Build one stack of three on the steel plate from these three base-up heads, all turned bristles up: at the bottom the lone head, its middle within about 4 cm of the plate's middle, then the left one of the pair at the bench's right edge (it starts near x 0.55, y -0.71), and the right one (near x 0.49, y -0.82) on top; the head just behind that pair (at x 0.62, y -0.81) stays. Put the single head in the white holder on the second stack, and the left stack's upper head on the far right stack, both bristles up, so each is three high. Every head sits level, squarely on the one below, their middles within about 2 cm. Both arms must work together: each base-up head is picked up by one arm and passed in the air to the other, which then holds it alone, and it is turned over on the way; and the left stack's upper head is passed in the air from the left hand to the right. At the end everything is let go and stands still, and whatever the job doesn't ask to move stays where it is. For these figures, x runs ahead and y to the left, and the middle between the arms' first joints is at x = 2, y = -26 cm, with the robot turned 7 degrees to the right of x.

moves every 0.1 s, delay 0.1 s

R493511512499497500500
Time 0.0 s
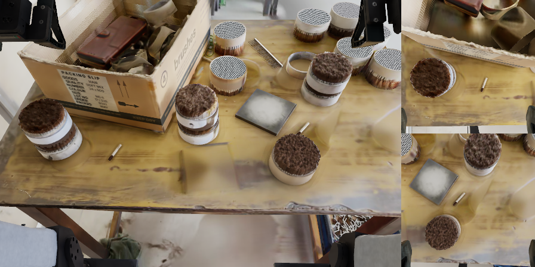C554 R567566337499588548600501499098 L432567341502589545600499499098

R486523524498495500500
R472536536498489501500
R462542544498485502500
R454542549501482502500
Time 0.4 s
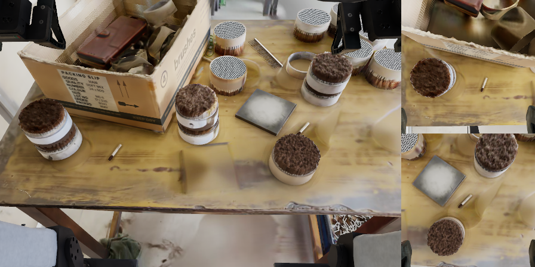C554 R561574344495590544600502508098 L432567341502589545600499499098

R448541552504479503500
R447542553506479504500
R448542553508480504500
R449542554509480503500
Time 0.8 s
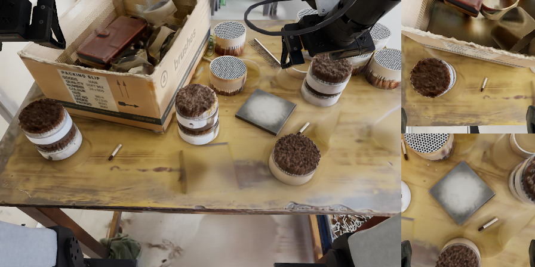C554 R546590357484590540596505527098 L432567341502589545600499499098

R448541554510481503500
R450538553511482503500
R452537550512483504500
R458525545513485504500
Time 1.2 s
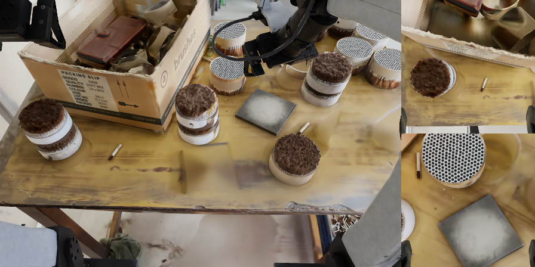C554 R531606372476588541590504544098 L432567341502589545600499499098

R463515542513487504500
R472507532511490503500
R479502525509493503500
R486494517507495502500
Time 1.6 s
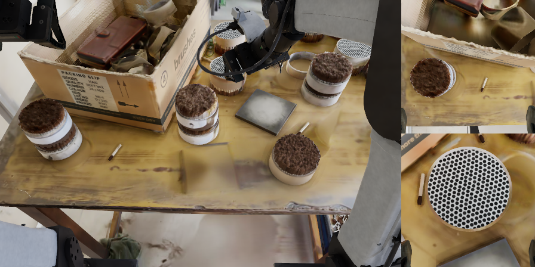C554 R522615382470585544585502553098 L432567341502589545600499499098

R491491512506496502500
R497491505503499501500
R502494501501501499500
R502495500
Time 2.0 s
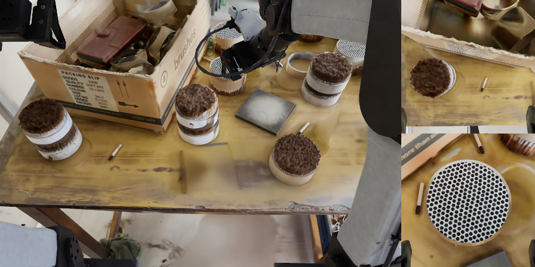C554 R521615384469583547584501554098 L432567341502589545600499499098

R502495500
R501495499
R500495499
R500495499
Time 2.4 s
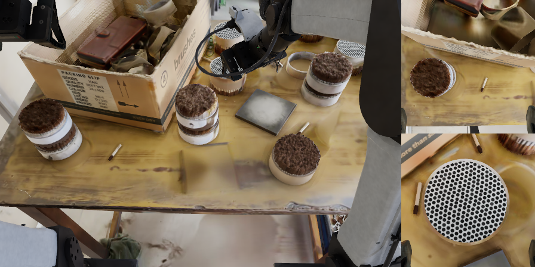C554 R522615385470583547584500554098 L432567341502589545600499499098

R500495499
R500495499
R500495499
R500494499
R500494500
R500494501
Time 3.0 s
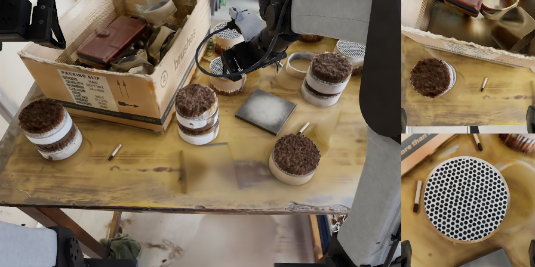C554 R522616384470584546584500554098 L432567341502589545600499499098

R499493501
R499493502
R498507504 L518498501508502491500
R496521506501501501500 L537495502515504481500
R494532510 L555493500523506471500
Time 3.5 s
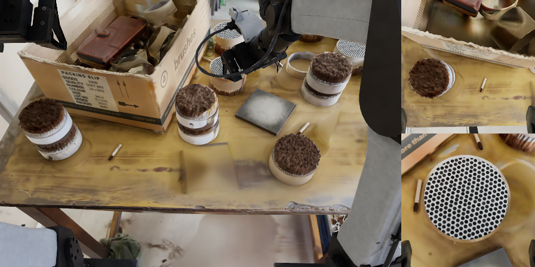C554 R522616384470583546584500554098 L433568341504589546600496498098

R493542512500502500500 L566485500530506465500
R490536521501503499500 L571481501532507460500
R488523528503503499500 L571479503532507457500
R488515526502502499500 L568476505530508455500
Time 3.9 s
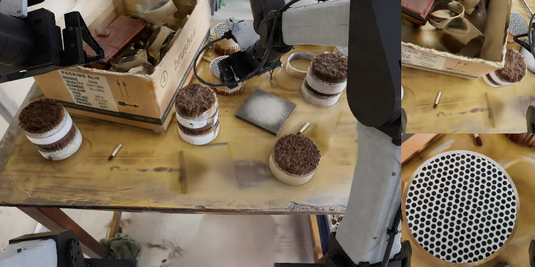C554 R520625387472584546585500553098 L451571336531572562594467490098

R488510524501502499500 L566474505528509453500
R488510519 L562470504525511453500
R489514514498501500500 L559466502523512453500
R493514507 L553462500520513455500
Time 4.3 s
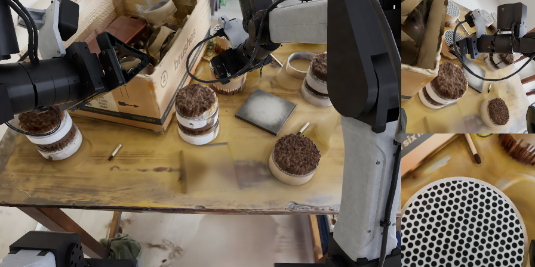C554 R517626394472583549585498552098 L470575335560540569572435475098

R497513502 L548460496519514457500
R495505502500498502478 L539461499516510461500
R491498505504496504478 L533464502514507463500
R491496505504496504484 L525464501513506469500
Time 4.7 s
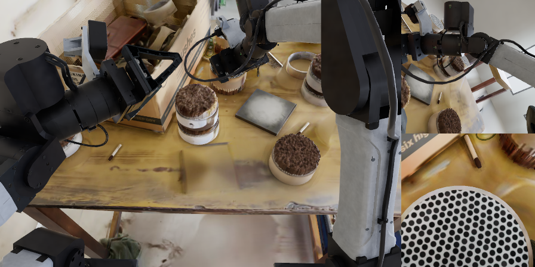C554 R516627395473583548586498552092 L486575334577509563540416463098

R491496505503497504486 L519466497513505473500
R492474503503498505486 L511464493514504479500
R493452501503499506486 L507462490515504483500
R492436493499505514490 L501469493512502488500
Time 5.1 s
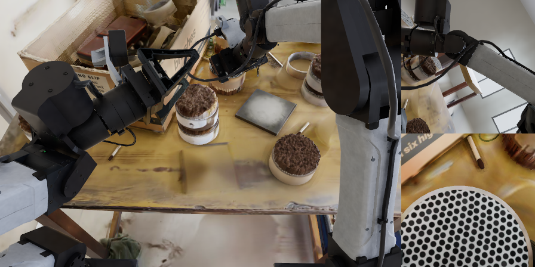C554 R515627395471583547585500552091 L494574335581491558519411459098

R492422486497512523490 L499477495509500493500
R491423471490519532490 L499482494507501496500
R491433460483524537490 L500484492507502498500
R492444455478526539490 L500485493507502498500
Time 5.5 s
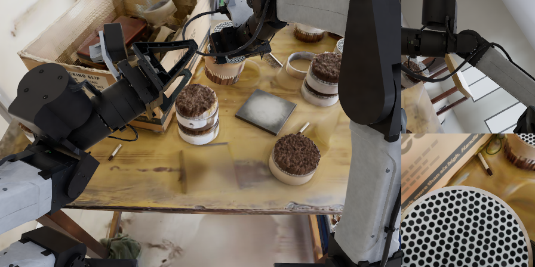C554 R513609389462580546589518542091 L494570334581483557514412454098

R492455452474526539490 L500485493507502498500
R490459452472525538490 L500486494506502498500
R490456454472524538490 L500486494506502499500
R490452455472523538490 L500487494506502499500
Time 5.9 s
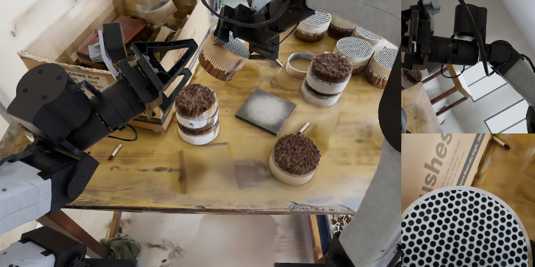C554 R513596376448575541584554509091 L494569334581483556514412454098

R490449455472522538490 L501486494506502499500
R490449454471520538490 L501487494506502498500
R489450453469518539490 L500487494506501498500
R490452453467516539490 L500486494506501498500
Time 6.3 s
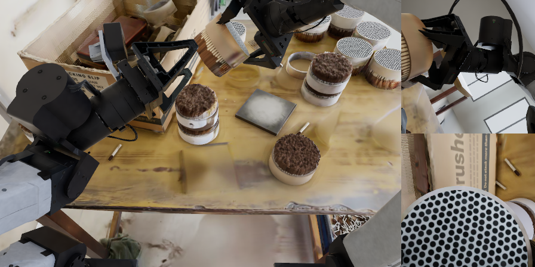C554 R512582363434565537560576474091 L494569334581483556514412454098

R490452453467514539490 L500487495506501499500
R490450457470511537490 L499487495506501499500
R490448461474508536490 L499487495506501499500
R492453468479505531490 L500487495506501499500
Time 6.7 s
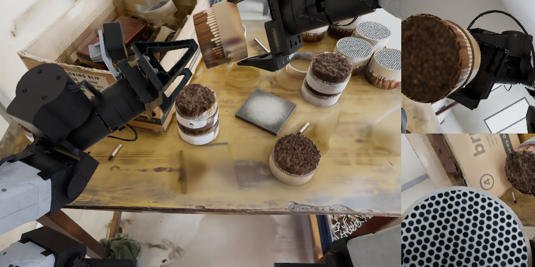C554 R511570351421551533526578443091 L494569334581483556514413453098

R494461472482503527490 L500487494505501499500
R495471481488500520490 L500487495505501499500
R495478487493499515490 L500488495505501499500
R496484493498498510490 L500489496505501499500
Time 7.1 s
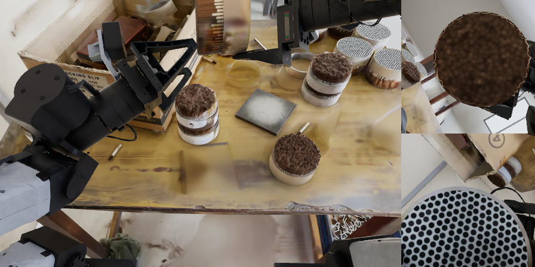C554 R510560343413539531505569428091 L494568333581482556513413453098

R496488497502498506490 L500489496505501499500
R497501503501498503490 L500489496505501499500
R497512508499498500490 L500489496505501499500
R497512507 L500489496505501499500
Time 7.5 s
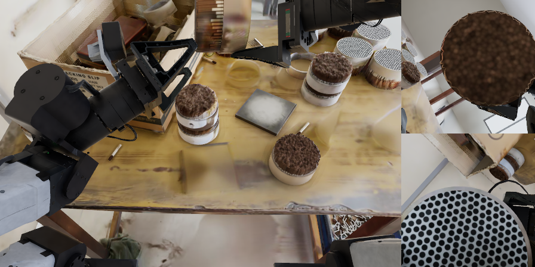C554 R510560342412537530502566425091 L494568333581482556513413453098

R497509507 L500489496505501499500
R498504504 L500489496505501499500
R498500503503498501490 L500489496505501499500
R499500502503498501490 L500489497505501499500
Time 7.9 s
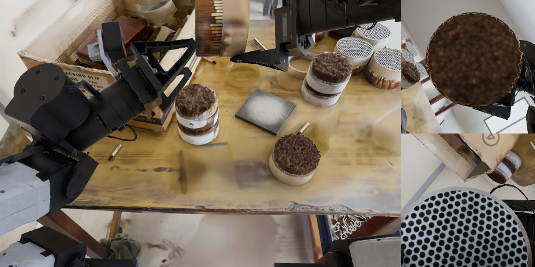C554 R510563344413539530502563423091 L494568333581482556513413453098

R499500502503498501490 L500491497504501499500
R498500502503498501490 L501493498503500499500
R498500502503498501490 L501495499
R498500502503498501490 L500495500
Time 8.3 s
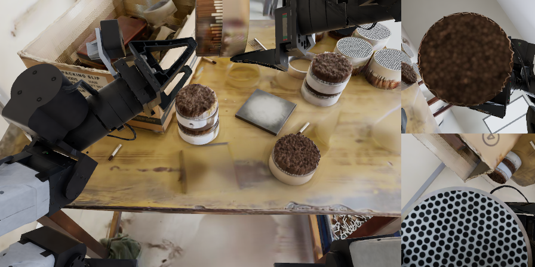C554 R510563344413539530502563423091 L494567333582480554512414451098

R499500502503498501490 L500496500
R498500502503498501490 L500496500
R498500502503498501490 L500496500
R498500502503498501490 L500496500
R499500502503498501490 L500497501
R498500502503498501490 L500497501
R498499502503498501490 L500497501
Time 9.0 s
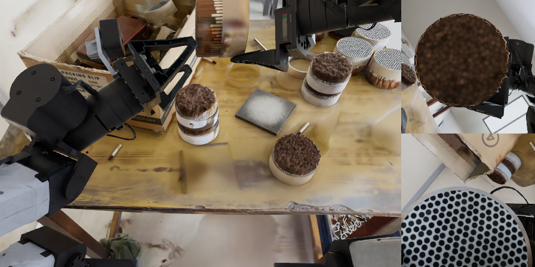C554 R510563344413539530502563423091 L494566332581480554512414450098

R498498502503498501490 L500497501
R498498502503498501490 L500497501
R498498502503498501490 L500497501
R498498502503498501490 L500497501
R499499501502499501490 L511492511502498499500
R500500500500500500490 L522487521503496498500
R500501499 L529484527502497497500
L527487531500496497500
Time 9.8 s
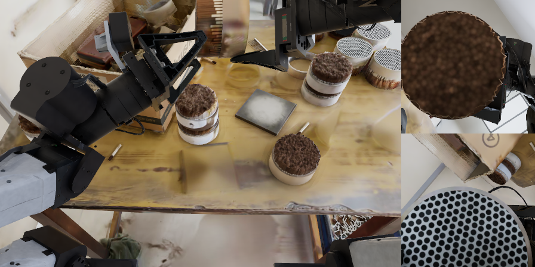C554 R510563344413539530502564423091 L499565335583479552511415449098

L518487526500499498500
L515486522500502499500
L511492520498502501500
L510495519497502501500
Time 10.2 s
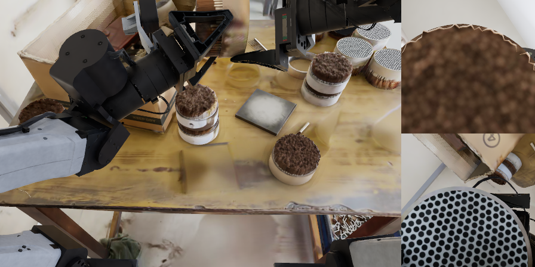C554 R510563344413539530502564423091 L507563343583480552511414451098

L505498512
L502501507
L499503502499499499500
L497503501499498498500
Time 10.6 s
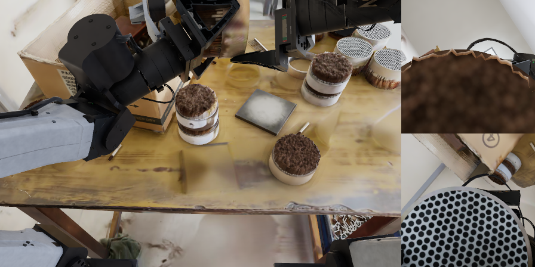C554 R510563344413539530502564423091 L508562345583481552511413451098

L497503501
L497503500
L498503501
L497502501
L497502501
L497502501
L498502501
L498502501
L497502501
L497502501
L497502501
L497502501
L497503501
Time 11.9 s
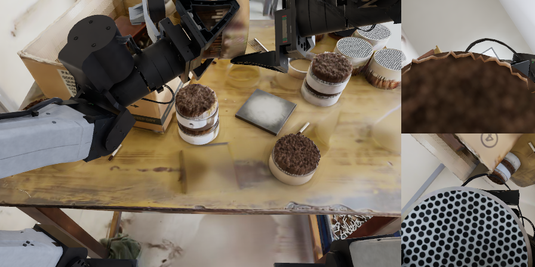C554 R510563343413539530502563423091 L508562345583481552510413451098

L499501501500499499478
R500501500 L501500500500500500478
L501499500500500500482
L500500501500500500483
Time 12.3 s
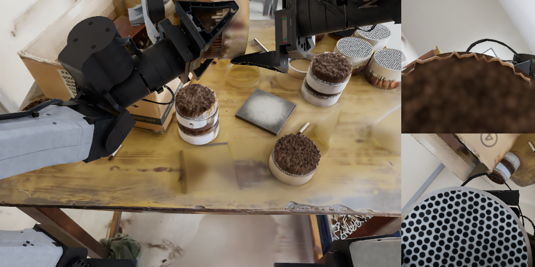C554 R510563343413539530502563422091 L508562345583480552510414451094

R501506502499500499514 L499491500502500499483
R502512502497500498508 L498483499505499498490
R513509503498499499506 L499484499505499499490
R524506503499497499500 L500485499506499499490
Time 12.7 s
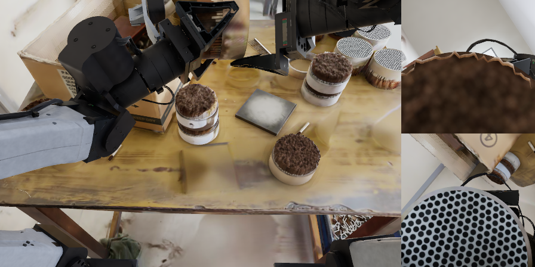C554 R510564343413540530502563423097 L508562345583481552510413451094

R538505504499498498500 L509498502508501508490
R549503507500501496500 L516510506511502517490
R566510518500508484500 L525528515513502529490
R572517523498512474500 L533546522513502538490
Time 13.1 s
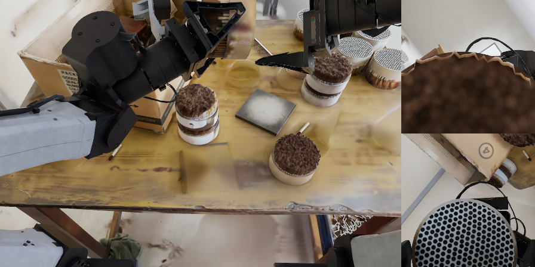C554 R523564346415541532501563422098 L511563346585485550517418446094

R575523530495515466500 L534558530511501546490
R578528535493518462500 L532564535511499550490
R575534544493516458500 L529567535510501553490
R572540552494515456500 L527571533508503554490
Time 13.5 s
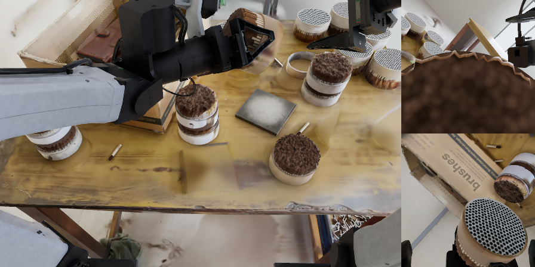C554 R545566357437563545506562422098 L522578355586516548546437438094

R567549554492512455500 L524574528505506555490
R565553553491511454500 L522575524503508556490
R563552552491509454500 L518574520500509554490
R564549552491508453500 L515571518499509553490
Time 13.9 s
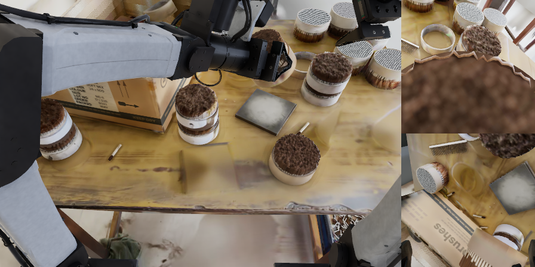C554 R562579373472585545520551417098 L533597366571554545567470432094

R566547551492507452500 L508563512498508546490
R566546551491506451500 L503555507497507540490
R564546549491504451500 L496542501496505530490
R563544549490503451500 L495530499496503522490
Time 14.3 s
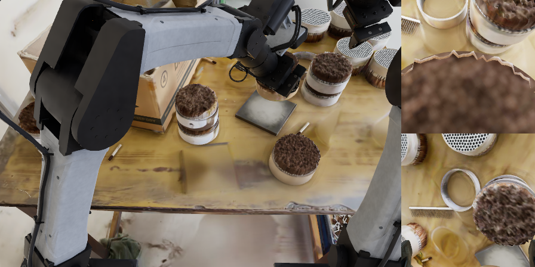C554 R577593389511592539534533412098 L541614371548579539567497426094

R559543546490502453500 L493518497497502514490
R556540544490501454500 L493509496498501508490
R548534536491501460500 L497502497498501502490
R541529529493501466500 L501496499498501498490
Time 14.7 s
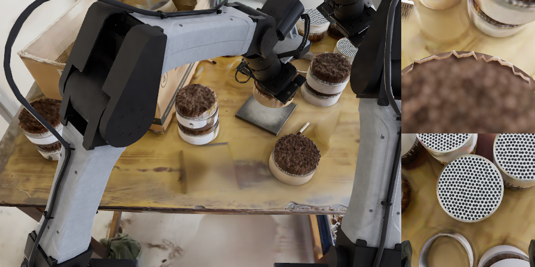C554 R590608404546583532543510410098 L540619371539585536565503424094

R532520520495501475500 L502496500
R527513514496501481500 L503496499
R519506509498501487500 L502497499
R513504504498502491500 L502496499
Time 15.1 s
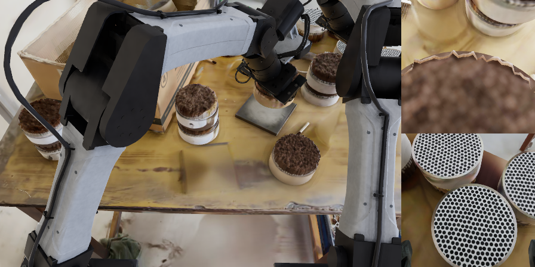C554 R597614410561573530545498411098 L541619370540585536565502424094

R507502500499501497500 L500505497497500501490
R502500498500500502500 L497514495495500503490
R502501498 L497513496496500503490
R502501498 L498513496496500503490
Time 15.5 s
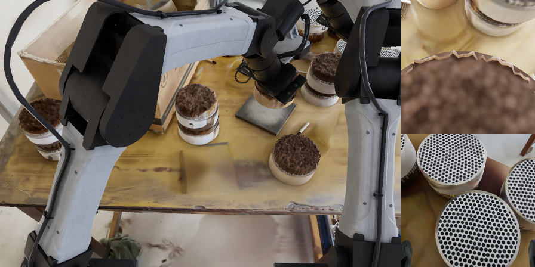C554 R597614411562573531546499411098 L540619370540585535564502424094

R504498497 L498512496496500502490
R505497497 L498511496496500502490
R506496497 L498511496496500502490
R506495497 L498511496496500502490
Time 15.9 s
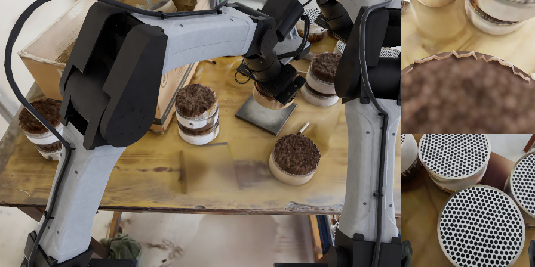C554 R596615411560574531547499412098 L540619370539585535564502424094

R506495497 L498511496496500502490
R506495497 L499511496496500502490
R506495497 L499510497497500502490
R506495497 L499506498
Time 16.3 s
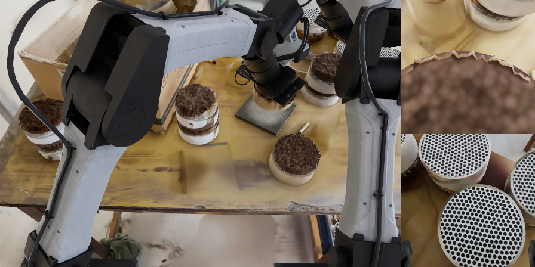C554 R596615411560574531547499412098 L540621370538586533564501423094

R506495497
R507495497
R507495497
R505495497
R504495497
R505495497
R505497494500499501500 L502511498499499498490
R504499491500497503500 L504523497498499496490
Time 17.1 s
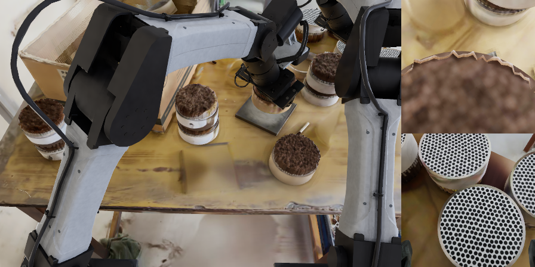C554 R596615411559574531547499412098 L540622369538587532564501423094

R505506489500494504500 L502529498499499498490
R509508492501493503500 L500529500500499500490
R513524499500494502500 L501521504
R515539507499495501500 L502515505503500499490
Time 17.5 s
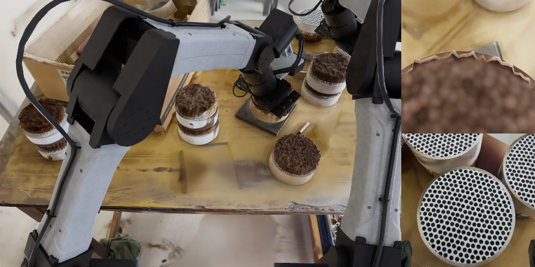C554 R597620406554578531551499414098 L539629368538587531564499424094

R517532516501496500500 L501511504
R520527519501498498500 L500511502
R520527516 L495516498499500503514
R520524513 L492521494497500505500
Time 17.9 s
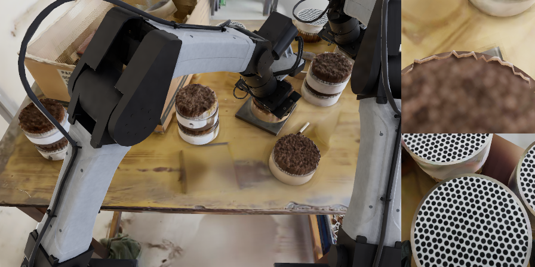C554 R600625410552578536554502416098 L540630369539586532564499423094

R514518508 L491520494497500505500
R509514504 L491518494497500505500
R504513500498500498500 L492501494497500505500
R501514497497501497500 L493485495498500504500
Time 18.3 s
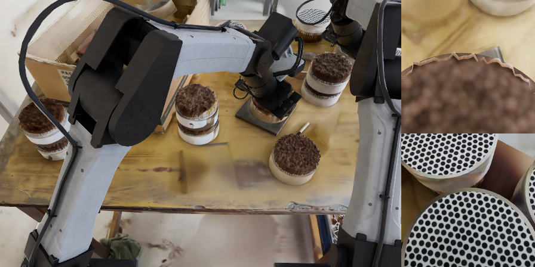C554 R603627412553577536554503416098 L540630369539586532564499423097

R501514497497501497500 L493474495498500504500
R503513497497501497500 L494465497
R504511496497501497500 L496458499
R504510496497501497500 L495454498
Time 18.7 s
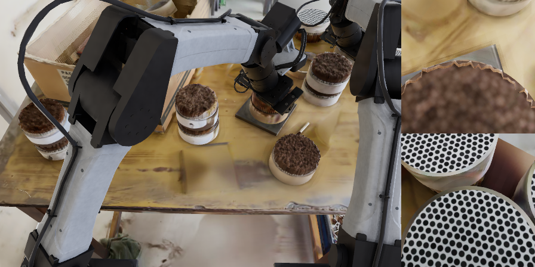C554 R603628412553577536554503416098 L540625368537588530564499423097

R504510496497501497500 L493466496500500503500
R504508496497502497500 L491479494498500504500
R504508496497501497500 L490491493498500505500
R504508496497501497500 L491496493498500504500
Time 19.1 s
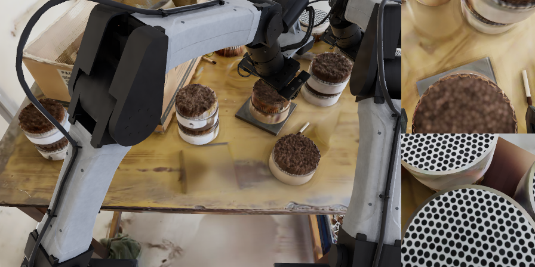C554 R603628412553577536554503416098 L541616369538588530564499423097

R504508496497502497500 L494491497501500501500
R504508496497502497500 L498483501503500499500
R504507496497501497500 L498483501504500499500
R504507496497501497500 L498483501504500499500
R504507496497501497500 L498484500503500499500
R504507496497501497500 L498484501503500499500
R504507496497501497500 L497484501503500499500
R504507496497501497500 L498484500503500499500
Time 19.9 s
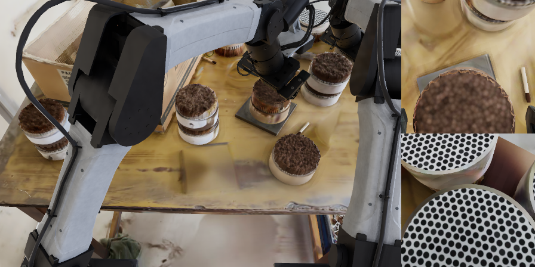C554 R603628412553577536554502416098 L540615369537588530564499423097

R504507497497501498500 L498485500503500499500
R504507497497501498500 L498485500503500499500
R503507497497501499500 L497485500503500499500
R503507497497501499500 L497485500503500499500
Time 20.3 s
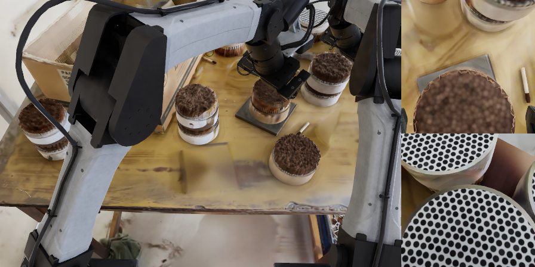C554 R603628412554576536554501416098 L540615369537588530564499423097

R503507497497501499500 L498485500503500499500
R503507497497501499500 L498485500503500499500
R503507497497501499500 L498485500503500499500
R503507497 L497485500503500499500
R503506497 L497485500503500499500
R502506498 L497486500503500499500
R501506498 L498488500
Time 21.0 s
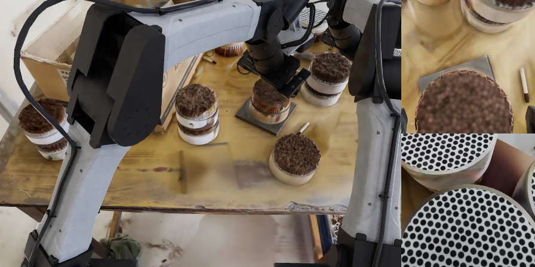C554 R604629412555576535554500416098 L540614369537588530564499423097

R501506498 L498490500
R500506498 L497491500
R500505498 L497491500
R500506498 L497491500
R501506498 L498491500
R501505498 L497491500
R501506498 L498492500
R500505498 L498494500
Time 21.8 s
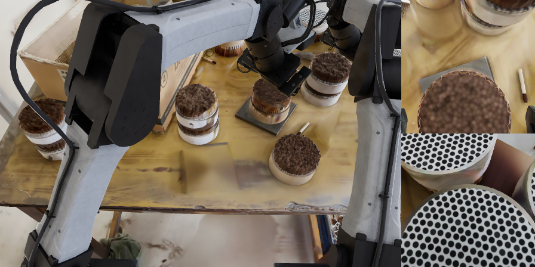C554 R604629412555576535554500416098 L540613369538587531564499423097

R500506498 L498496500
R500506498 L497496500
R501506498 L498496500
R501506498 L498496500
R500505498 L498497500
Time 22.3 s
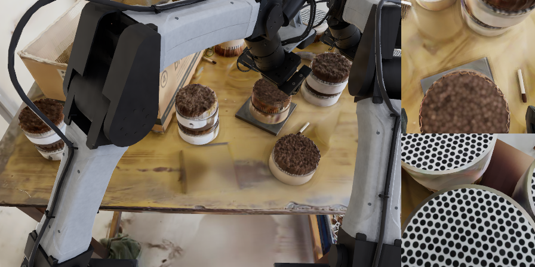C554 R604629412555576535554500416098 L540612369538587531564499423097

R500506498 L498498500
R500506498 L498498500
R501505498 L498498500
R500505498 L498498499
R500506498 L498498500
R500506498 L498498499
R501505498 L498499499
R501506498
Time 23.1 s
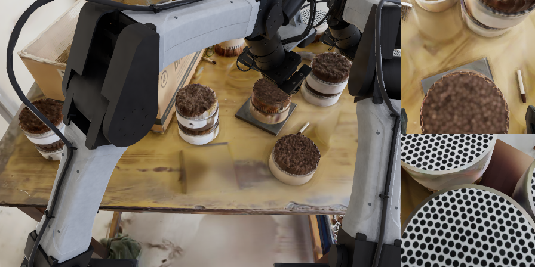C554 R604629412555576535554500416098 L540611369539587531564499423097

R501505498
R500505498 L498500499
R500506498
R500505498
R501505498
R501505498
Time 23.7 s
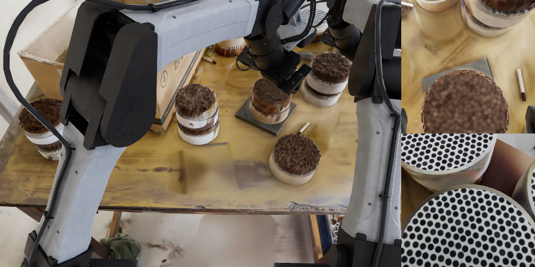C554 R604629412555576535554500416098 L540611369538587532564500423097

R500506498
R500506498
R500505498
R500512497 L496485497498500490500
R500518496 L492470493495501480500
R501508499500500499478 L476450487494501471500
R503496501502501498479 L467432487495499463500
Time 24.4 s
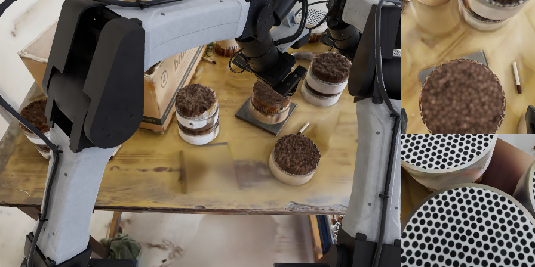C554 R603629412555576535554500416095 L536609366544585529564493423097

R503487503503501499483 L459424481496499459500
R503480505505501499486 L459422477497500457500
R501472501502501501486 L459428472496501456500
R498464498500502502486 L458433469495501456500
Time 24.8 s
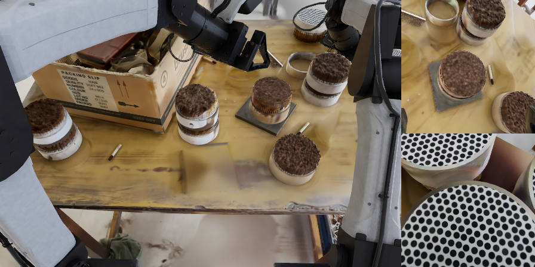C554 R603629411556576534553499415090 L518587360569565532562469427097

R487440497506502508490 L455442466492500455500
R476425496512501514490 L452446465490500454500
R460425483513501524490 L458458463489499456500
R447415475516501531490 L466467462489499458500
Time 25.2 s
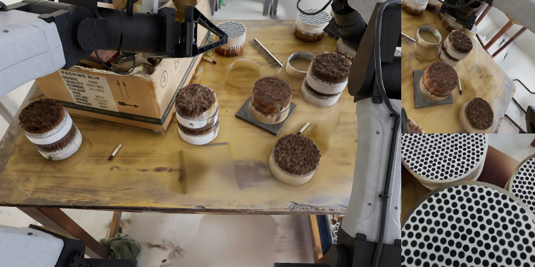C554 R601620409552580532552501414090 L498572351587533537550442435097

R434407468519502536490 L482474465490496461500
R426411462519502539490 L491475470492492462500
R419430454514501541490 L500474476495492466500
R416448450509499543490 L505473480497493468500
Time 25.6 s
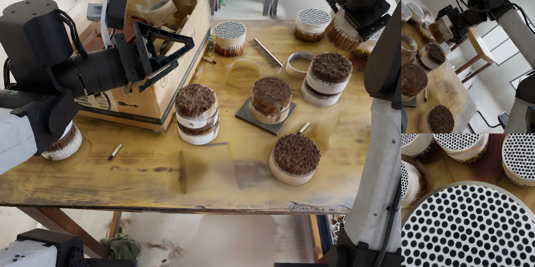C554 R586597399528587542546526415090 L490570338590505543530421447097

R415460448506498544490 L509475486499496475500
R414462447505497544490 L507479492500497481500
R415454452509496544490 L503483499501498488500
R415445457513494544490 L500488502502499493500
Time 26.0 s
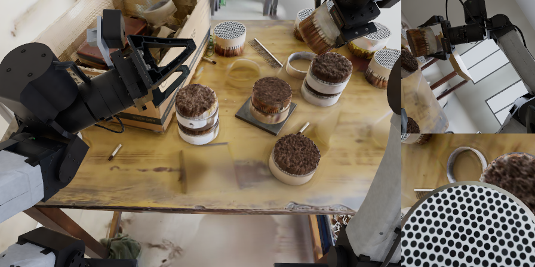C554 R564589382496591542533541415090 L494566332588486545513415449097

R416442456513493544490 L500497503500500498500
R416442455512491544490 L502506503498501501500
R417444451509488544490 L502508504497501502500
R418446448507486544490 L502508504497501502500
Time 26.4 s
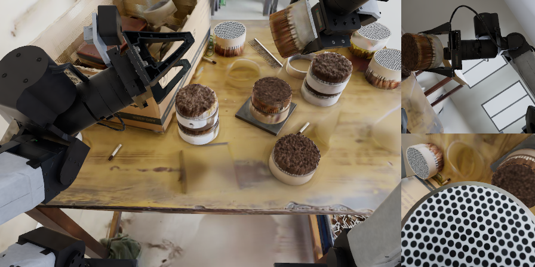C554 R542579367463581545518554418090 L494564331587482546511416447097

R422447448507485543490 L502508503497501502500
R426447447507483541490 L503508503497501502500
R437449455507484536490 L503507503497501502500
R447451462508484532490 L503507503497501501500
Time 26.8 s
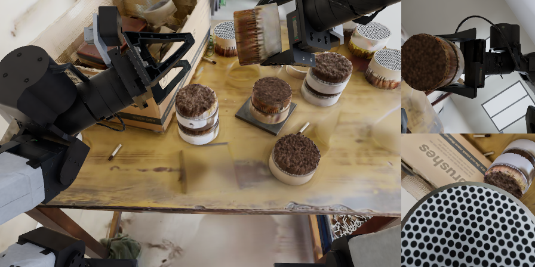C554 R521572351434564540508558419090 L494564331587483546511416447097

R461457474509487525490 L502506503
R471464480509489520490 L502506503
R481469488509492514490 L502506503
R487472491509493511490 L502505503
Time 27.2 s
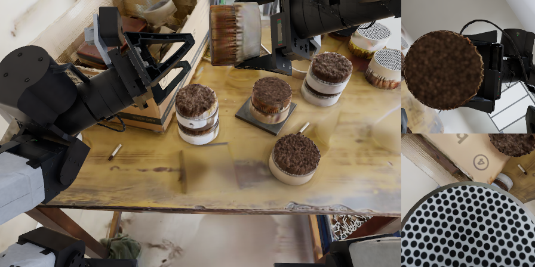C554 R512567344422551536503560420090 L494564331587483546511416448097

R493480497508495507490 L502505503
R496487500506496504490 L502506503
R496487499506496504490 L502505503
R495487499506496504490 L502505503
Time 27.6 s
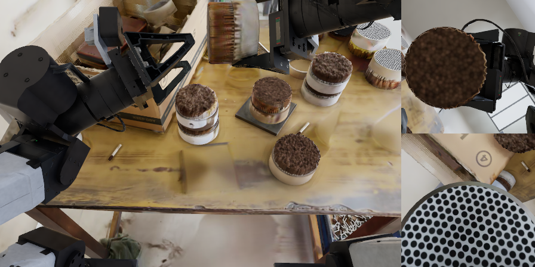C554 R511566345421550536503561421090 L494564331587483546511416448097

R495486498507496505490 L502505503
R495484497507496505490 L502505503
R495484497507496505490 L502506503
R494484496507495505490 L502505503
R494484496507495505490 L501505503
R494484496507495505490 L501505503
R494484496507495505490 L501505503
R495484496507495505490 L502504503
R495484497507496505490 L502504502
R494484497506496505490 L501504502
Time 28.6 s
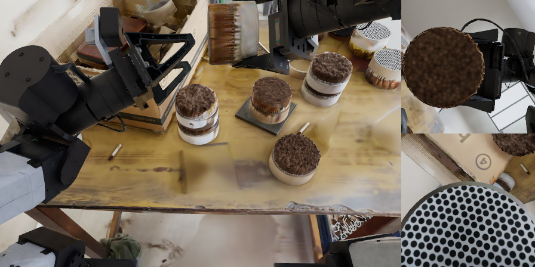C554 R511567345422551536503561421090 L494565332587484546511415448097

R494484496506495505490 L501504502
R495485496506496505490 L501504502
R495485496506496505490 L501504502
R494485496506496505490 L501504502
R494485496506496505490 L501504502
R495485496506496505490 L501503502
R495485496505496505490 L501502501
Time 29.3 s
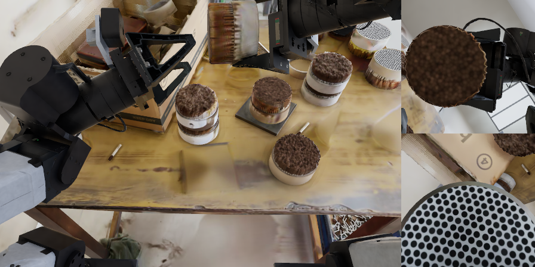C554 R511567345422551537503562421090 L494565332587484546512415449097

R495485496505496505490
R495485496505496505490
R495485496505496505490
R497493498503498503490 L509511508495500498500
R499500499500500500490 L519521516490499497500
L530514519489500494500
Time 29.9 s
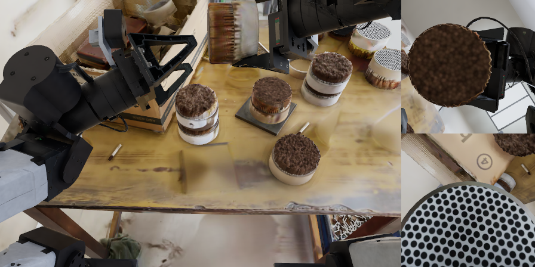C554 R512567345422551537503562421090 L495567333588486545511414451097

L535500520491500492500
R498497498 L529480520500499493500
R497495497501498503490 L524465524508498494500
R496494496501497503490 L515470525506499496500
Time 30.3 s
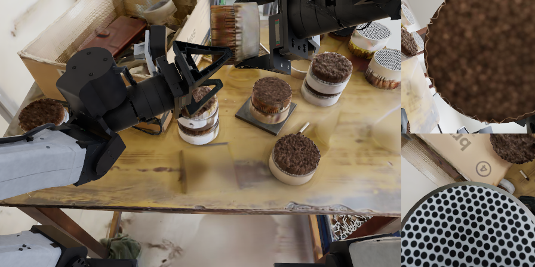C554 R513568346424553538503561421090 L508575337590491542508407463097

R496494496501497503490 L511483524500501499500
R495494496501497504490 L508490522
R495493495501497504490 L506493521
R495493495501497504490 L502497516497499500500
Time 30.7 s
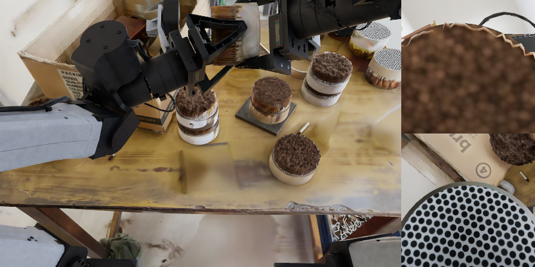C554 R513568347425553539502561421090 L512569343591488539505409460097

R494493494501496504490 L500499511497498500500
R493493493500496504490 L496495508500495499500
R493493492500495504490 L493491506502493497500
R493493493500495504490 L493491506502493497500
R493493493500496504490 L493491506502493497500
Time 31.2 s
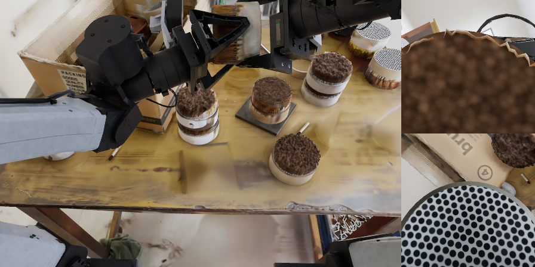C554 R513568347426554540502561421090 L513569344591489539505408460097

R493493492501496504490 L493491506502494497500
R493492492501496504490 L494490505502495497500
R493492492501496504490 L494491505502495498500
R493492492501496504490 L494491505502495498500
R493492492501496504490 L494491505502495498500
R493492492501496504490 L494491505502495498500
R494492492501496504490 L494491505502495498500
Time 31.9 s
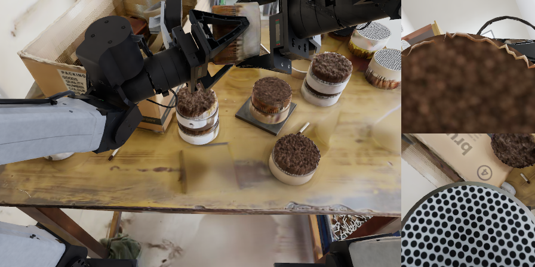C554 R513569347425554539502561421090 L513569344591488540506408460097

R494493493500496504490 L495492504502496498500
R496494494500497503490 L496494503501497498500
R497495495500498502490 L497497502
R498496496 L498498502
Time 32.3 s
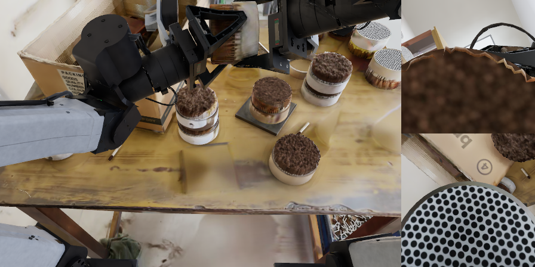C554 R512568346423552537503561421090 L512567345589486543506409459097

R499496497
R500495498
R500495498
R500496498
R500495499
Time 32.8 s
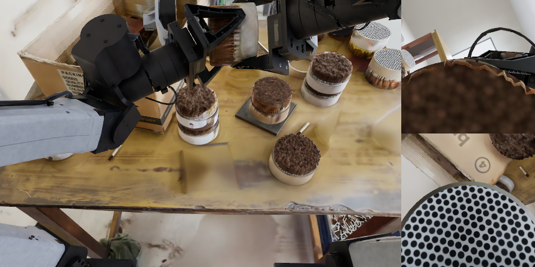C554 R512568346423552536503560420090 L511566346588486545506409459097

R500495499 L501500498
R500495499 L501501498
R500495499 L502501498
R500495499 L502500498
R500495499 L502501498
R500498499 L501500499500501500478
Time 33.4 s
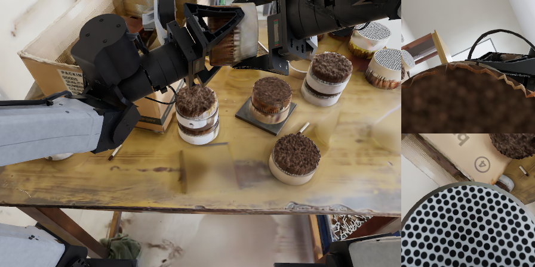C554 R511568346423552536503560420090 L511566346588486545506409460097

R500500500500500500490 L501500500500500500478
L500500500500500500482
L500501500500500500482
R501507500498500499514 L500493500502500499482
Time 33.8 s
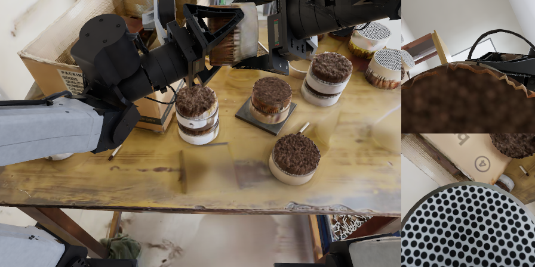C554 R511568345422552536503560420090 L511566346588485545505409459094

R503512501497500498508 L499485499504500498490
R514508499497499499506 L499485499505499498490
R526506499498498499500 L500485499506499499490
R541505498498498498500 L509494501509501508490
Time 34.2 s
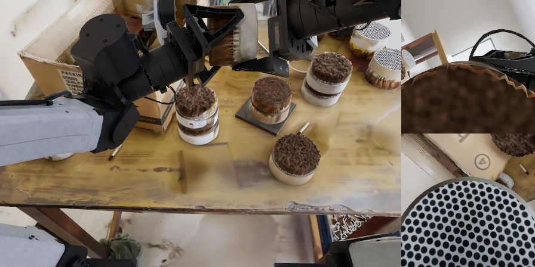C554 R512567345421550535504561421097 L511567346588486545506409460094

R552506500498500495500 L517502504512502516490
R566521505499503484500 L525510513515502528490
R575537507498505473500 L529519520516501536490
R579550509497504466500 L534530523515503543490
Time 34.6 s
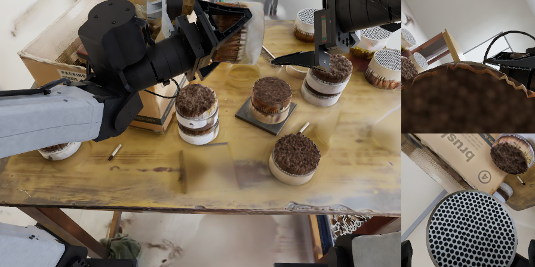C554 R529566347425553540503563423097 L514567350589496545520414453094

R582554512496503461500 L534540523513505548490
R584551520500500459500 L532547522510507551490
R586546528503498458500 L529549520507509553490
R586545530503495457500 L524550516505511553490
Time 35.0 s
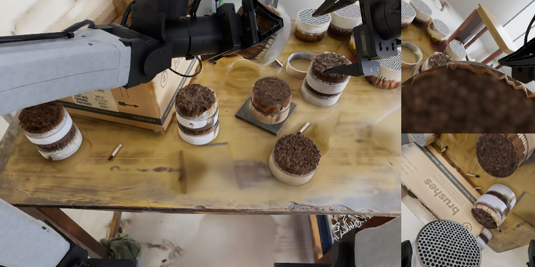C554 R552578353448572545518562423097 L525575359585529544551435444094

R585544532502493457500 L521550513503512553490
R584544533501491456500 L517551510501512552490
R584544533500490456500 L515551508499512552490
R584543534499488456500 L510548504498511548490
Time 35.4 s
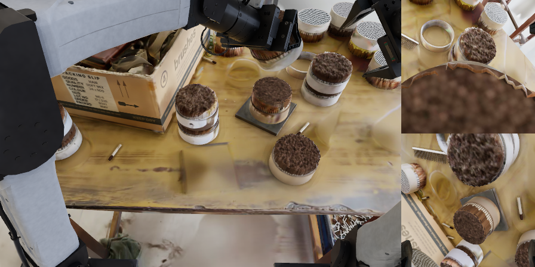C554 R574589363473584547544554428097 L535586367566565539570467437094

R584542535498487457500 L506545501498510544490
R585541537498486457500 L500539495497509536490
R584540536497486457500 L498532493497507529490
R580539534496486459500 L496523490497506520490
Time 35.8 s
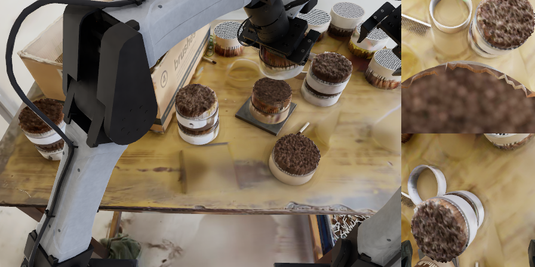C554 R595601374498589546570534437097 L541597372540585535572494431094

R577536533496486461500 L496517489497505515490
R568530529496488466500 L497511489498504509490
R560526524496491471500 L500507491498503505490
R546519517497494478500 L503504496499502501490
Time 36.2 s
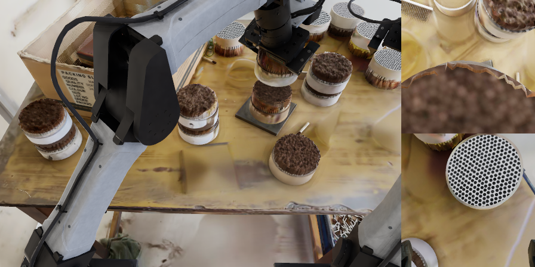C554 R612612384518586547585510449097 L539601371531590532571501430094

R535515513497497483500 L506501500500500498490
R525511506497500489500 L506501500
R519509502497502493500 L507501499
R508506501499501498500 L506510496498501500490
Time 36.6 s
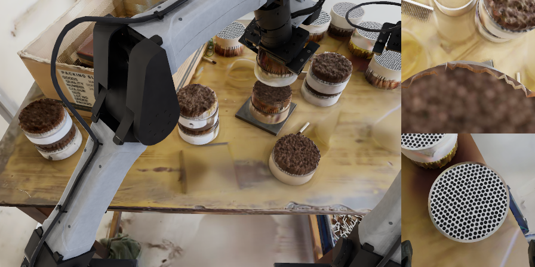C554 R618613388526583550589500454097 L539601371531589533571501430094

R499503502500500501500 L505517495496501502490
R499503501 L505517495496501502490
R502504499 L505514495497501502490
R506504497498503499500 L505511495497501501490
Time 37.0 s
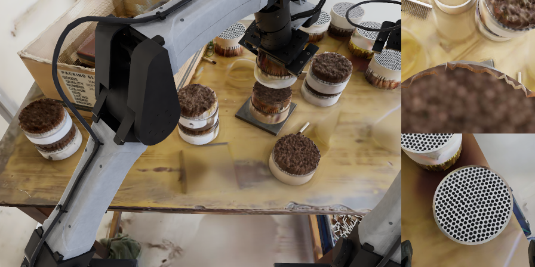C554 R618613389524583551590501456097 L539603371530590532571501430094

R507504497498503499500 L505509495
R507504497498503498500 L505508495
R508504497498503498500 L505509495
R508504496498503498500 L504509495
R508504496498503498500 L504509495
R508504496498503498500 L504508495
R508504496498504498500 L505508495
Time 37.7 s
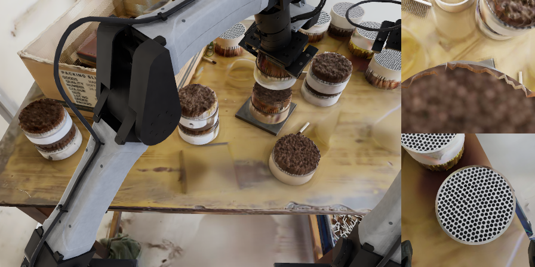C554 R617613389523583552590502456097 L539603371529590532571501430094

R508504496498504498500 L505507496
R508504497498503498500 L505507496
R508504497498503498500 L505507496
R508504497498503498500 L505507496
R508504497498503498500 L505507496
R508504497498503498500 L504506496
R508504497498503498500 L503503497
R506504497498503498500 L502500497
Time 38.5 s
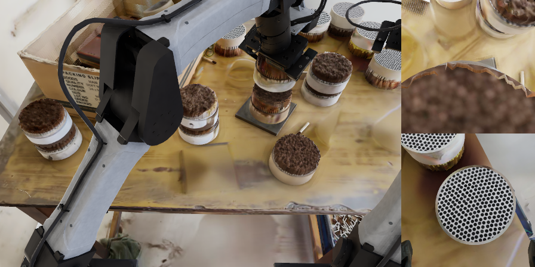C554 R617613389523583551590502456097 L539606371528591531572501430094

R505504498498502499500 L502499497
R503504499 L502499498
R502504499 L502499498
R501504500 L502499498
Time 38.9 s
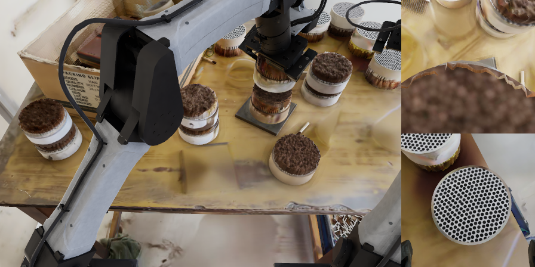C554 R618613389525582551589500455097 L539606371528591530572501430094

R501504499 L502499498
R502504499 L502498498
R502505499 L502498498
R501504499 L502499498
R501505499 L502500497
R501505499 L502500497
R501505499 L502500497
R502522498498502501500 L505502495500502497490
R503540497496503501500 L508503492500503494490
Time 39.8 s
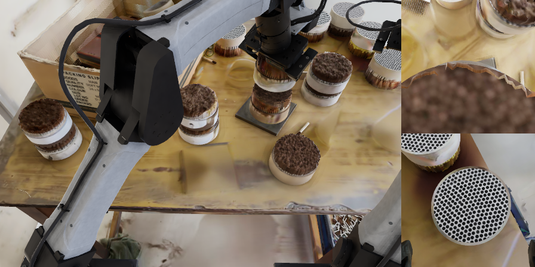C554 R618613389525582551589500455097 L539606371529591531572501430094

R504553498496504502500 L505508493501502495490
R504562499495504502500 L504498496504501494490
R507548510498501501500 L503488500506500494490
R510528521502499500500 L502492502506500496490
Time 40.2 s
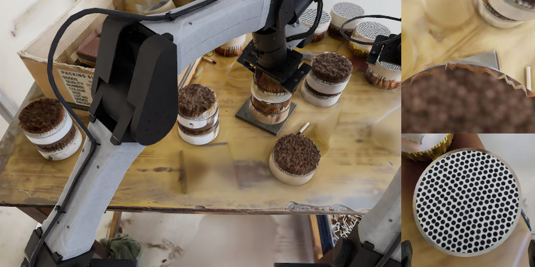C554 R619624389525584548588500453097 L539614370528592528571500430094

R511518522501498500500 L503491502505500497490
R509514520498498501500 L503490501504500497490
R507514515497499501500 L500502498500500501514
R505518510496499502500 L497515494497501504500
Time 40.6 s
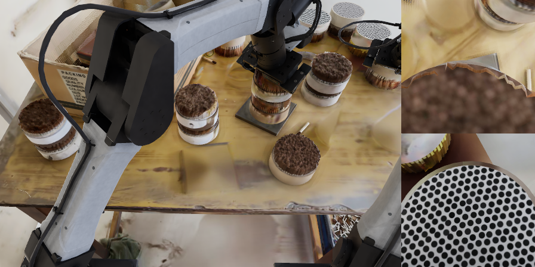C554 R622629396526583549588500453097 L539614370529591530571500430094

R501519502495499502500 L496514494497501504500
R499517498496499502500 L496512494497501504500
R499510498498499501500 L495504494497500504500
R501503502501499499500 L495496494497500504500
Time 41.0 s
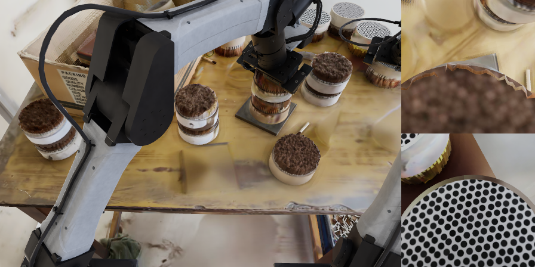C554 R624630398525584549588500453097 L539614370529591530571500430097

R501503501 L495484494498500503500
R501503501 L495474495499500501500
R500504501 L495473494499500501500
R500504501 L494477494
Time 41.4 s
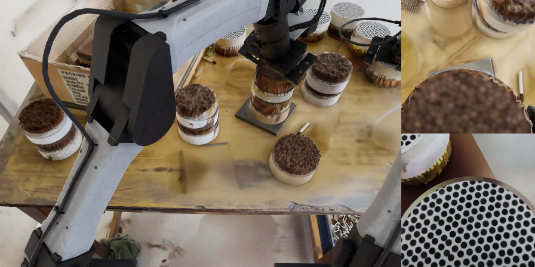C554 R624630399526583549588500453097 L540606370531590531571500430097

R500504500 L494488493497500504500
R500504500 L493500493496500505500
R500504500 L491512491494500507500
R500505500 L492516492494500507500
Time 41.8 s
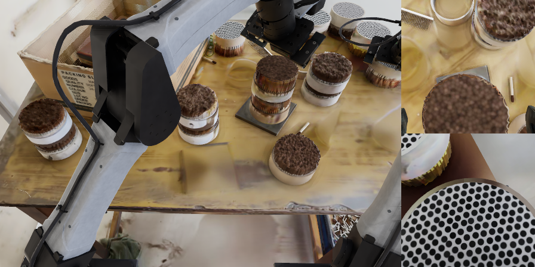C554 R624630399526583549588500453097 L540596371534588534571500430097

R500505500 L495505495498500503500
R500505500 L497494497501500500500
R500505500 L498493498
R500505499 L498489498
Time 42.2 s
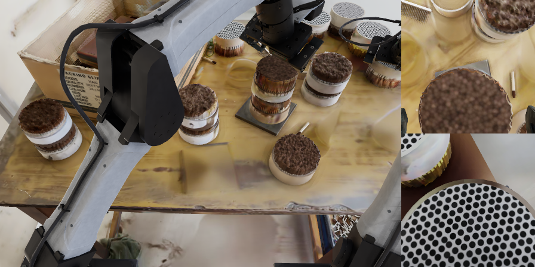C554 R624630399526583549588500453097 L540598370531590531571500430097

R499505499 L498488498
R499505499 L498488498
R499505499 L497488497
R499505498 L497488497
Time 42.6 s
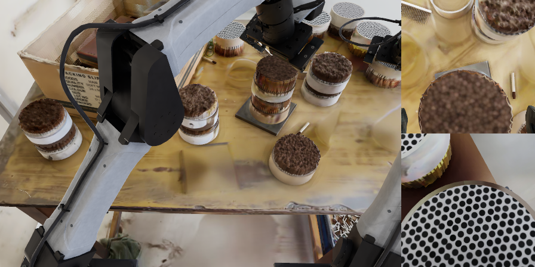C554 R624630399526583550588500453097 L540598370532589532571500430097

R499505498 L497488497
R499505498 L497488497
R499505498 L497488497
R499505498 L497488497
R499505498 L497488497
R499505498 L497489497
R499505498 L497490497
R499505498 L497490497
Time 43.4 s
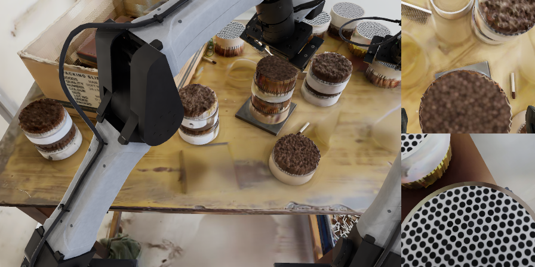C554 R624630399526582550589500453097 L540598370532589532571500430097

R499505498 L498490498
R499505498 L498490498
R499505498 L498490498
R499504498 L498490498
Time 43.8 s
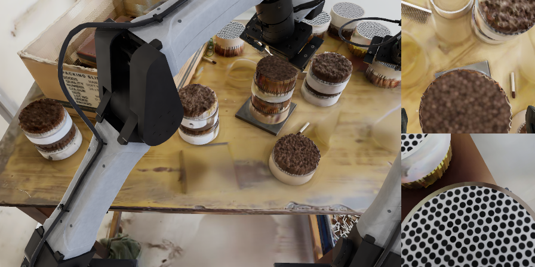C554 R624630399526582550589500454097 L540598370532589532571500430097

R499504497 L498490498
R499503498 L498490498
R499503498 L498490498
R499503498 L498492498
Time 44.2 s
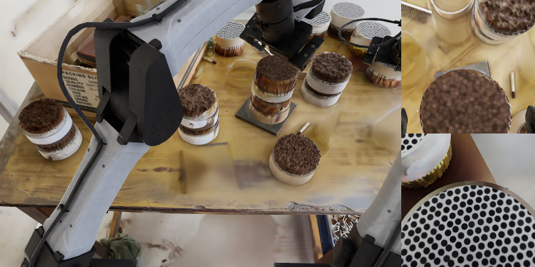C554 R624630399526582550589500454097 L540597370532589532571500430097

R499503498 L498495498
R499503498 L498497498
R499503498 L499498498
R499503498
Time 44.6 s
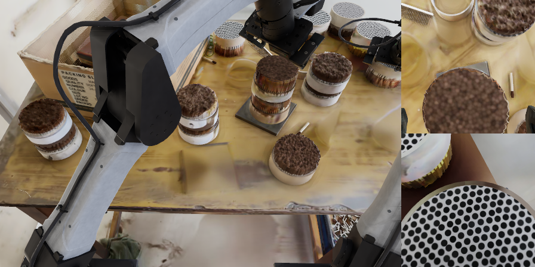C554 R624630399526582550589500454097 L540596370533589533571500430097

R499503498
R499503498
R499503498
R499503498
R499502498
R499502498
R499502498
R499502498
R499502498
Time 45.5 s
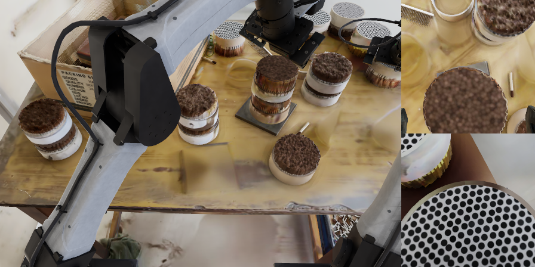C554 R624630399526582550589500454097 L540595370533588533571500430097

R499502498
R499502498
R499502498
R501492502502500499479 L494489502495503490500
R504480506505500497479 L488478504490506480500
R504480506505500498484 L468463505486507469500
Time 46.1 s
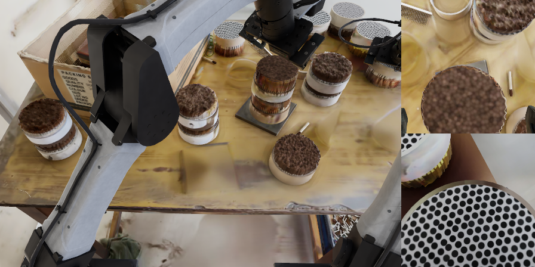C554 R624630399526582550589500454091 L539595369535589530571497429097

R503479506505500498486 L451449511485506462500
R499461505505500500486 L438443508486502456500
R496444503506501502486 L439440504487501452500
R481428500507502509490 L441448489490498450500
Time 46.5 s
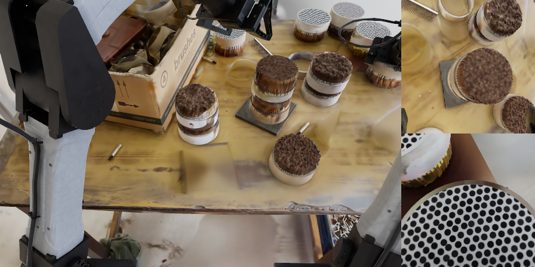C554 R624630399526583549589500454090 L517584373560577520568464436097

R468414500511503515490 L443450482493496450500
R451408489512507522490 L450457469497493453500
R438407478511510527490 L456453467502491456500
R427410471510512530490 L471458462507491462500
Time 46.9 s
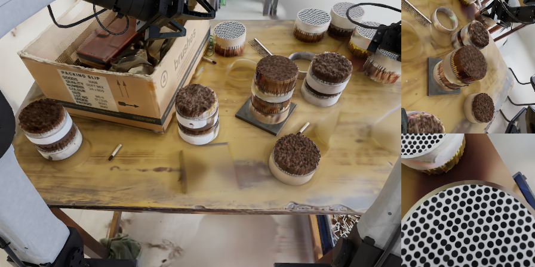C554 R616618395514587548585514450090 L494575366584548525554431452097

R421421467507512533490 L481461461509490467500
R420435464504511534490 L493466466512486470500
R420444463502511534490 L497470472513481472500
R419449461501510535490 L502471473513479469500
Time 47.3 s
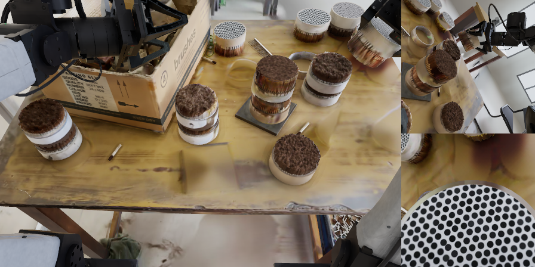C554 R595599385495586550572538442090 L487570350589520541539419456097

R417448461501509535490 L505470471514479466500
R417446461501507536490 L508471472513483466500
R417445461501506536490 L507471476512486468500
R417447461499504537490 L504472486510490475500
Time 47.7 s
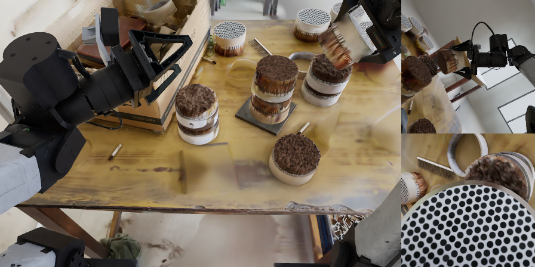C554 R571590373472583548551555434090 L491569336584493555522414454097

R417448460498503537490 L502477492508493482500
R418446463499500538490 L498481499507495489500
R420443465501498538490 L498486501506497495500
R421442463500496538490 L499497502503499500500
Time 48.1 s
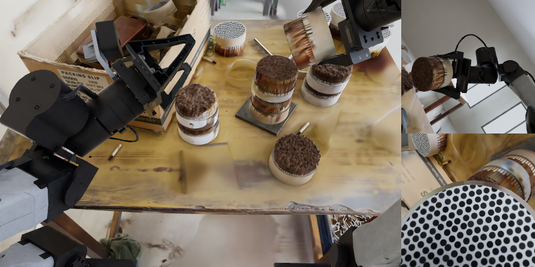C554 R548581362448573544529564429090 L493565332578476558510414450097

R422442461500494538490 L502506503500500503500
R426443460499491536490 L502507503500500503500
R431444460498489535490 L503507503499501503500
R443448467500489530490 L502507503499500503500
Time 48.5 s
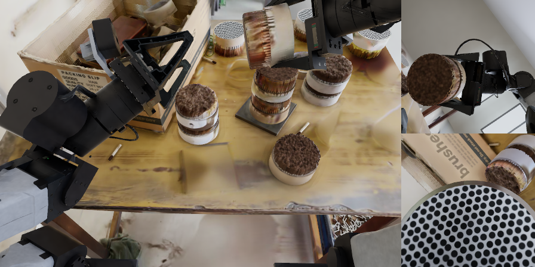C554 R525571350425555537512565425090 L493564332578474558510415449097

R453453472501489526490 L502507503499500503500
R467458480504491519490 L502507503
R476462485506492515490 L502506503
R486467490508494510490 L502507503
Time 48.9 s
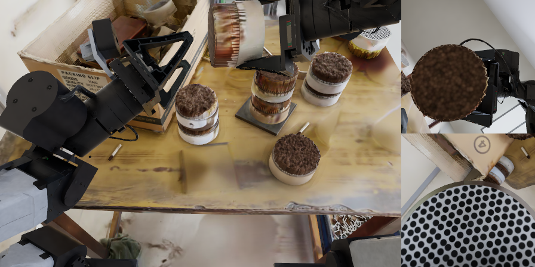C554 R512565343413541528504562422090 L493564332578475558510415449097

R492472492509496507490 L502507503
R499484499507499502490 L502506503
R503494505505502498490 L502507503
R503494504505502498490 L502507503
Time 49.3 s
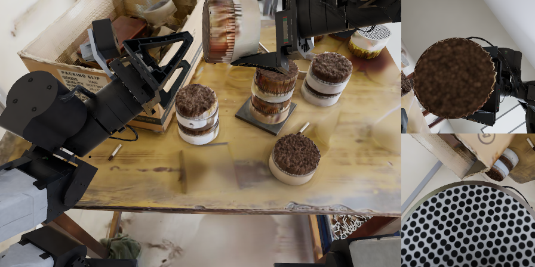C554 R510564343412539527503562422090 L493564332578475558510415449097

R501493503505501499490 L502507503
R500490500506500500490 L502507503
R499488499506499501490 L502507503
R499488498506499501490 L502506503
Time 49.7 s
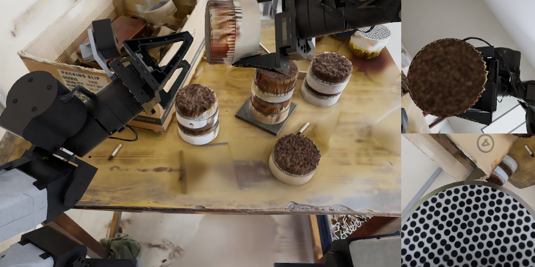C554 R511565344414541529503561421090 L493564332578475558510415449097

R498487498506498502490 L502506503
R498487498506498502490 L502504502
R498487498506498502490 L501502502
R498487498506498502490 L501502502
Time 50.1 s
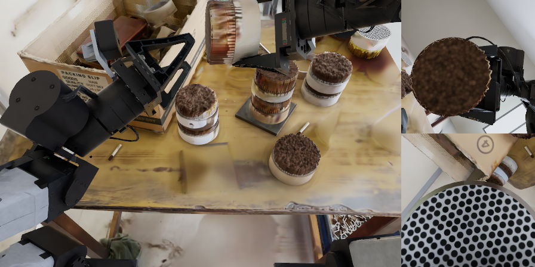C554 R511566344414541529503561421090 L493565332578476558512415449097

R498487498506498502490 L501502502
R498487498506498502490 L501502501
R498487498506498502490
R498488498505498502490
R499489497504499502490
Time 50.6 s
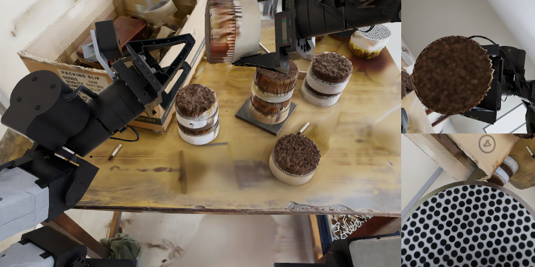C554 R511565345414541529503563422090 L493565332578476558512415449097

R499491497503499501490
R499493498
R499494498
R500494499
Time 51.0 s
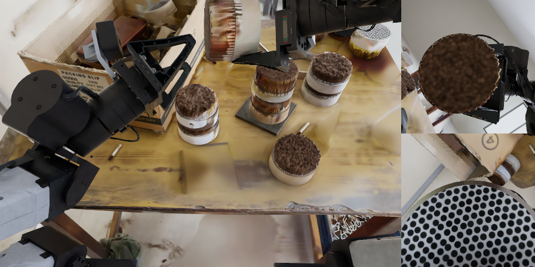C554 R511564344413540530503564423090 L493566333578477558512414450097

R500494499
R500494499
R500495499
R500494499
R499494499
R499494498
R499495499
R500495499
R500498499 L510503507501498500500
R500500500500500500490 L520508515501496500500
L530502518502496499500
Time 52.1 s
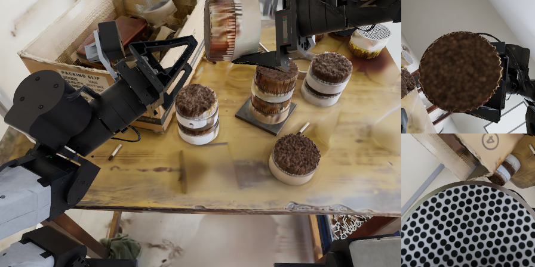C554 R511564344413539530503564424091 L495567333579478557512414450097

L533490520504496497500
L525470519508496494500
L518460521509496492500
L512471522504499495500
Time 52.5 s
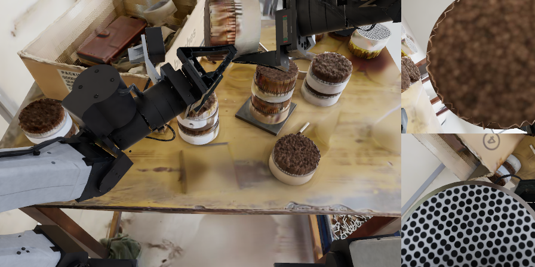C554 R511564344413539530503565424091 L508572337581482556514413452097

L510484522499502499500
R499501498 L508490521497501500500
R499501498 L506493521496500500500
R499501498 L502498516496499500500
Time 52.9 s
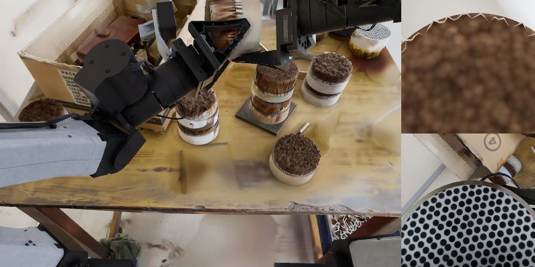C554 R511564345413539530503565424091 L512566342582479553511415449097

R499501498 L500501511496498500500
R499501498 L494499507497496498500
R499501498 L491495505498494497500
R499501498 L491495506498494497500
R499501498 L491496505498494497500
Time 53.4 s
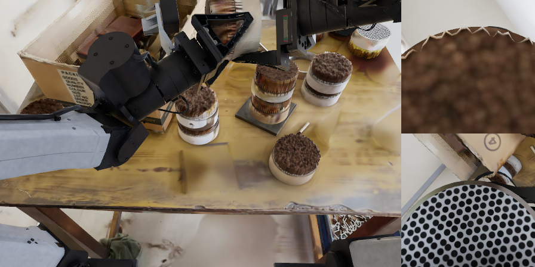C554 R511564345413539530503565424091 L513565344582479553511415448097

L492496505498494497500
L492497505498495497500
L493497505498495497500
L493497504498496497500
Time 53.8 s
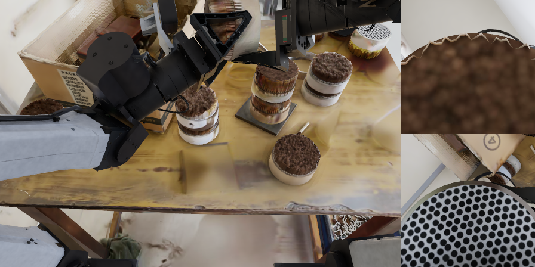C554 R511564344413539530503565424091 L512565344581478554511415449097

L493497504498496498500
L493497504498496498500
L493497504498496498500
L493497504498496498500
L494497504498496498500
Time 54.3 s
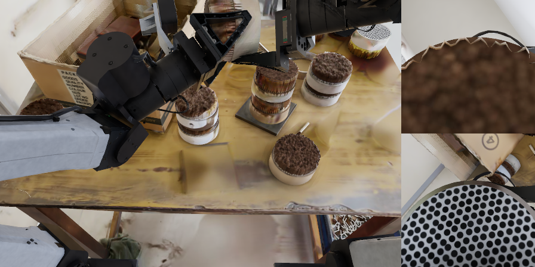C554 R511564344413539530503564423091 L512564344581478554511415449097

L494498504499496498500
L495498504499497498500
L496499503499497498500
L496499503499497498500
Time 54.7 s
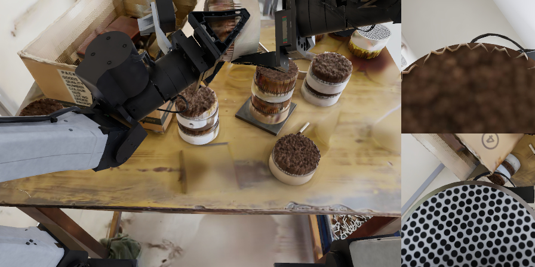C554 R510564344413539530503564423091 L512564344580478555511414449097

L496499503499497498500
L496499503
L497499502
L497500502
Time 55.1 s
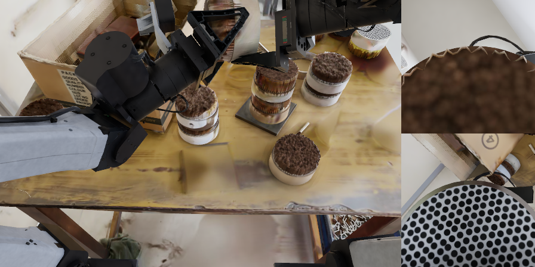C554 R510564344413539530503564423091 L511564345580478556511414450097

L497500502
L498500501
L498500501
L498500501
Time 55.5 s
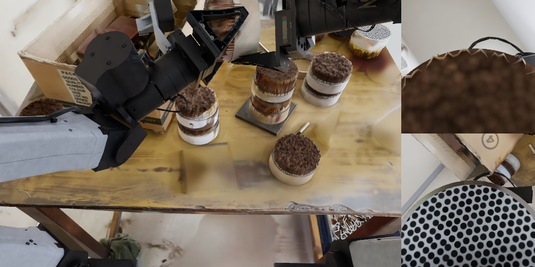C554 R510564344413539530503564423091 L511564345579477557512414450097

L498500501
hold
L499500501500500500479
R500500499 L500500500500500500479
R500500500 L501500500500500500482
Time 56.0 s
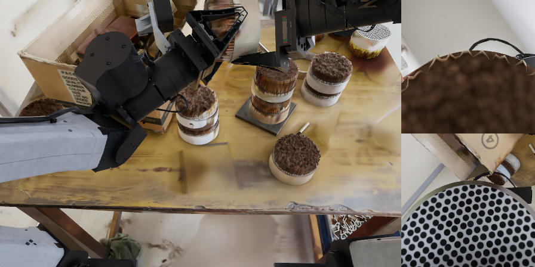C554 R510564344413539529503564423091 L511564345579477557512414450095

L500500500500500500482
R501506501499500499514 L499491499503500499482
R502511501497501498508 L498483498505500497490
R515510502497499499506 L498483498505500497490
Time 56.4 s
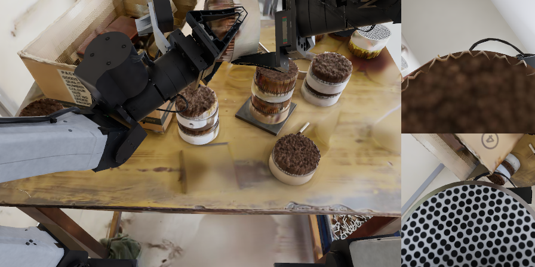C554 R510564344413539529503564423094 L511564345579478557512414450095

R527509502497498499500 L498481497505500497490
R540509501498498497500 L498481497506500497490
R548510502500500494500 L497480498506500496490
R547526489505498480500 L499480497507501497490
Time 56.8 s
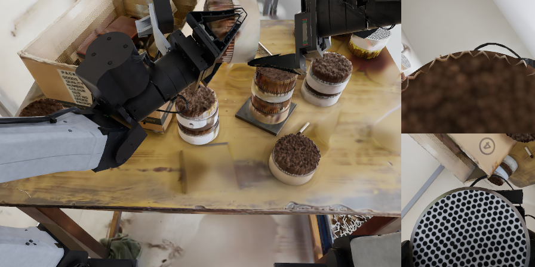C554 R519564345413539530502563423097 L511565346578479559513413452095

R544544476507497467500 L500481496508501498490
R536555471512493457500 L508487499509504507490
R532557472518489451500 L515493501511506515490
R531556473520486451500 L524497508513508526490
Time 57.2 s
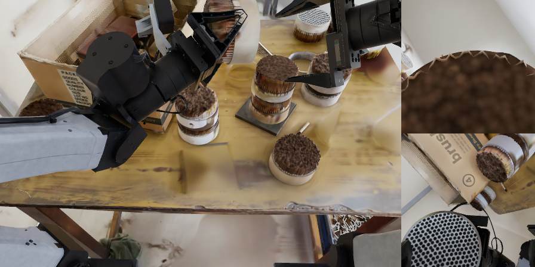C554 R532573341425557535520569431097 L511566346579482558516414451095

R531555476519484451500 L529498513516509532490
R531554479518482452500 L535505516516511539490
R532552481517480452500 L537515517514513543490
R532550482516478453500 L533525523511511548490
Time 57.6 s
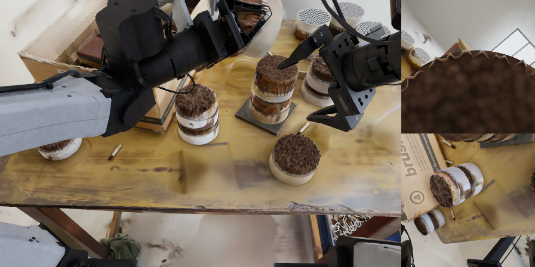C554 R538587331448576538558565451097 L519565352585501553537428441095

R532549482516477453500 L528530527509508550490
R532547483514476454500 L526534524507510551490
R532545483513475455500 L524535520505512551490
R531541486511476457500 L521536516504514550490
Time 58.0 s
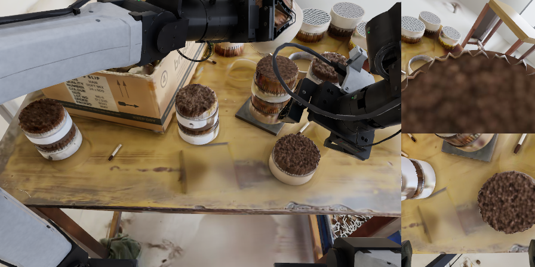C554 R543602323471586542589541478097 L528571362580536548560456434095

R530540486510476459500 L518536513502515549490
R526533489507479464500 L514534509501514544490
R523527492505482469500 L511532506500513540490
R518518496503488477500 L505528500499511532490
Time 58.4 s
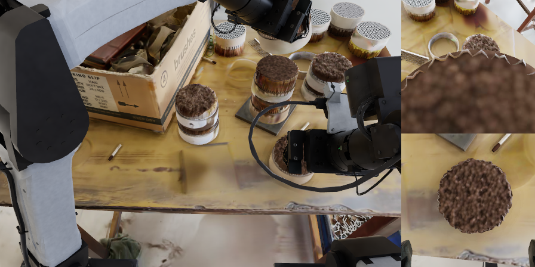C554 R548613317489588546599511504097 L537579370561567541566486426095

R514514498502492483500 L503523498499510526490
R511509499501496488500 L500516495499508518490
R508506500500499492500 L501510496499506512490
R503505499498500497500 L501505495499504506490
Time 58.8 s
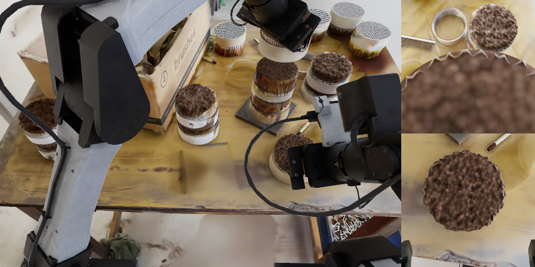C554 R550616316495587549599498514097 L538586371546581537561501421095

R499506497497501500500 L503501496499503502490
R498502499498500502500 L506506497498503499490
R497498502500500502500 L509510499497503498490
R499498502 L510509500498503498490
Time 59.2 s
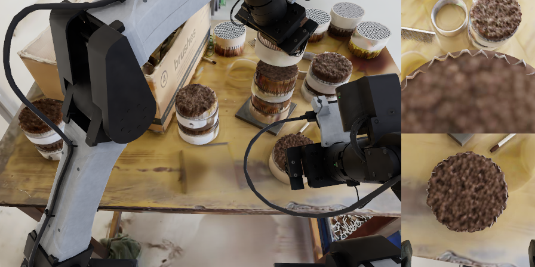C554 R549616316493587549599500515097 L537587370542584535561503421095

R501498502 L511507500498504497490
R503498502 L511506499499504497490
R504499502 L511505499499504497490
R504499502 L512504499499504497490
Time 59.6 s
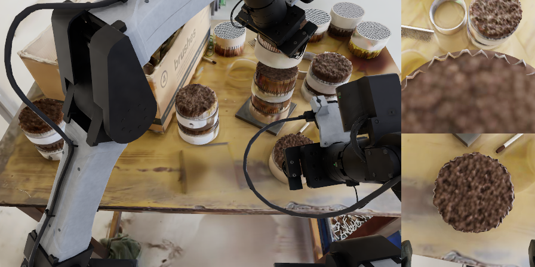C554 R548616316491587549599502516097 L537589370542584534560502420095

R504499502500502498500 L512500500500503496490
R504499502500502498500 L512500500500503496490
R504499502500502498500 L512500500500503496490
R504499502500502498500 L511500501500503496490
R504499502 L511500501500503496490
R503499502 L510500501500503497490
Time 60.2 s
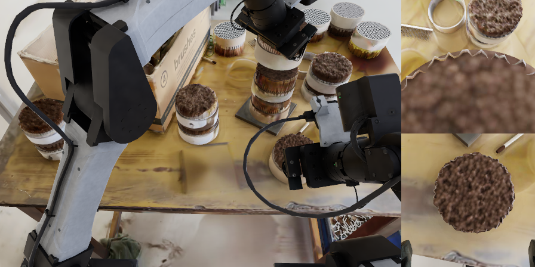C554 R548616316491587549599502516097 L537589370542584534560502420095

R502498502 L509500501500503497490
R501498501 L509501501500503497490
R502498501 L508499501500503497490
R502498501 L509499501500503497490
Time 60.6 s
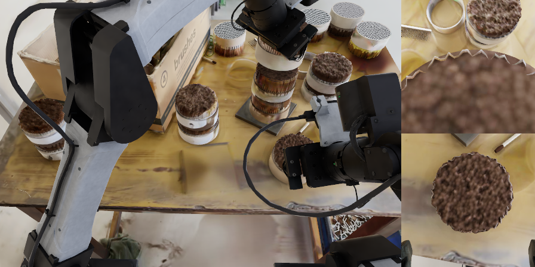C554 R548616316491587548599501516097 L538590370542584533560501420095

R502498501 L509499501500502497490
R501498501 L509499500500502497490
R501498501 L508498501501502497490
R501498501 L508497501501502497490
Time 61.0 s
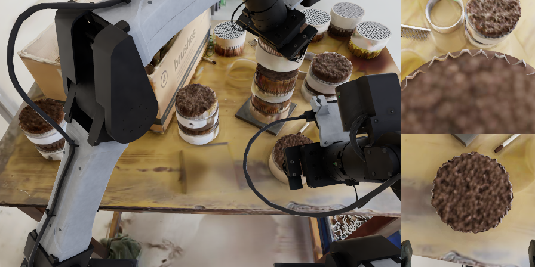C554 R548616316492587549599501516097 L538590370542584533560501420095

R501498501 L508497501501502497490
R501498501 L508497501500502497490
R501498501 L507498501500502497490
L507497501501502497490
L508497500501502497490
L508497500500502497490
L507498501500502497490
R502515503499502499500 L514499499501505493490
R504530506498503498500 L521501497501508488490
R504542509498503498500 L519507499502506490490
R503547509498503498500 L514499501505503491490
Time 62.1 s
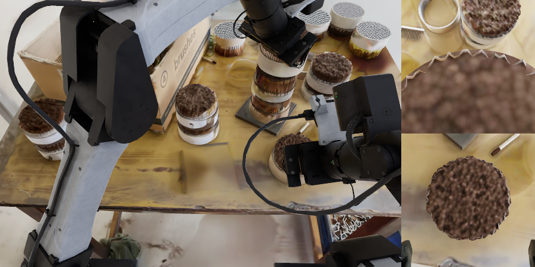C554 R549620318493587548599500514097 L540596370544585530558499419095

R498536516501500500500 L508488504507501493490
R493525522503498502500 L504491507507499496490
R492511531505498502500 L504490506506499497490
R492503535507498502500 L503490505505499497490
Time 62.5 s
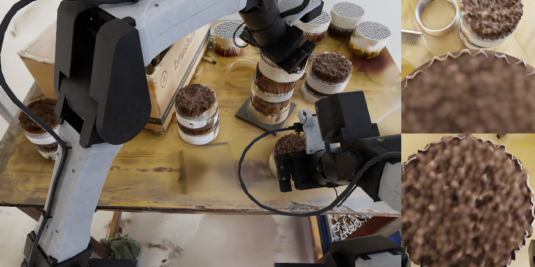C554 R549631321495589544599499513097 L541598371547582532558499418095

R494501531506498502500 L498505499499500501514
R494498530507498502500 L494520493495500506500
R495496521506498501500 L494518493495500506500
R497496512505498500500 L494516492495500505500
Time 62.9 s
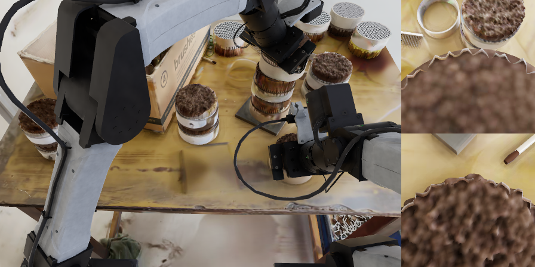C554 R547634329494589546599500513098 L541599371547582533558500418097

R499497503504498500500 L498505494495501502500
R500500496 L502495493494502500500
R500501495 L503474491496502496500
R499503494 L505456490499503491500
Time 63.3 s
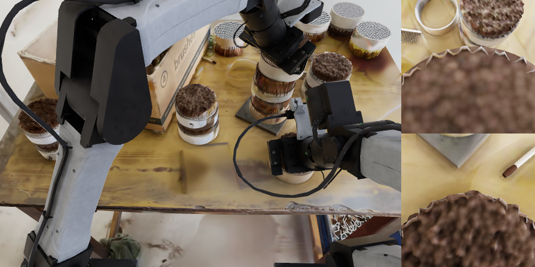C554 R547632331493587549599500513098 L541598370546583532558499418097

R499507493 L505450491501503489500
R500508492497498500500 L504447493502502489500
R500508492 L502456498503500493500
R500508492498498500500 L500468503503499497500
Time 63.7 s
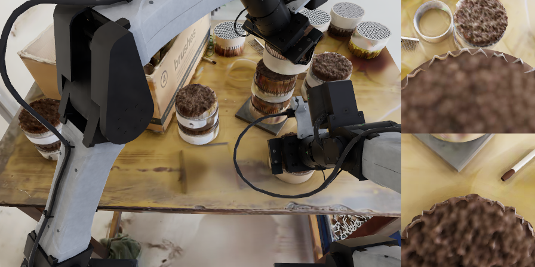C554 R547632331493586550599500513098 L542590369550581531556497417097

R500508492498498499500 L499483503
R500508492498498499500 L499498502
R500508492498498499500 L496501500499499502500
R500508492 L494496500501498501500
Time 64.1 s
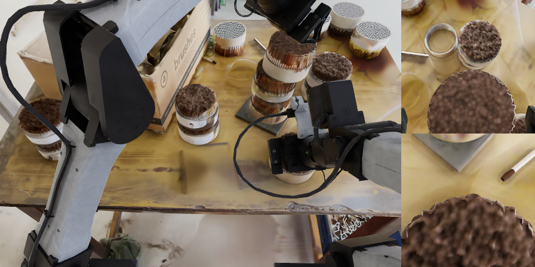C554 R547632331493586550599500513098 L542580370554577535556499417097

R500508492 L494495500
R500507493 L495495500
R500504496 L496493499
R500502497 L497492499
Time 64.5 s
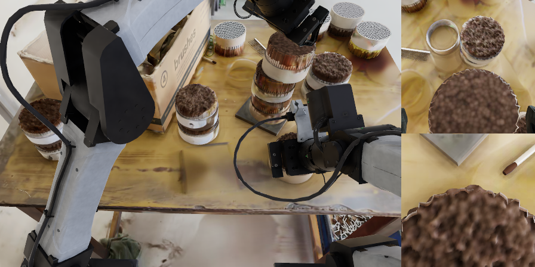C554 R547633330493587549599500514098 L542581370552578536557500418097

R500502497 L497491499
R500502498 L497492499
R500502498 L497491499
R500502498 L497491499
R500502498 L497491499
R501502498 L497492499
R501502498 L497491499
R500501498 L497491499
R499501498 L497491499
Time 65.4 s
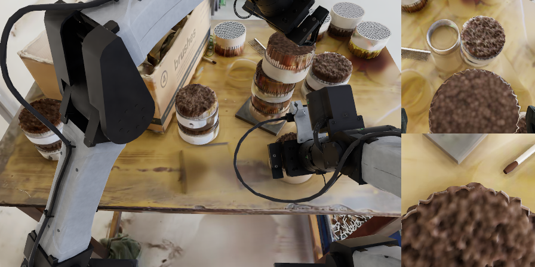C554 R547633330493587549599499514098 L541581370552578536557500418097

R500501498 L497491499
L497491499
L497492499
L498492499
L498493499
L498496499
L498497500
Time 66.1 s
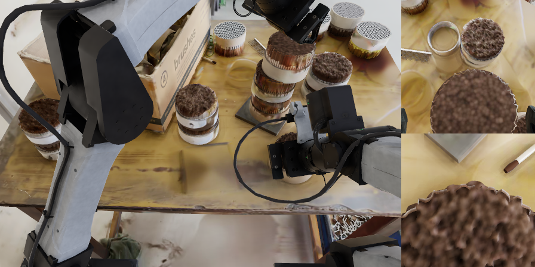C554 R547633330493587549599499515098 L541580370552577537557500418097

L498497499
L498497500
L498497499
L498498500
L498497500
L499498500
L498498500
L498498500
L498498500
R499496503501500500479 L492493508495496495500
R499493507503500500479 L485488517490493490500
R499491507503500501484 L468481531485488483500
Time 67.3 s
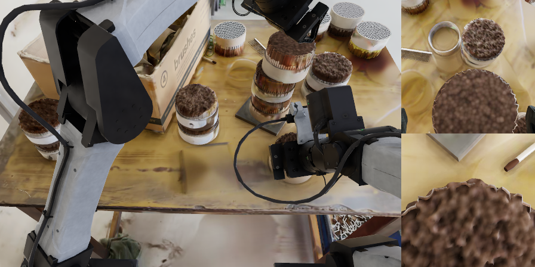C554 R547634329493587549599499515092 L540578371553576537559498419097

R500490507503500501486 L456486540481484479500
R497476505503500502486 L441503536474480481500
R495463503502500503486 L434510529471477482500
R483450507501494504490 L431511517470474484500
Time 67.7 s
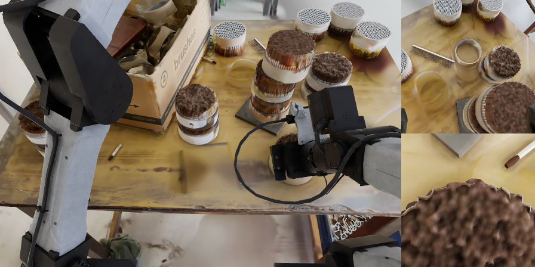C554 R547632328493588547599500515091 L521567386559569542572477435097

R472444512501489505490 L428508506470473486500
R457444517500482505490 L422502491476470492500
R448446519499477504490 L416498480480468498500
R442447522500474503490 L418501463483470503500
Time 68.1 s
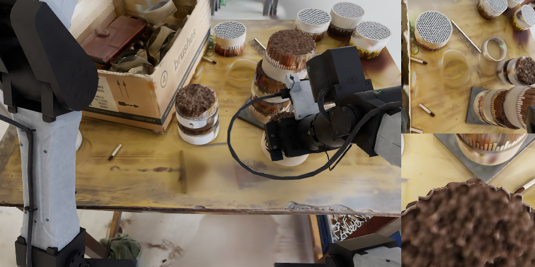C554 R539616332484587546596504527091 L494571391553574543585457470097

R439446525503473503490 L421501457487472506500
R436451527504473503490 L427509453491474509500
R433457529504473502490 L432512454496476511500
R433471530503473501490 L435517451498478513500
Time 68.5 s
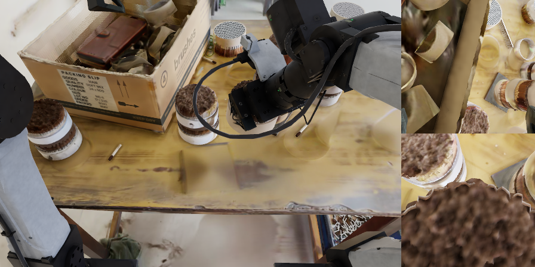C554 R520602340470587540585506552091 L468570377535581547592460501097

R434481531502474500490 L436518451500478514500
R443490527502478500490 L436521451501478515500
R451494523502481500490 L436524451501478516500
R465493517503487501490 L436532453501478518500
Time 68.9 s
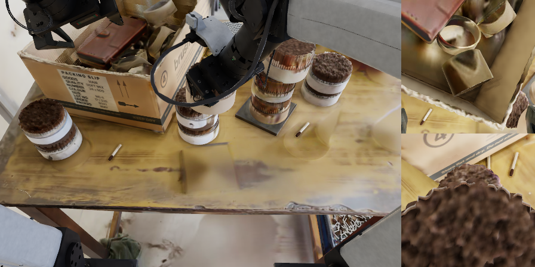C554 R501599349462588530570506571091 L448575357513585552593472523097

R474492514503490502490 L436537456501478520500
R483490510504494502490 L439545465500476520500
R488490508503497502490 L442549473500475520500
R494489511506500502490 L451545485501478517500
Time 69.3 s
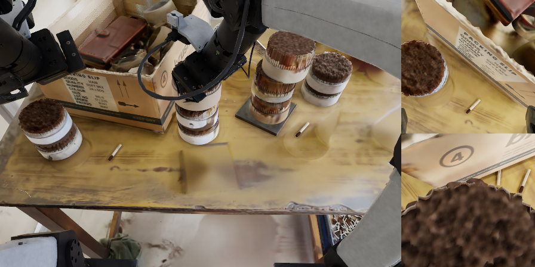C554 R495599351461588526564505577091 L430588340486585551589488544097

R497488517509502501490 L459539492502481515500
R497488517509502501490 L470524500503486512500
R496488516509502502490 L479515503504491509500
R495488514508501502490 L487505505503495506500
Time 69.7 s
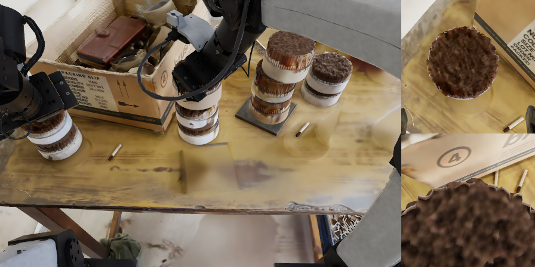C554 R496599352462588528564503577091 L419601335467582547581499558097

R495489513507501502490 L492501504502497503500
R496495510505501501490 L500503504499500500500
R497501508503501500490 L505508502495503498500
R497501508 L505508501495503498500
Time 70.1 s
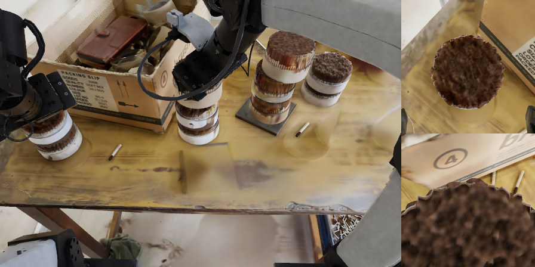C554 R496599352463588529564502576091 L418602336464580549580500560097

R497501508503501500490 L505508501495503498500
R496499509503500501490 L504507501495502498500
R496499509503500501490 L504507501495502498500
R496499509503500501490 L503507501495502499500
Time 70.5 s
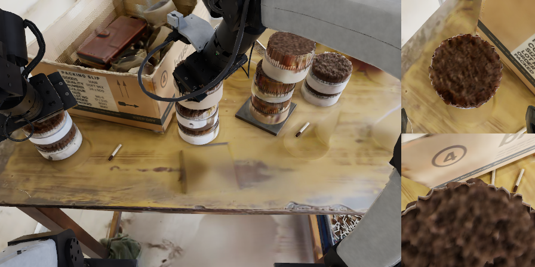C554 R496599352463588529565502576091 L418602337465580548580499560097

R495499508503500501490 L503506501496502499500
R495499508503500501490 L503505500496502499500
R495499508503500501490 L503505500496502499500
R495499508503500501490 L503505500496502499500
R495499508503500501490 L503505500496502499500
R496499508503500501490 L503505500496502499500
R497498507503501501490 L502505500496502499500
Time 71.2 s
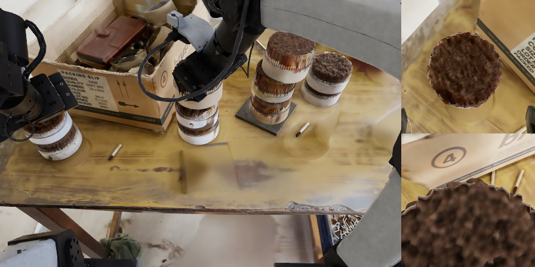C554 R496600353463588529564502576091 L418603337466581548581499559097

R498497505 L501502501497501500500
R498497504 L501500501
R498498503 L501498501
R498498503
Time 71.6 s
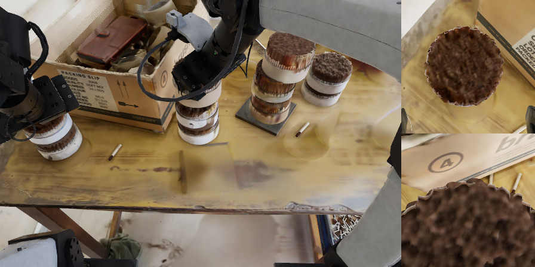C554 R496600354463588531565501576091 L419604336467583546581500559097

R498498502
R499498502 L499498501
R499498502 L499498501
R498498502
R498498502
R498498502
R498498502
R498498502
R499498502
R499498501
R499499501
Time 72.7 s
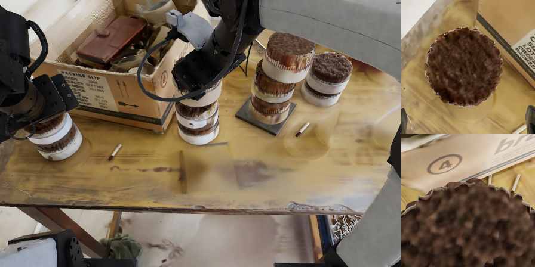C554 R496599354463587531565500576091 L419604337467583546581500559097

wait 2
R497509502 L499515502499500500500
R495519503501500502490 L499530503498501499500
R496524502 L499541505
R498523502 L499546505499502498500
R497514503 L497535514502503497500
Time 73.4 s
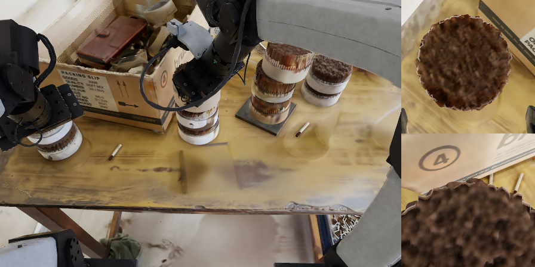C554 R495605354463587531565500576091 L419612337467584542581503558097

R496507504 L494524522504504496500
R498505502 L490508530507503497500
R499504500 L488499533508503498500
R502509496497500498514 L488494531508502499500
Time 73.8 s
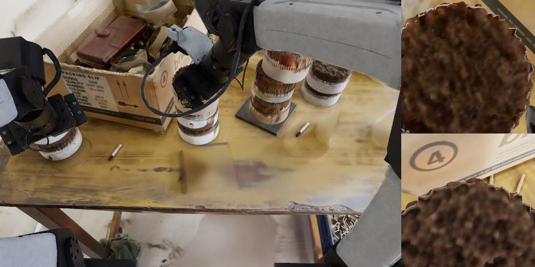C554 R495607356462586533565499576091 L416620341469586541582502557097

R505513491495500496508 L488492530508502499500
R505512491495500497506 L494494521507502499500
R505511492495500497500 L498496513506502499500
R505497491495500497500 L499497503504500500500
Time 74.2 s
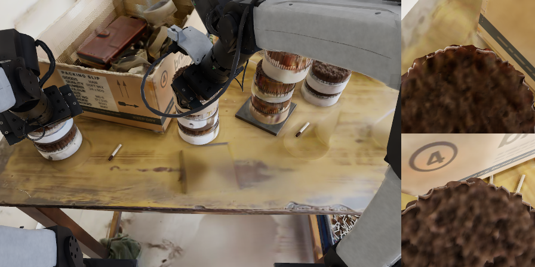C554 R495607356462586533565499576097 L412619346468584543582502557097

R505484491496500497500 L497498497503497501500
R505477492495500497500 L498499497503497501500
R503473494496500497500 L498499497503498501500
R502471496496500498500 L498499497503498500500
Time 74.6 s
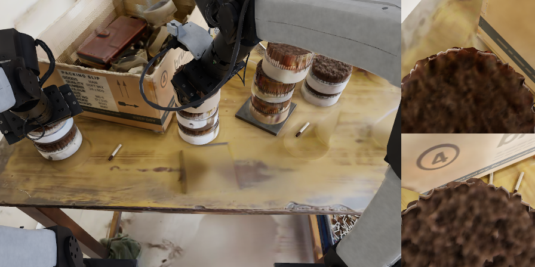C554 R495603355463588531565500576097 L412619347468584544582502557097

R502473495495500497500 L498500497503497500500
R503477493495500497500 L498500497502498500500
R504481492496500498500 L499500497502498500500
R505490491496500498500 L498500497502498500500
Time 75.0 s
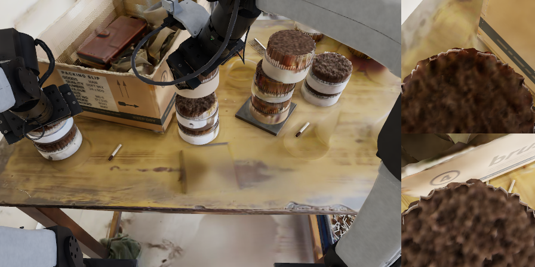C554 R495594356464588531565500576097 L412619347467584544582502557097

R504497492496500498500 L499500497502498500500
R502492495499500500500 L498500497502498500500
R499484498503500502500 L499500497502498500500
R499484499503500503500 L499500497502498500500
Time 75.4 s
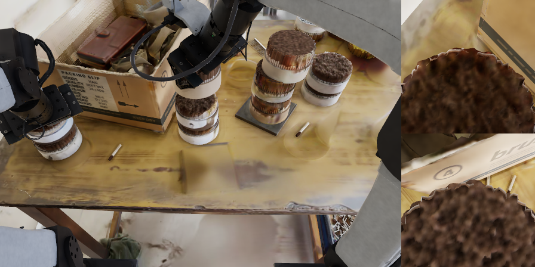C554 R495593355465589529565501576097 L412619347467584544582502557097

R499484499503500503500 L499500497502498500500
R499484499503500503500 L498500497502498500500
R499484499503500503500 L498500497502498500500
R499484499503500503500 L499501498
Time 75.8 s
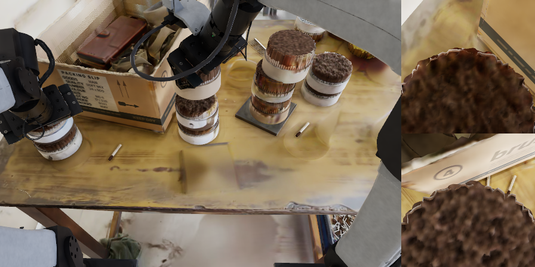C554 R495593355465589529565501576097 L412619347467584544582502557097

R499485499503500502500 L499501498
R499486499503500502500 L499501498
R499490498 L499501498
R500496498 L499501498
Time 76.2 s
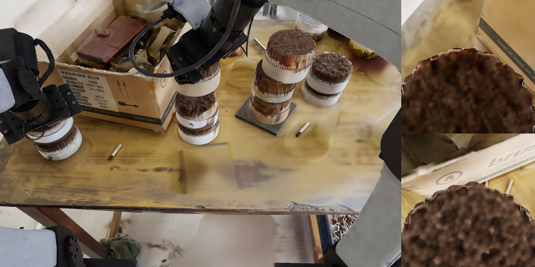C554 R495590355463588531565500576097 L412619347467583544582502557097

R500498498 L499501498
R500498498 L499501498
R500498498 L499501498
R500498498 L499501498
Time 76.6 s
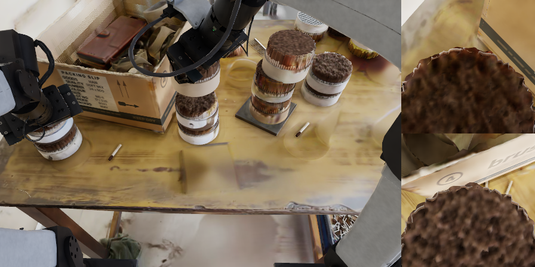C554 R495590355463587532565500576097 L412619346467583545581501558097

R500498498
R500498498
R500498498
R501498499
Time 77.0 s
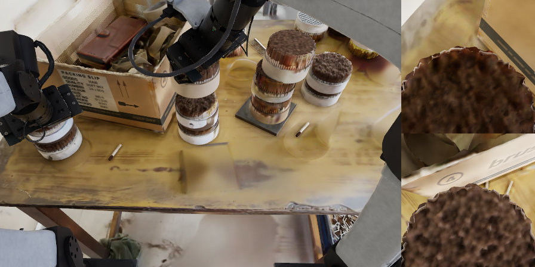C554 R495590355463587532565500576097 L412619346467583546581500558097

hold
hold
hold
hold
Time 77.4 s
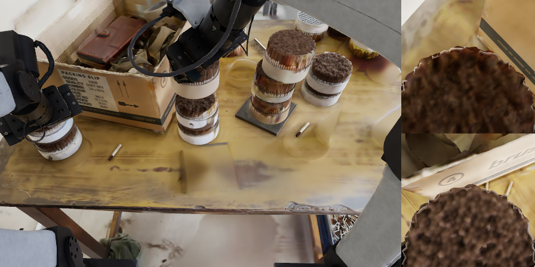C554 R495589355463587532565500576097 L412619346467583546581500558097

hold
hold
hold
hold
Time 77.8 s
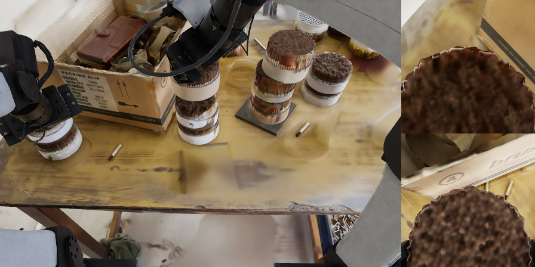C554 R495589355463587532565500576097 L412619346467583546581500558097

hold
hold
R500502500
R501506500
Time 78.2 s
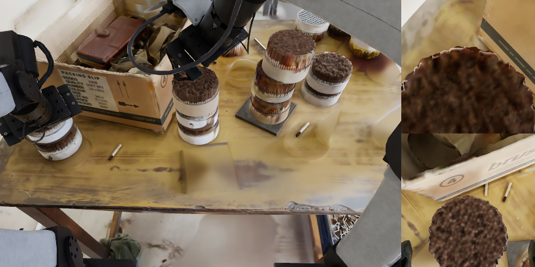C554 R495588355462587533565499576097 L412619346467583546581500558097

R500507500
R500507500
R503502491502493504500 L499495503502500501478
R507497482506487509500 L497490506504500501478
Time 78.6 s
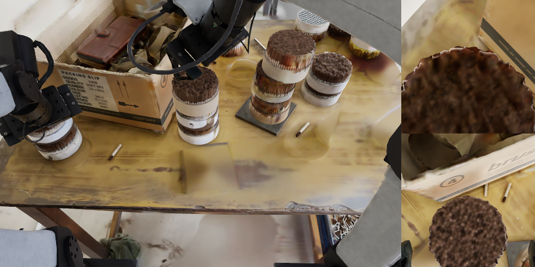C554 R495587355462586533565499576097 L412619346467583545581500559095

R512492468513480516500 L498489506504500501485
R514488462519477520500 L498488506504500501486
R508486462524476526500 L502474503503501501486
R500484465527476529500 L505460501503502501486
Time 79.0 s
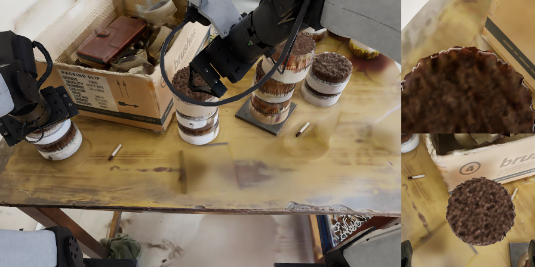C554 R501584344445575537554498584097 L411619345466583544580501559090

R494484471526479532500 L521446500503512499490
R491482474524481534500 L536437502504522497490
R490481478523483533500 L558438495503536496490
R491480479522484531500 L575443487500546495490
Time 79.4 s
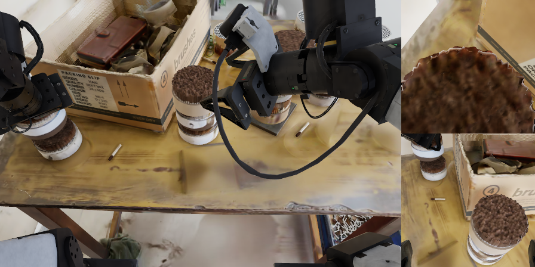C554 R504579333420544542542491590097 L415605343469583547585502552090

R492481484519487525500 L582449481500551496490
R494482489516490519500 L583452479501552496490
R495486494512493513500 L581454479504552496490
R497492497508495509500 L581453479506552496490
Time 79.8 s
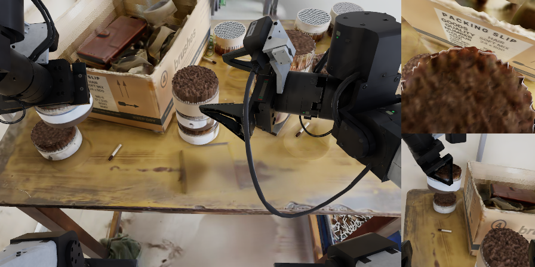C554 R503574327409515538536482592097 L437591337494583555600501509090

R498501499503497505500 L581452483510551495490
R499507501 L581451487513551494490
R499507503499500500500 L582453501518548492490
R499505504499501499500 L583453513521546490490
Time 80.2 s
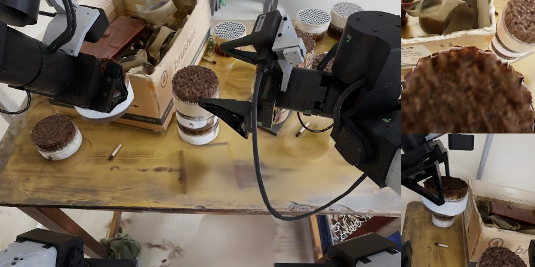C554 R502569326407507536534477591097 L459580331523580555592500462090

R499507504 L576457518521539489490
R500507504498502499500 L568457520521534488490
R501507505498502499500 L553459516519525488490
R501508505498502498500 L542459513517520489490
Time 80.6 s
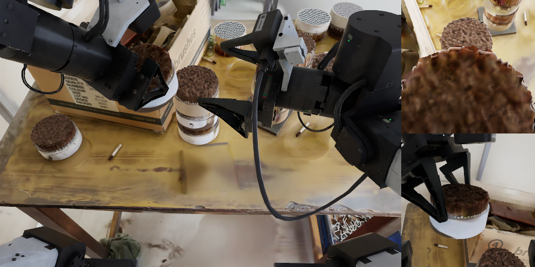C554 R502569326407506536534476591097 L477576333544574550574501433090

R500509506497502498500 L531464510514514490490
R500509505497502498500 L523468508512510491490
R500509506497502499500 L515479506508506494490
R500509505497501499500 L510488506504503496490
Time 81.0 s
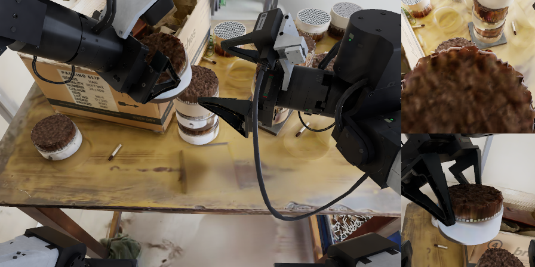C554 R502568326407506536534476591097 L481573335549571551569504428090

R500510505497501499500 L510488505504503496490
R500510505498501498500 L510488505504504496490
R500510506498502498500 L511488504504504495490
R500510506497502498500 L512487504504504495490
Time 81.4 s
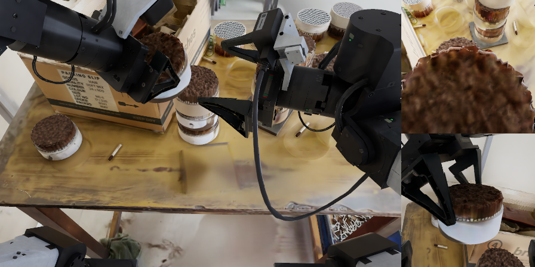C554 R502568326407506536534476591097 L480573335549571551570504428090

R500510506497502499500 L512487504504505495490
R500509505497501499500 L512487504504505495490
R500509505497501499500 L512488504504505495490
R500509505498501499500 L512488504504505495490
R500510506498502498500 L512487504504505495490
R500509506498502498500 L512487504504505495490
R500509506497502499500 L512487504504505495490
R500509505497501499500 L512487504504505495490
R500509505497501499500 L512487504504505495490
R500509505498501498500 L512487504504505495490
R500509506498502498500 L511487504505504496490
R500510506497502499500 L508487503505503496490
R500510506497502499500 L506488503505502497490
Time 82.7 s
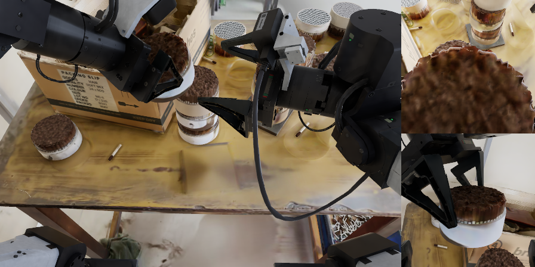C554 R502568326407506536534476591097 L482573335551570550568503427090

R500510505497501499500 L505488503504502497490
R500510505497501499500 L505489502504502498490
R500510505497501499500 L505489502504502498490
R491519516495505498500 L503495501502501499490
R482529526493509498500 L499500501500500500490
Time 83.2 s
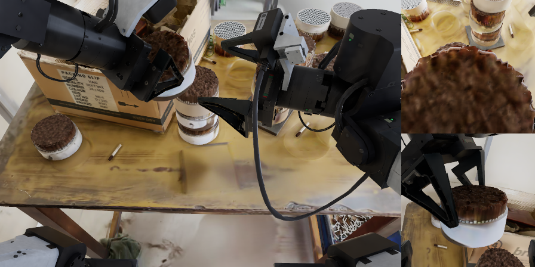C554 R502568326407506536534476591097 L482573336551570550568503427090

R472531530492509499500
R469530530492509500500
R472520527496507500500
R474506523501506502500
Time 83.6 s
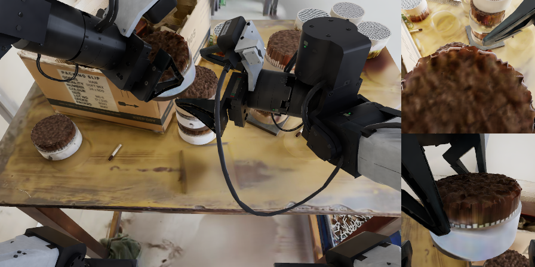C554 R493576332408511539536482591097 L482573336551570550568503426090

R475501521502505502500
R475499518502504502500
R478502515501503501500
R482504516501504501500 L502499499
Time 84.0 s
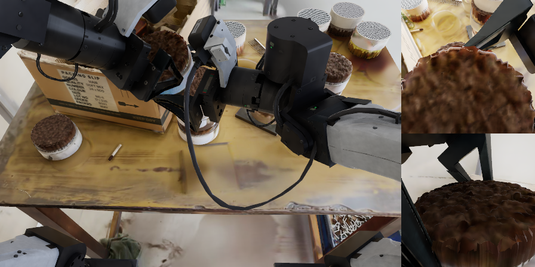C554 R484576335408510538536482591097 L482573336551570550568503427090

R489505513500504500500 L502499499
R495506511500504500500 L501499499
R500503503500501501500 L501499499
R501500495500497501500 L502499499
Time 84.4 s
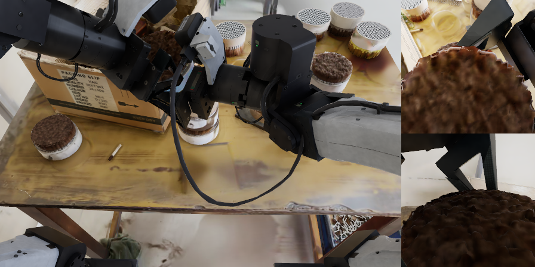C554 R481576336408509538536481591097 L482573336551570550568503427090

R501500496 L502499499
R501500496 L501499499
R499501496
R499501496
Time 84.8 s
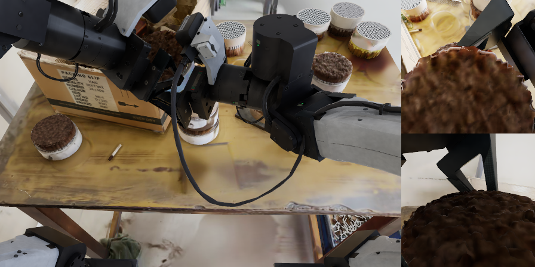C554 R481576336408509538536481591097 L482573336552570550568503426090

R499501496
R499501497
R499501497
R499501497
R499501497
R499501497
R498501497
R499501497
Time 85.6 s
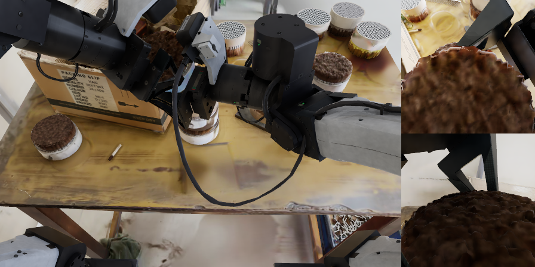C554 R481576336408509537535481592097 L482573336552570550567503426090

R499502498
R500502499
R500502499
R500502499
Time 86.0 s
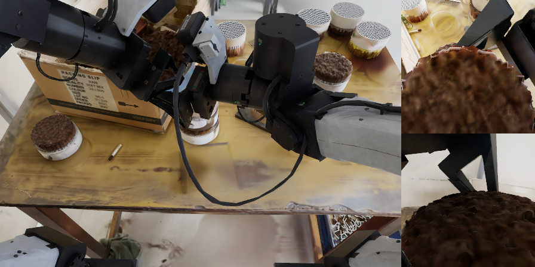C554 R481575336407509537535481592097 L482573336552569550567503426090

R500502499
R500502499
R500502500
R500502500
R500502500
R499501500500500500478 L500500500
R499500500500500500478
R499500500499500500481
R500500500499500500481
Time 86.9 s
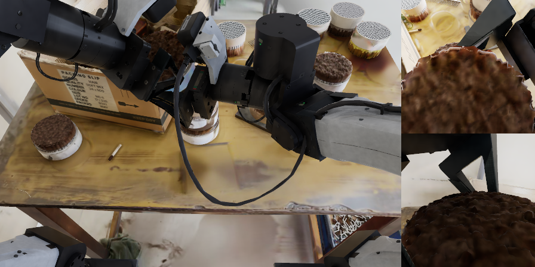C554 R481575336407509536534481592096 L482573336552570550568502426090

R500492500501500502481 L499506500498500501514
R500485500504500503490 L498511500497500502508
R500485500503500503490 L498511500497500502506
R501485502503501503490 L499512498496500502500
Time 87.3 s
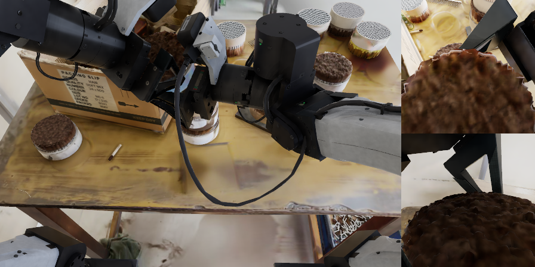C554 R481575335407509535533481592095 L482572336552569550568503426096

R514487503502501504490 L499512497496500502500
R526489503500500505490 L498511496496501502500
R544486513500504507490 L489515484494501502500
R559485525500509507490 L475521472491499504500
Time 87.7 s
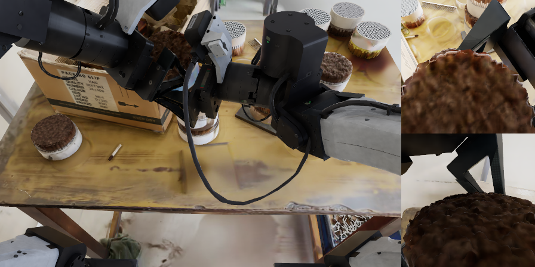C554 R484574335406507534532482593094 L485571335556567548565501424097

R569485539500513507490 L462515469493496507500
R573482547500516507490 L458509466493496507500
R569487543499513506490 L473499470491500505500
R566492541496512505490 L482492476490502503500
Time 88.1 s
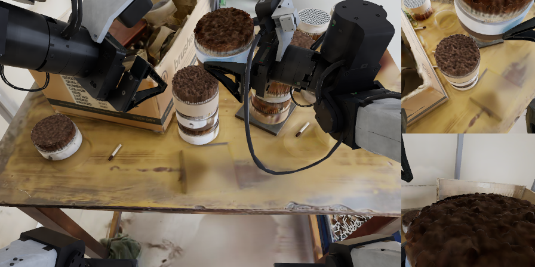C554 R509572348413502550549487586094 L475570330551568552569504427097

R567494541496512506490 L492494481490503501500
R570494540496513507490 L497503484490503500500
R571496541497514507490 L500512486490503500500
R572497541497514507490 L501513489491502499500
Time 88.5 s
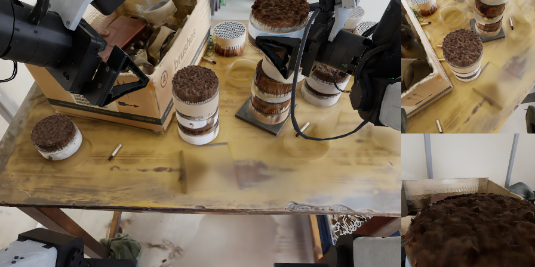C554 R532572361422500563563495578094 L471565327549570551569505427097

R573499541498515507490 L503508494494502498500
R573502541499515507490 L504504497497502498500
R571512540501518505490 L504504497497502498500
R569520539503520503490 L504504497497502498500
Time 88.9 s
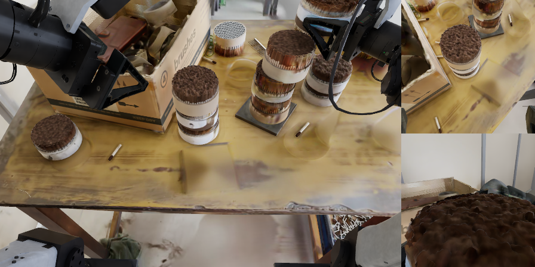C554 R556573373434497575575503567094 L471566326549571550568504427097

R554542529503519498490 L504504497497502498500
R543558522503517494490 L504505497497502498500
R530559514503513492490 L503504497497501498500
R522556509502511492490 L503505498497501499500
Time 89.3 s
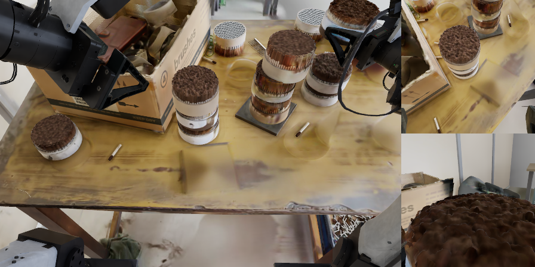C554 R571587380445498583583504556094 L471565326550571550568504427097

R516539507503509492490 L502505498497501499500
R512525506504507493490 L502505498497501499500
R509513505504506495490 L502505498
R508509504502505497490 L502505498
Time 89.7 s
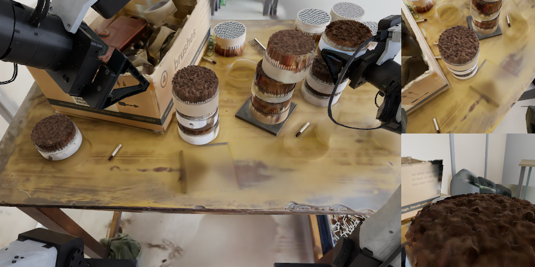C554 R574598381448499585585499552094 L471566326550571549568503427097

R506511505498504500490 L502500498499501498500
R504515506494502502490 L503495498501501498500
R505515505494502502490 L503495499
R505515505495503502490 L502495499
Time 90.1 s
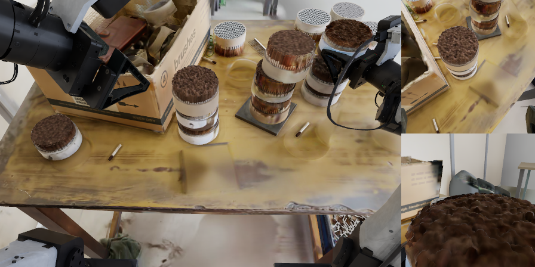C554 R574598381448499585585498552094 L471565326551571549568503426097

R506512506496503501490 L501496499
R506511506497503501490 L501497498
R506511506497503501490 L502498498
R506511506497503501490 L502498498
R506511506497503501490 L502498498
R506511506497503501490 L502498498
R506511506497503501490 L501498498
R506511506497503501490 L501498498
R506511506497503501490 L501498498
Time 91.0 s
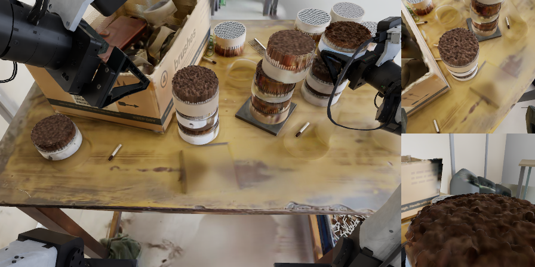C554 R574599381448500585585500552094 L471565326551570550568503426097

R506510505497503500490 L501498498
R505506503498503500490 L501498498
R503502502 L501498498
R502500502 L501498498
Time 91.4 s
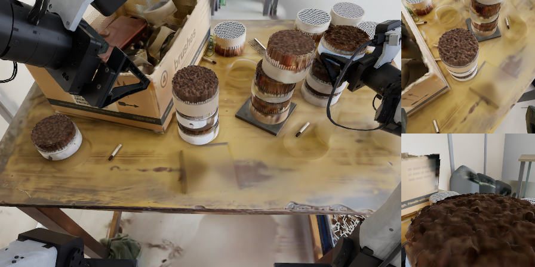C554 R575602382448502586586503552094 L471565326551570550568503426097

R502500502 L501498498
R502500501 L501499498
R502500501 L501499498
R502500501 L501499498
R502500501
R502500501
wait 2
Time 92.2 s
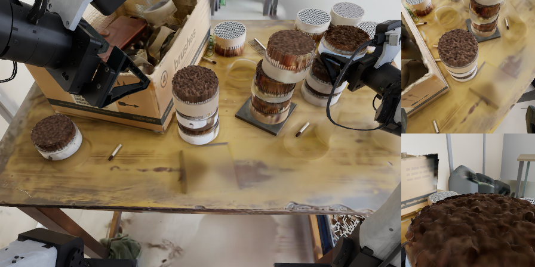C554 R575602382449502586586502551094 L472564326551570550567503426097

hold
hold
hold
hold
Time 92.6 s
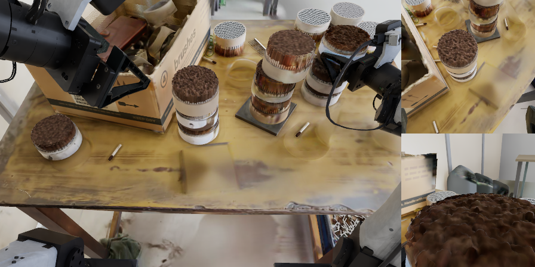C554 R575602383450502586587502550094 L472564326552570550567503426097

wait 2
R496509498500497501490
R492519495499494502490
R496522497500497501490
R499519499501500499490
R500509499503501498490
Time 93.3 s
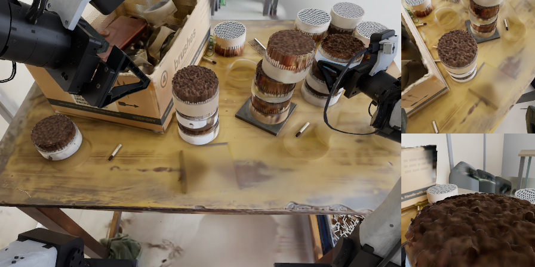C554 R575608383449503586586504551094 L472564326552570550567503426097

R501507499503501498490
R500506498
R500505498
R499509498498501502514
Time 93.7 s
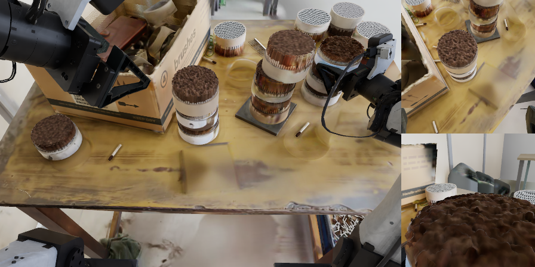C554 R575609383449502586586501551094 L472564326552570550567503426097

R498513497495501503505
R498513495495500503500
R499512494495500503500
R498506481497496502500
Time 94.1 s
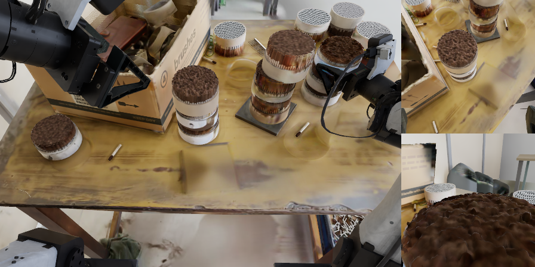C554 R575609383449501586586500551097 L472564326552570550567503426097

R497500469498492502500
R502499461498492502500
R504494459500492501500
R505490460501493501500
R506490460500494501500
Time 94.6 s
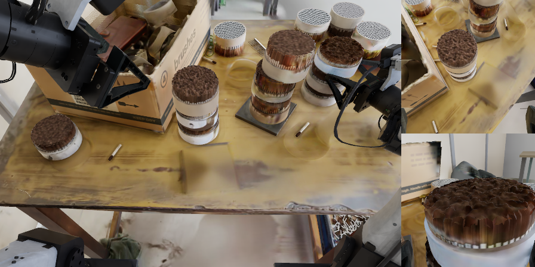C554 R579610374447502585585502553097 L472564326552570550567503426097

R505494464498496503500
R503496470496497504500
R497500481496497504500
R494502489496497504500
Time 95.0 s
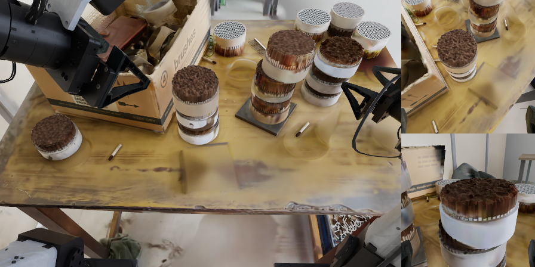C554 R584608366447501585585502553097 L472564326552570550567503426097

R498500497498501502500
R504497502500505500500
R504497502500505500500
R502497501500503500500
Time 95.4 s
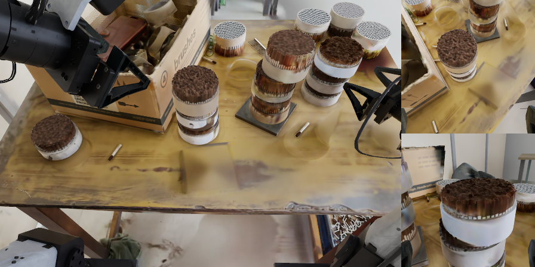C554 R585608365448501585585502552097 L472564326552570550567503426097

R500497499
R499497499
R499497498
R499497498
R499497498
R498497498
R498497498
R498497498
R498497498
R498497498
R499498498
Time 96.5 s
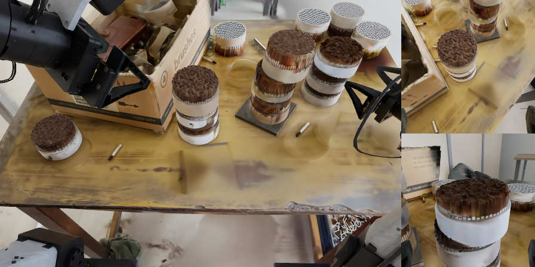C554 R586607366449501586586501550097 L472564326552570550567503426097

R499500498
R499502498
R498503499
R498503499
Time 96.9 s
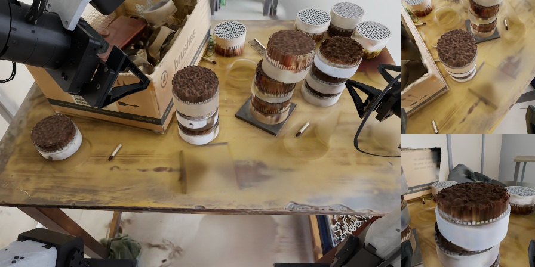C554 R586606366450501586586500550097 L472564326552570550567503426097

R499503499
R499503498
R499503498
R499503498
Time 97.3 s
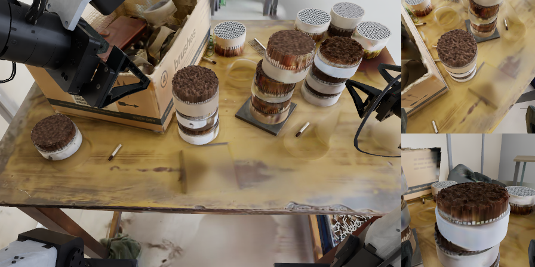C554 R586606366450501586586500550097 L472564326552570550567503426097

R499503499
R498503499
R498503499
R499503498
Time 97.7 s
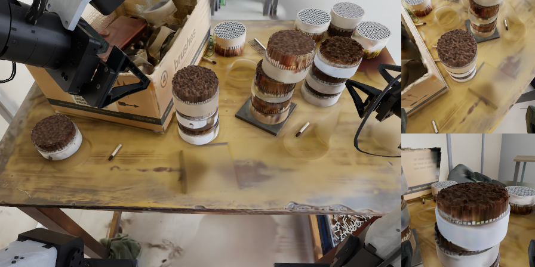C554 R586606366450501586586500550097 L472564326552570550567503426097

R499503498
R499503498
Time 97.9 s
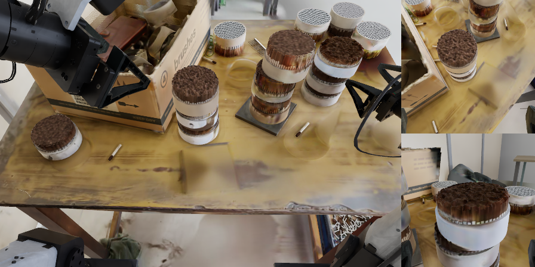C554 R586606366450501586586500550097 L472564326552570550567503426097

done
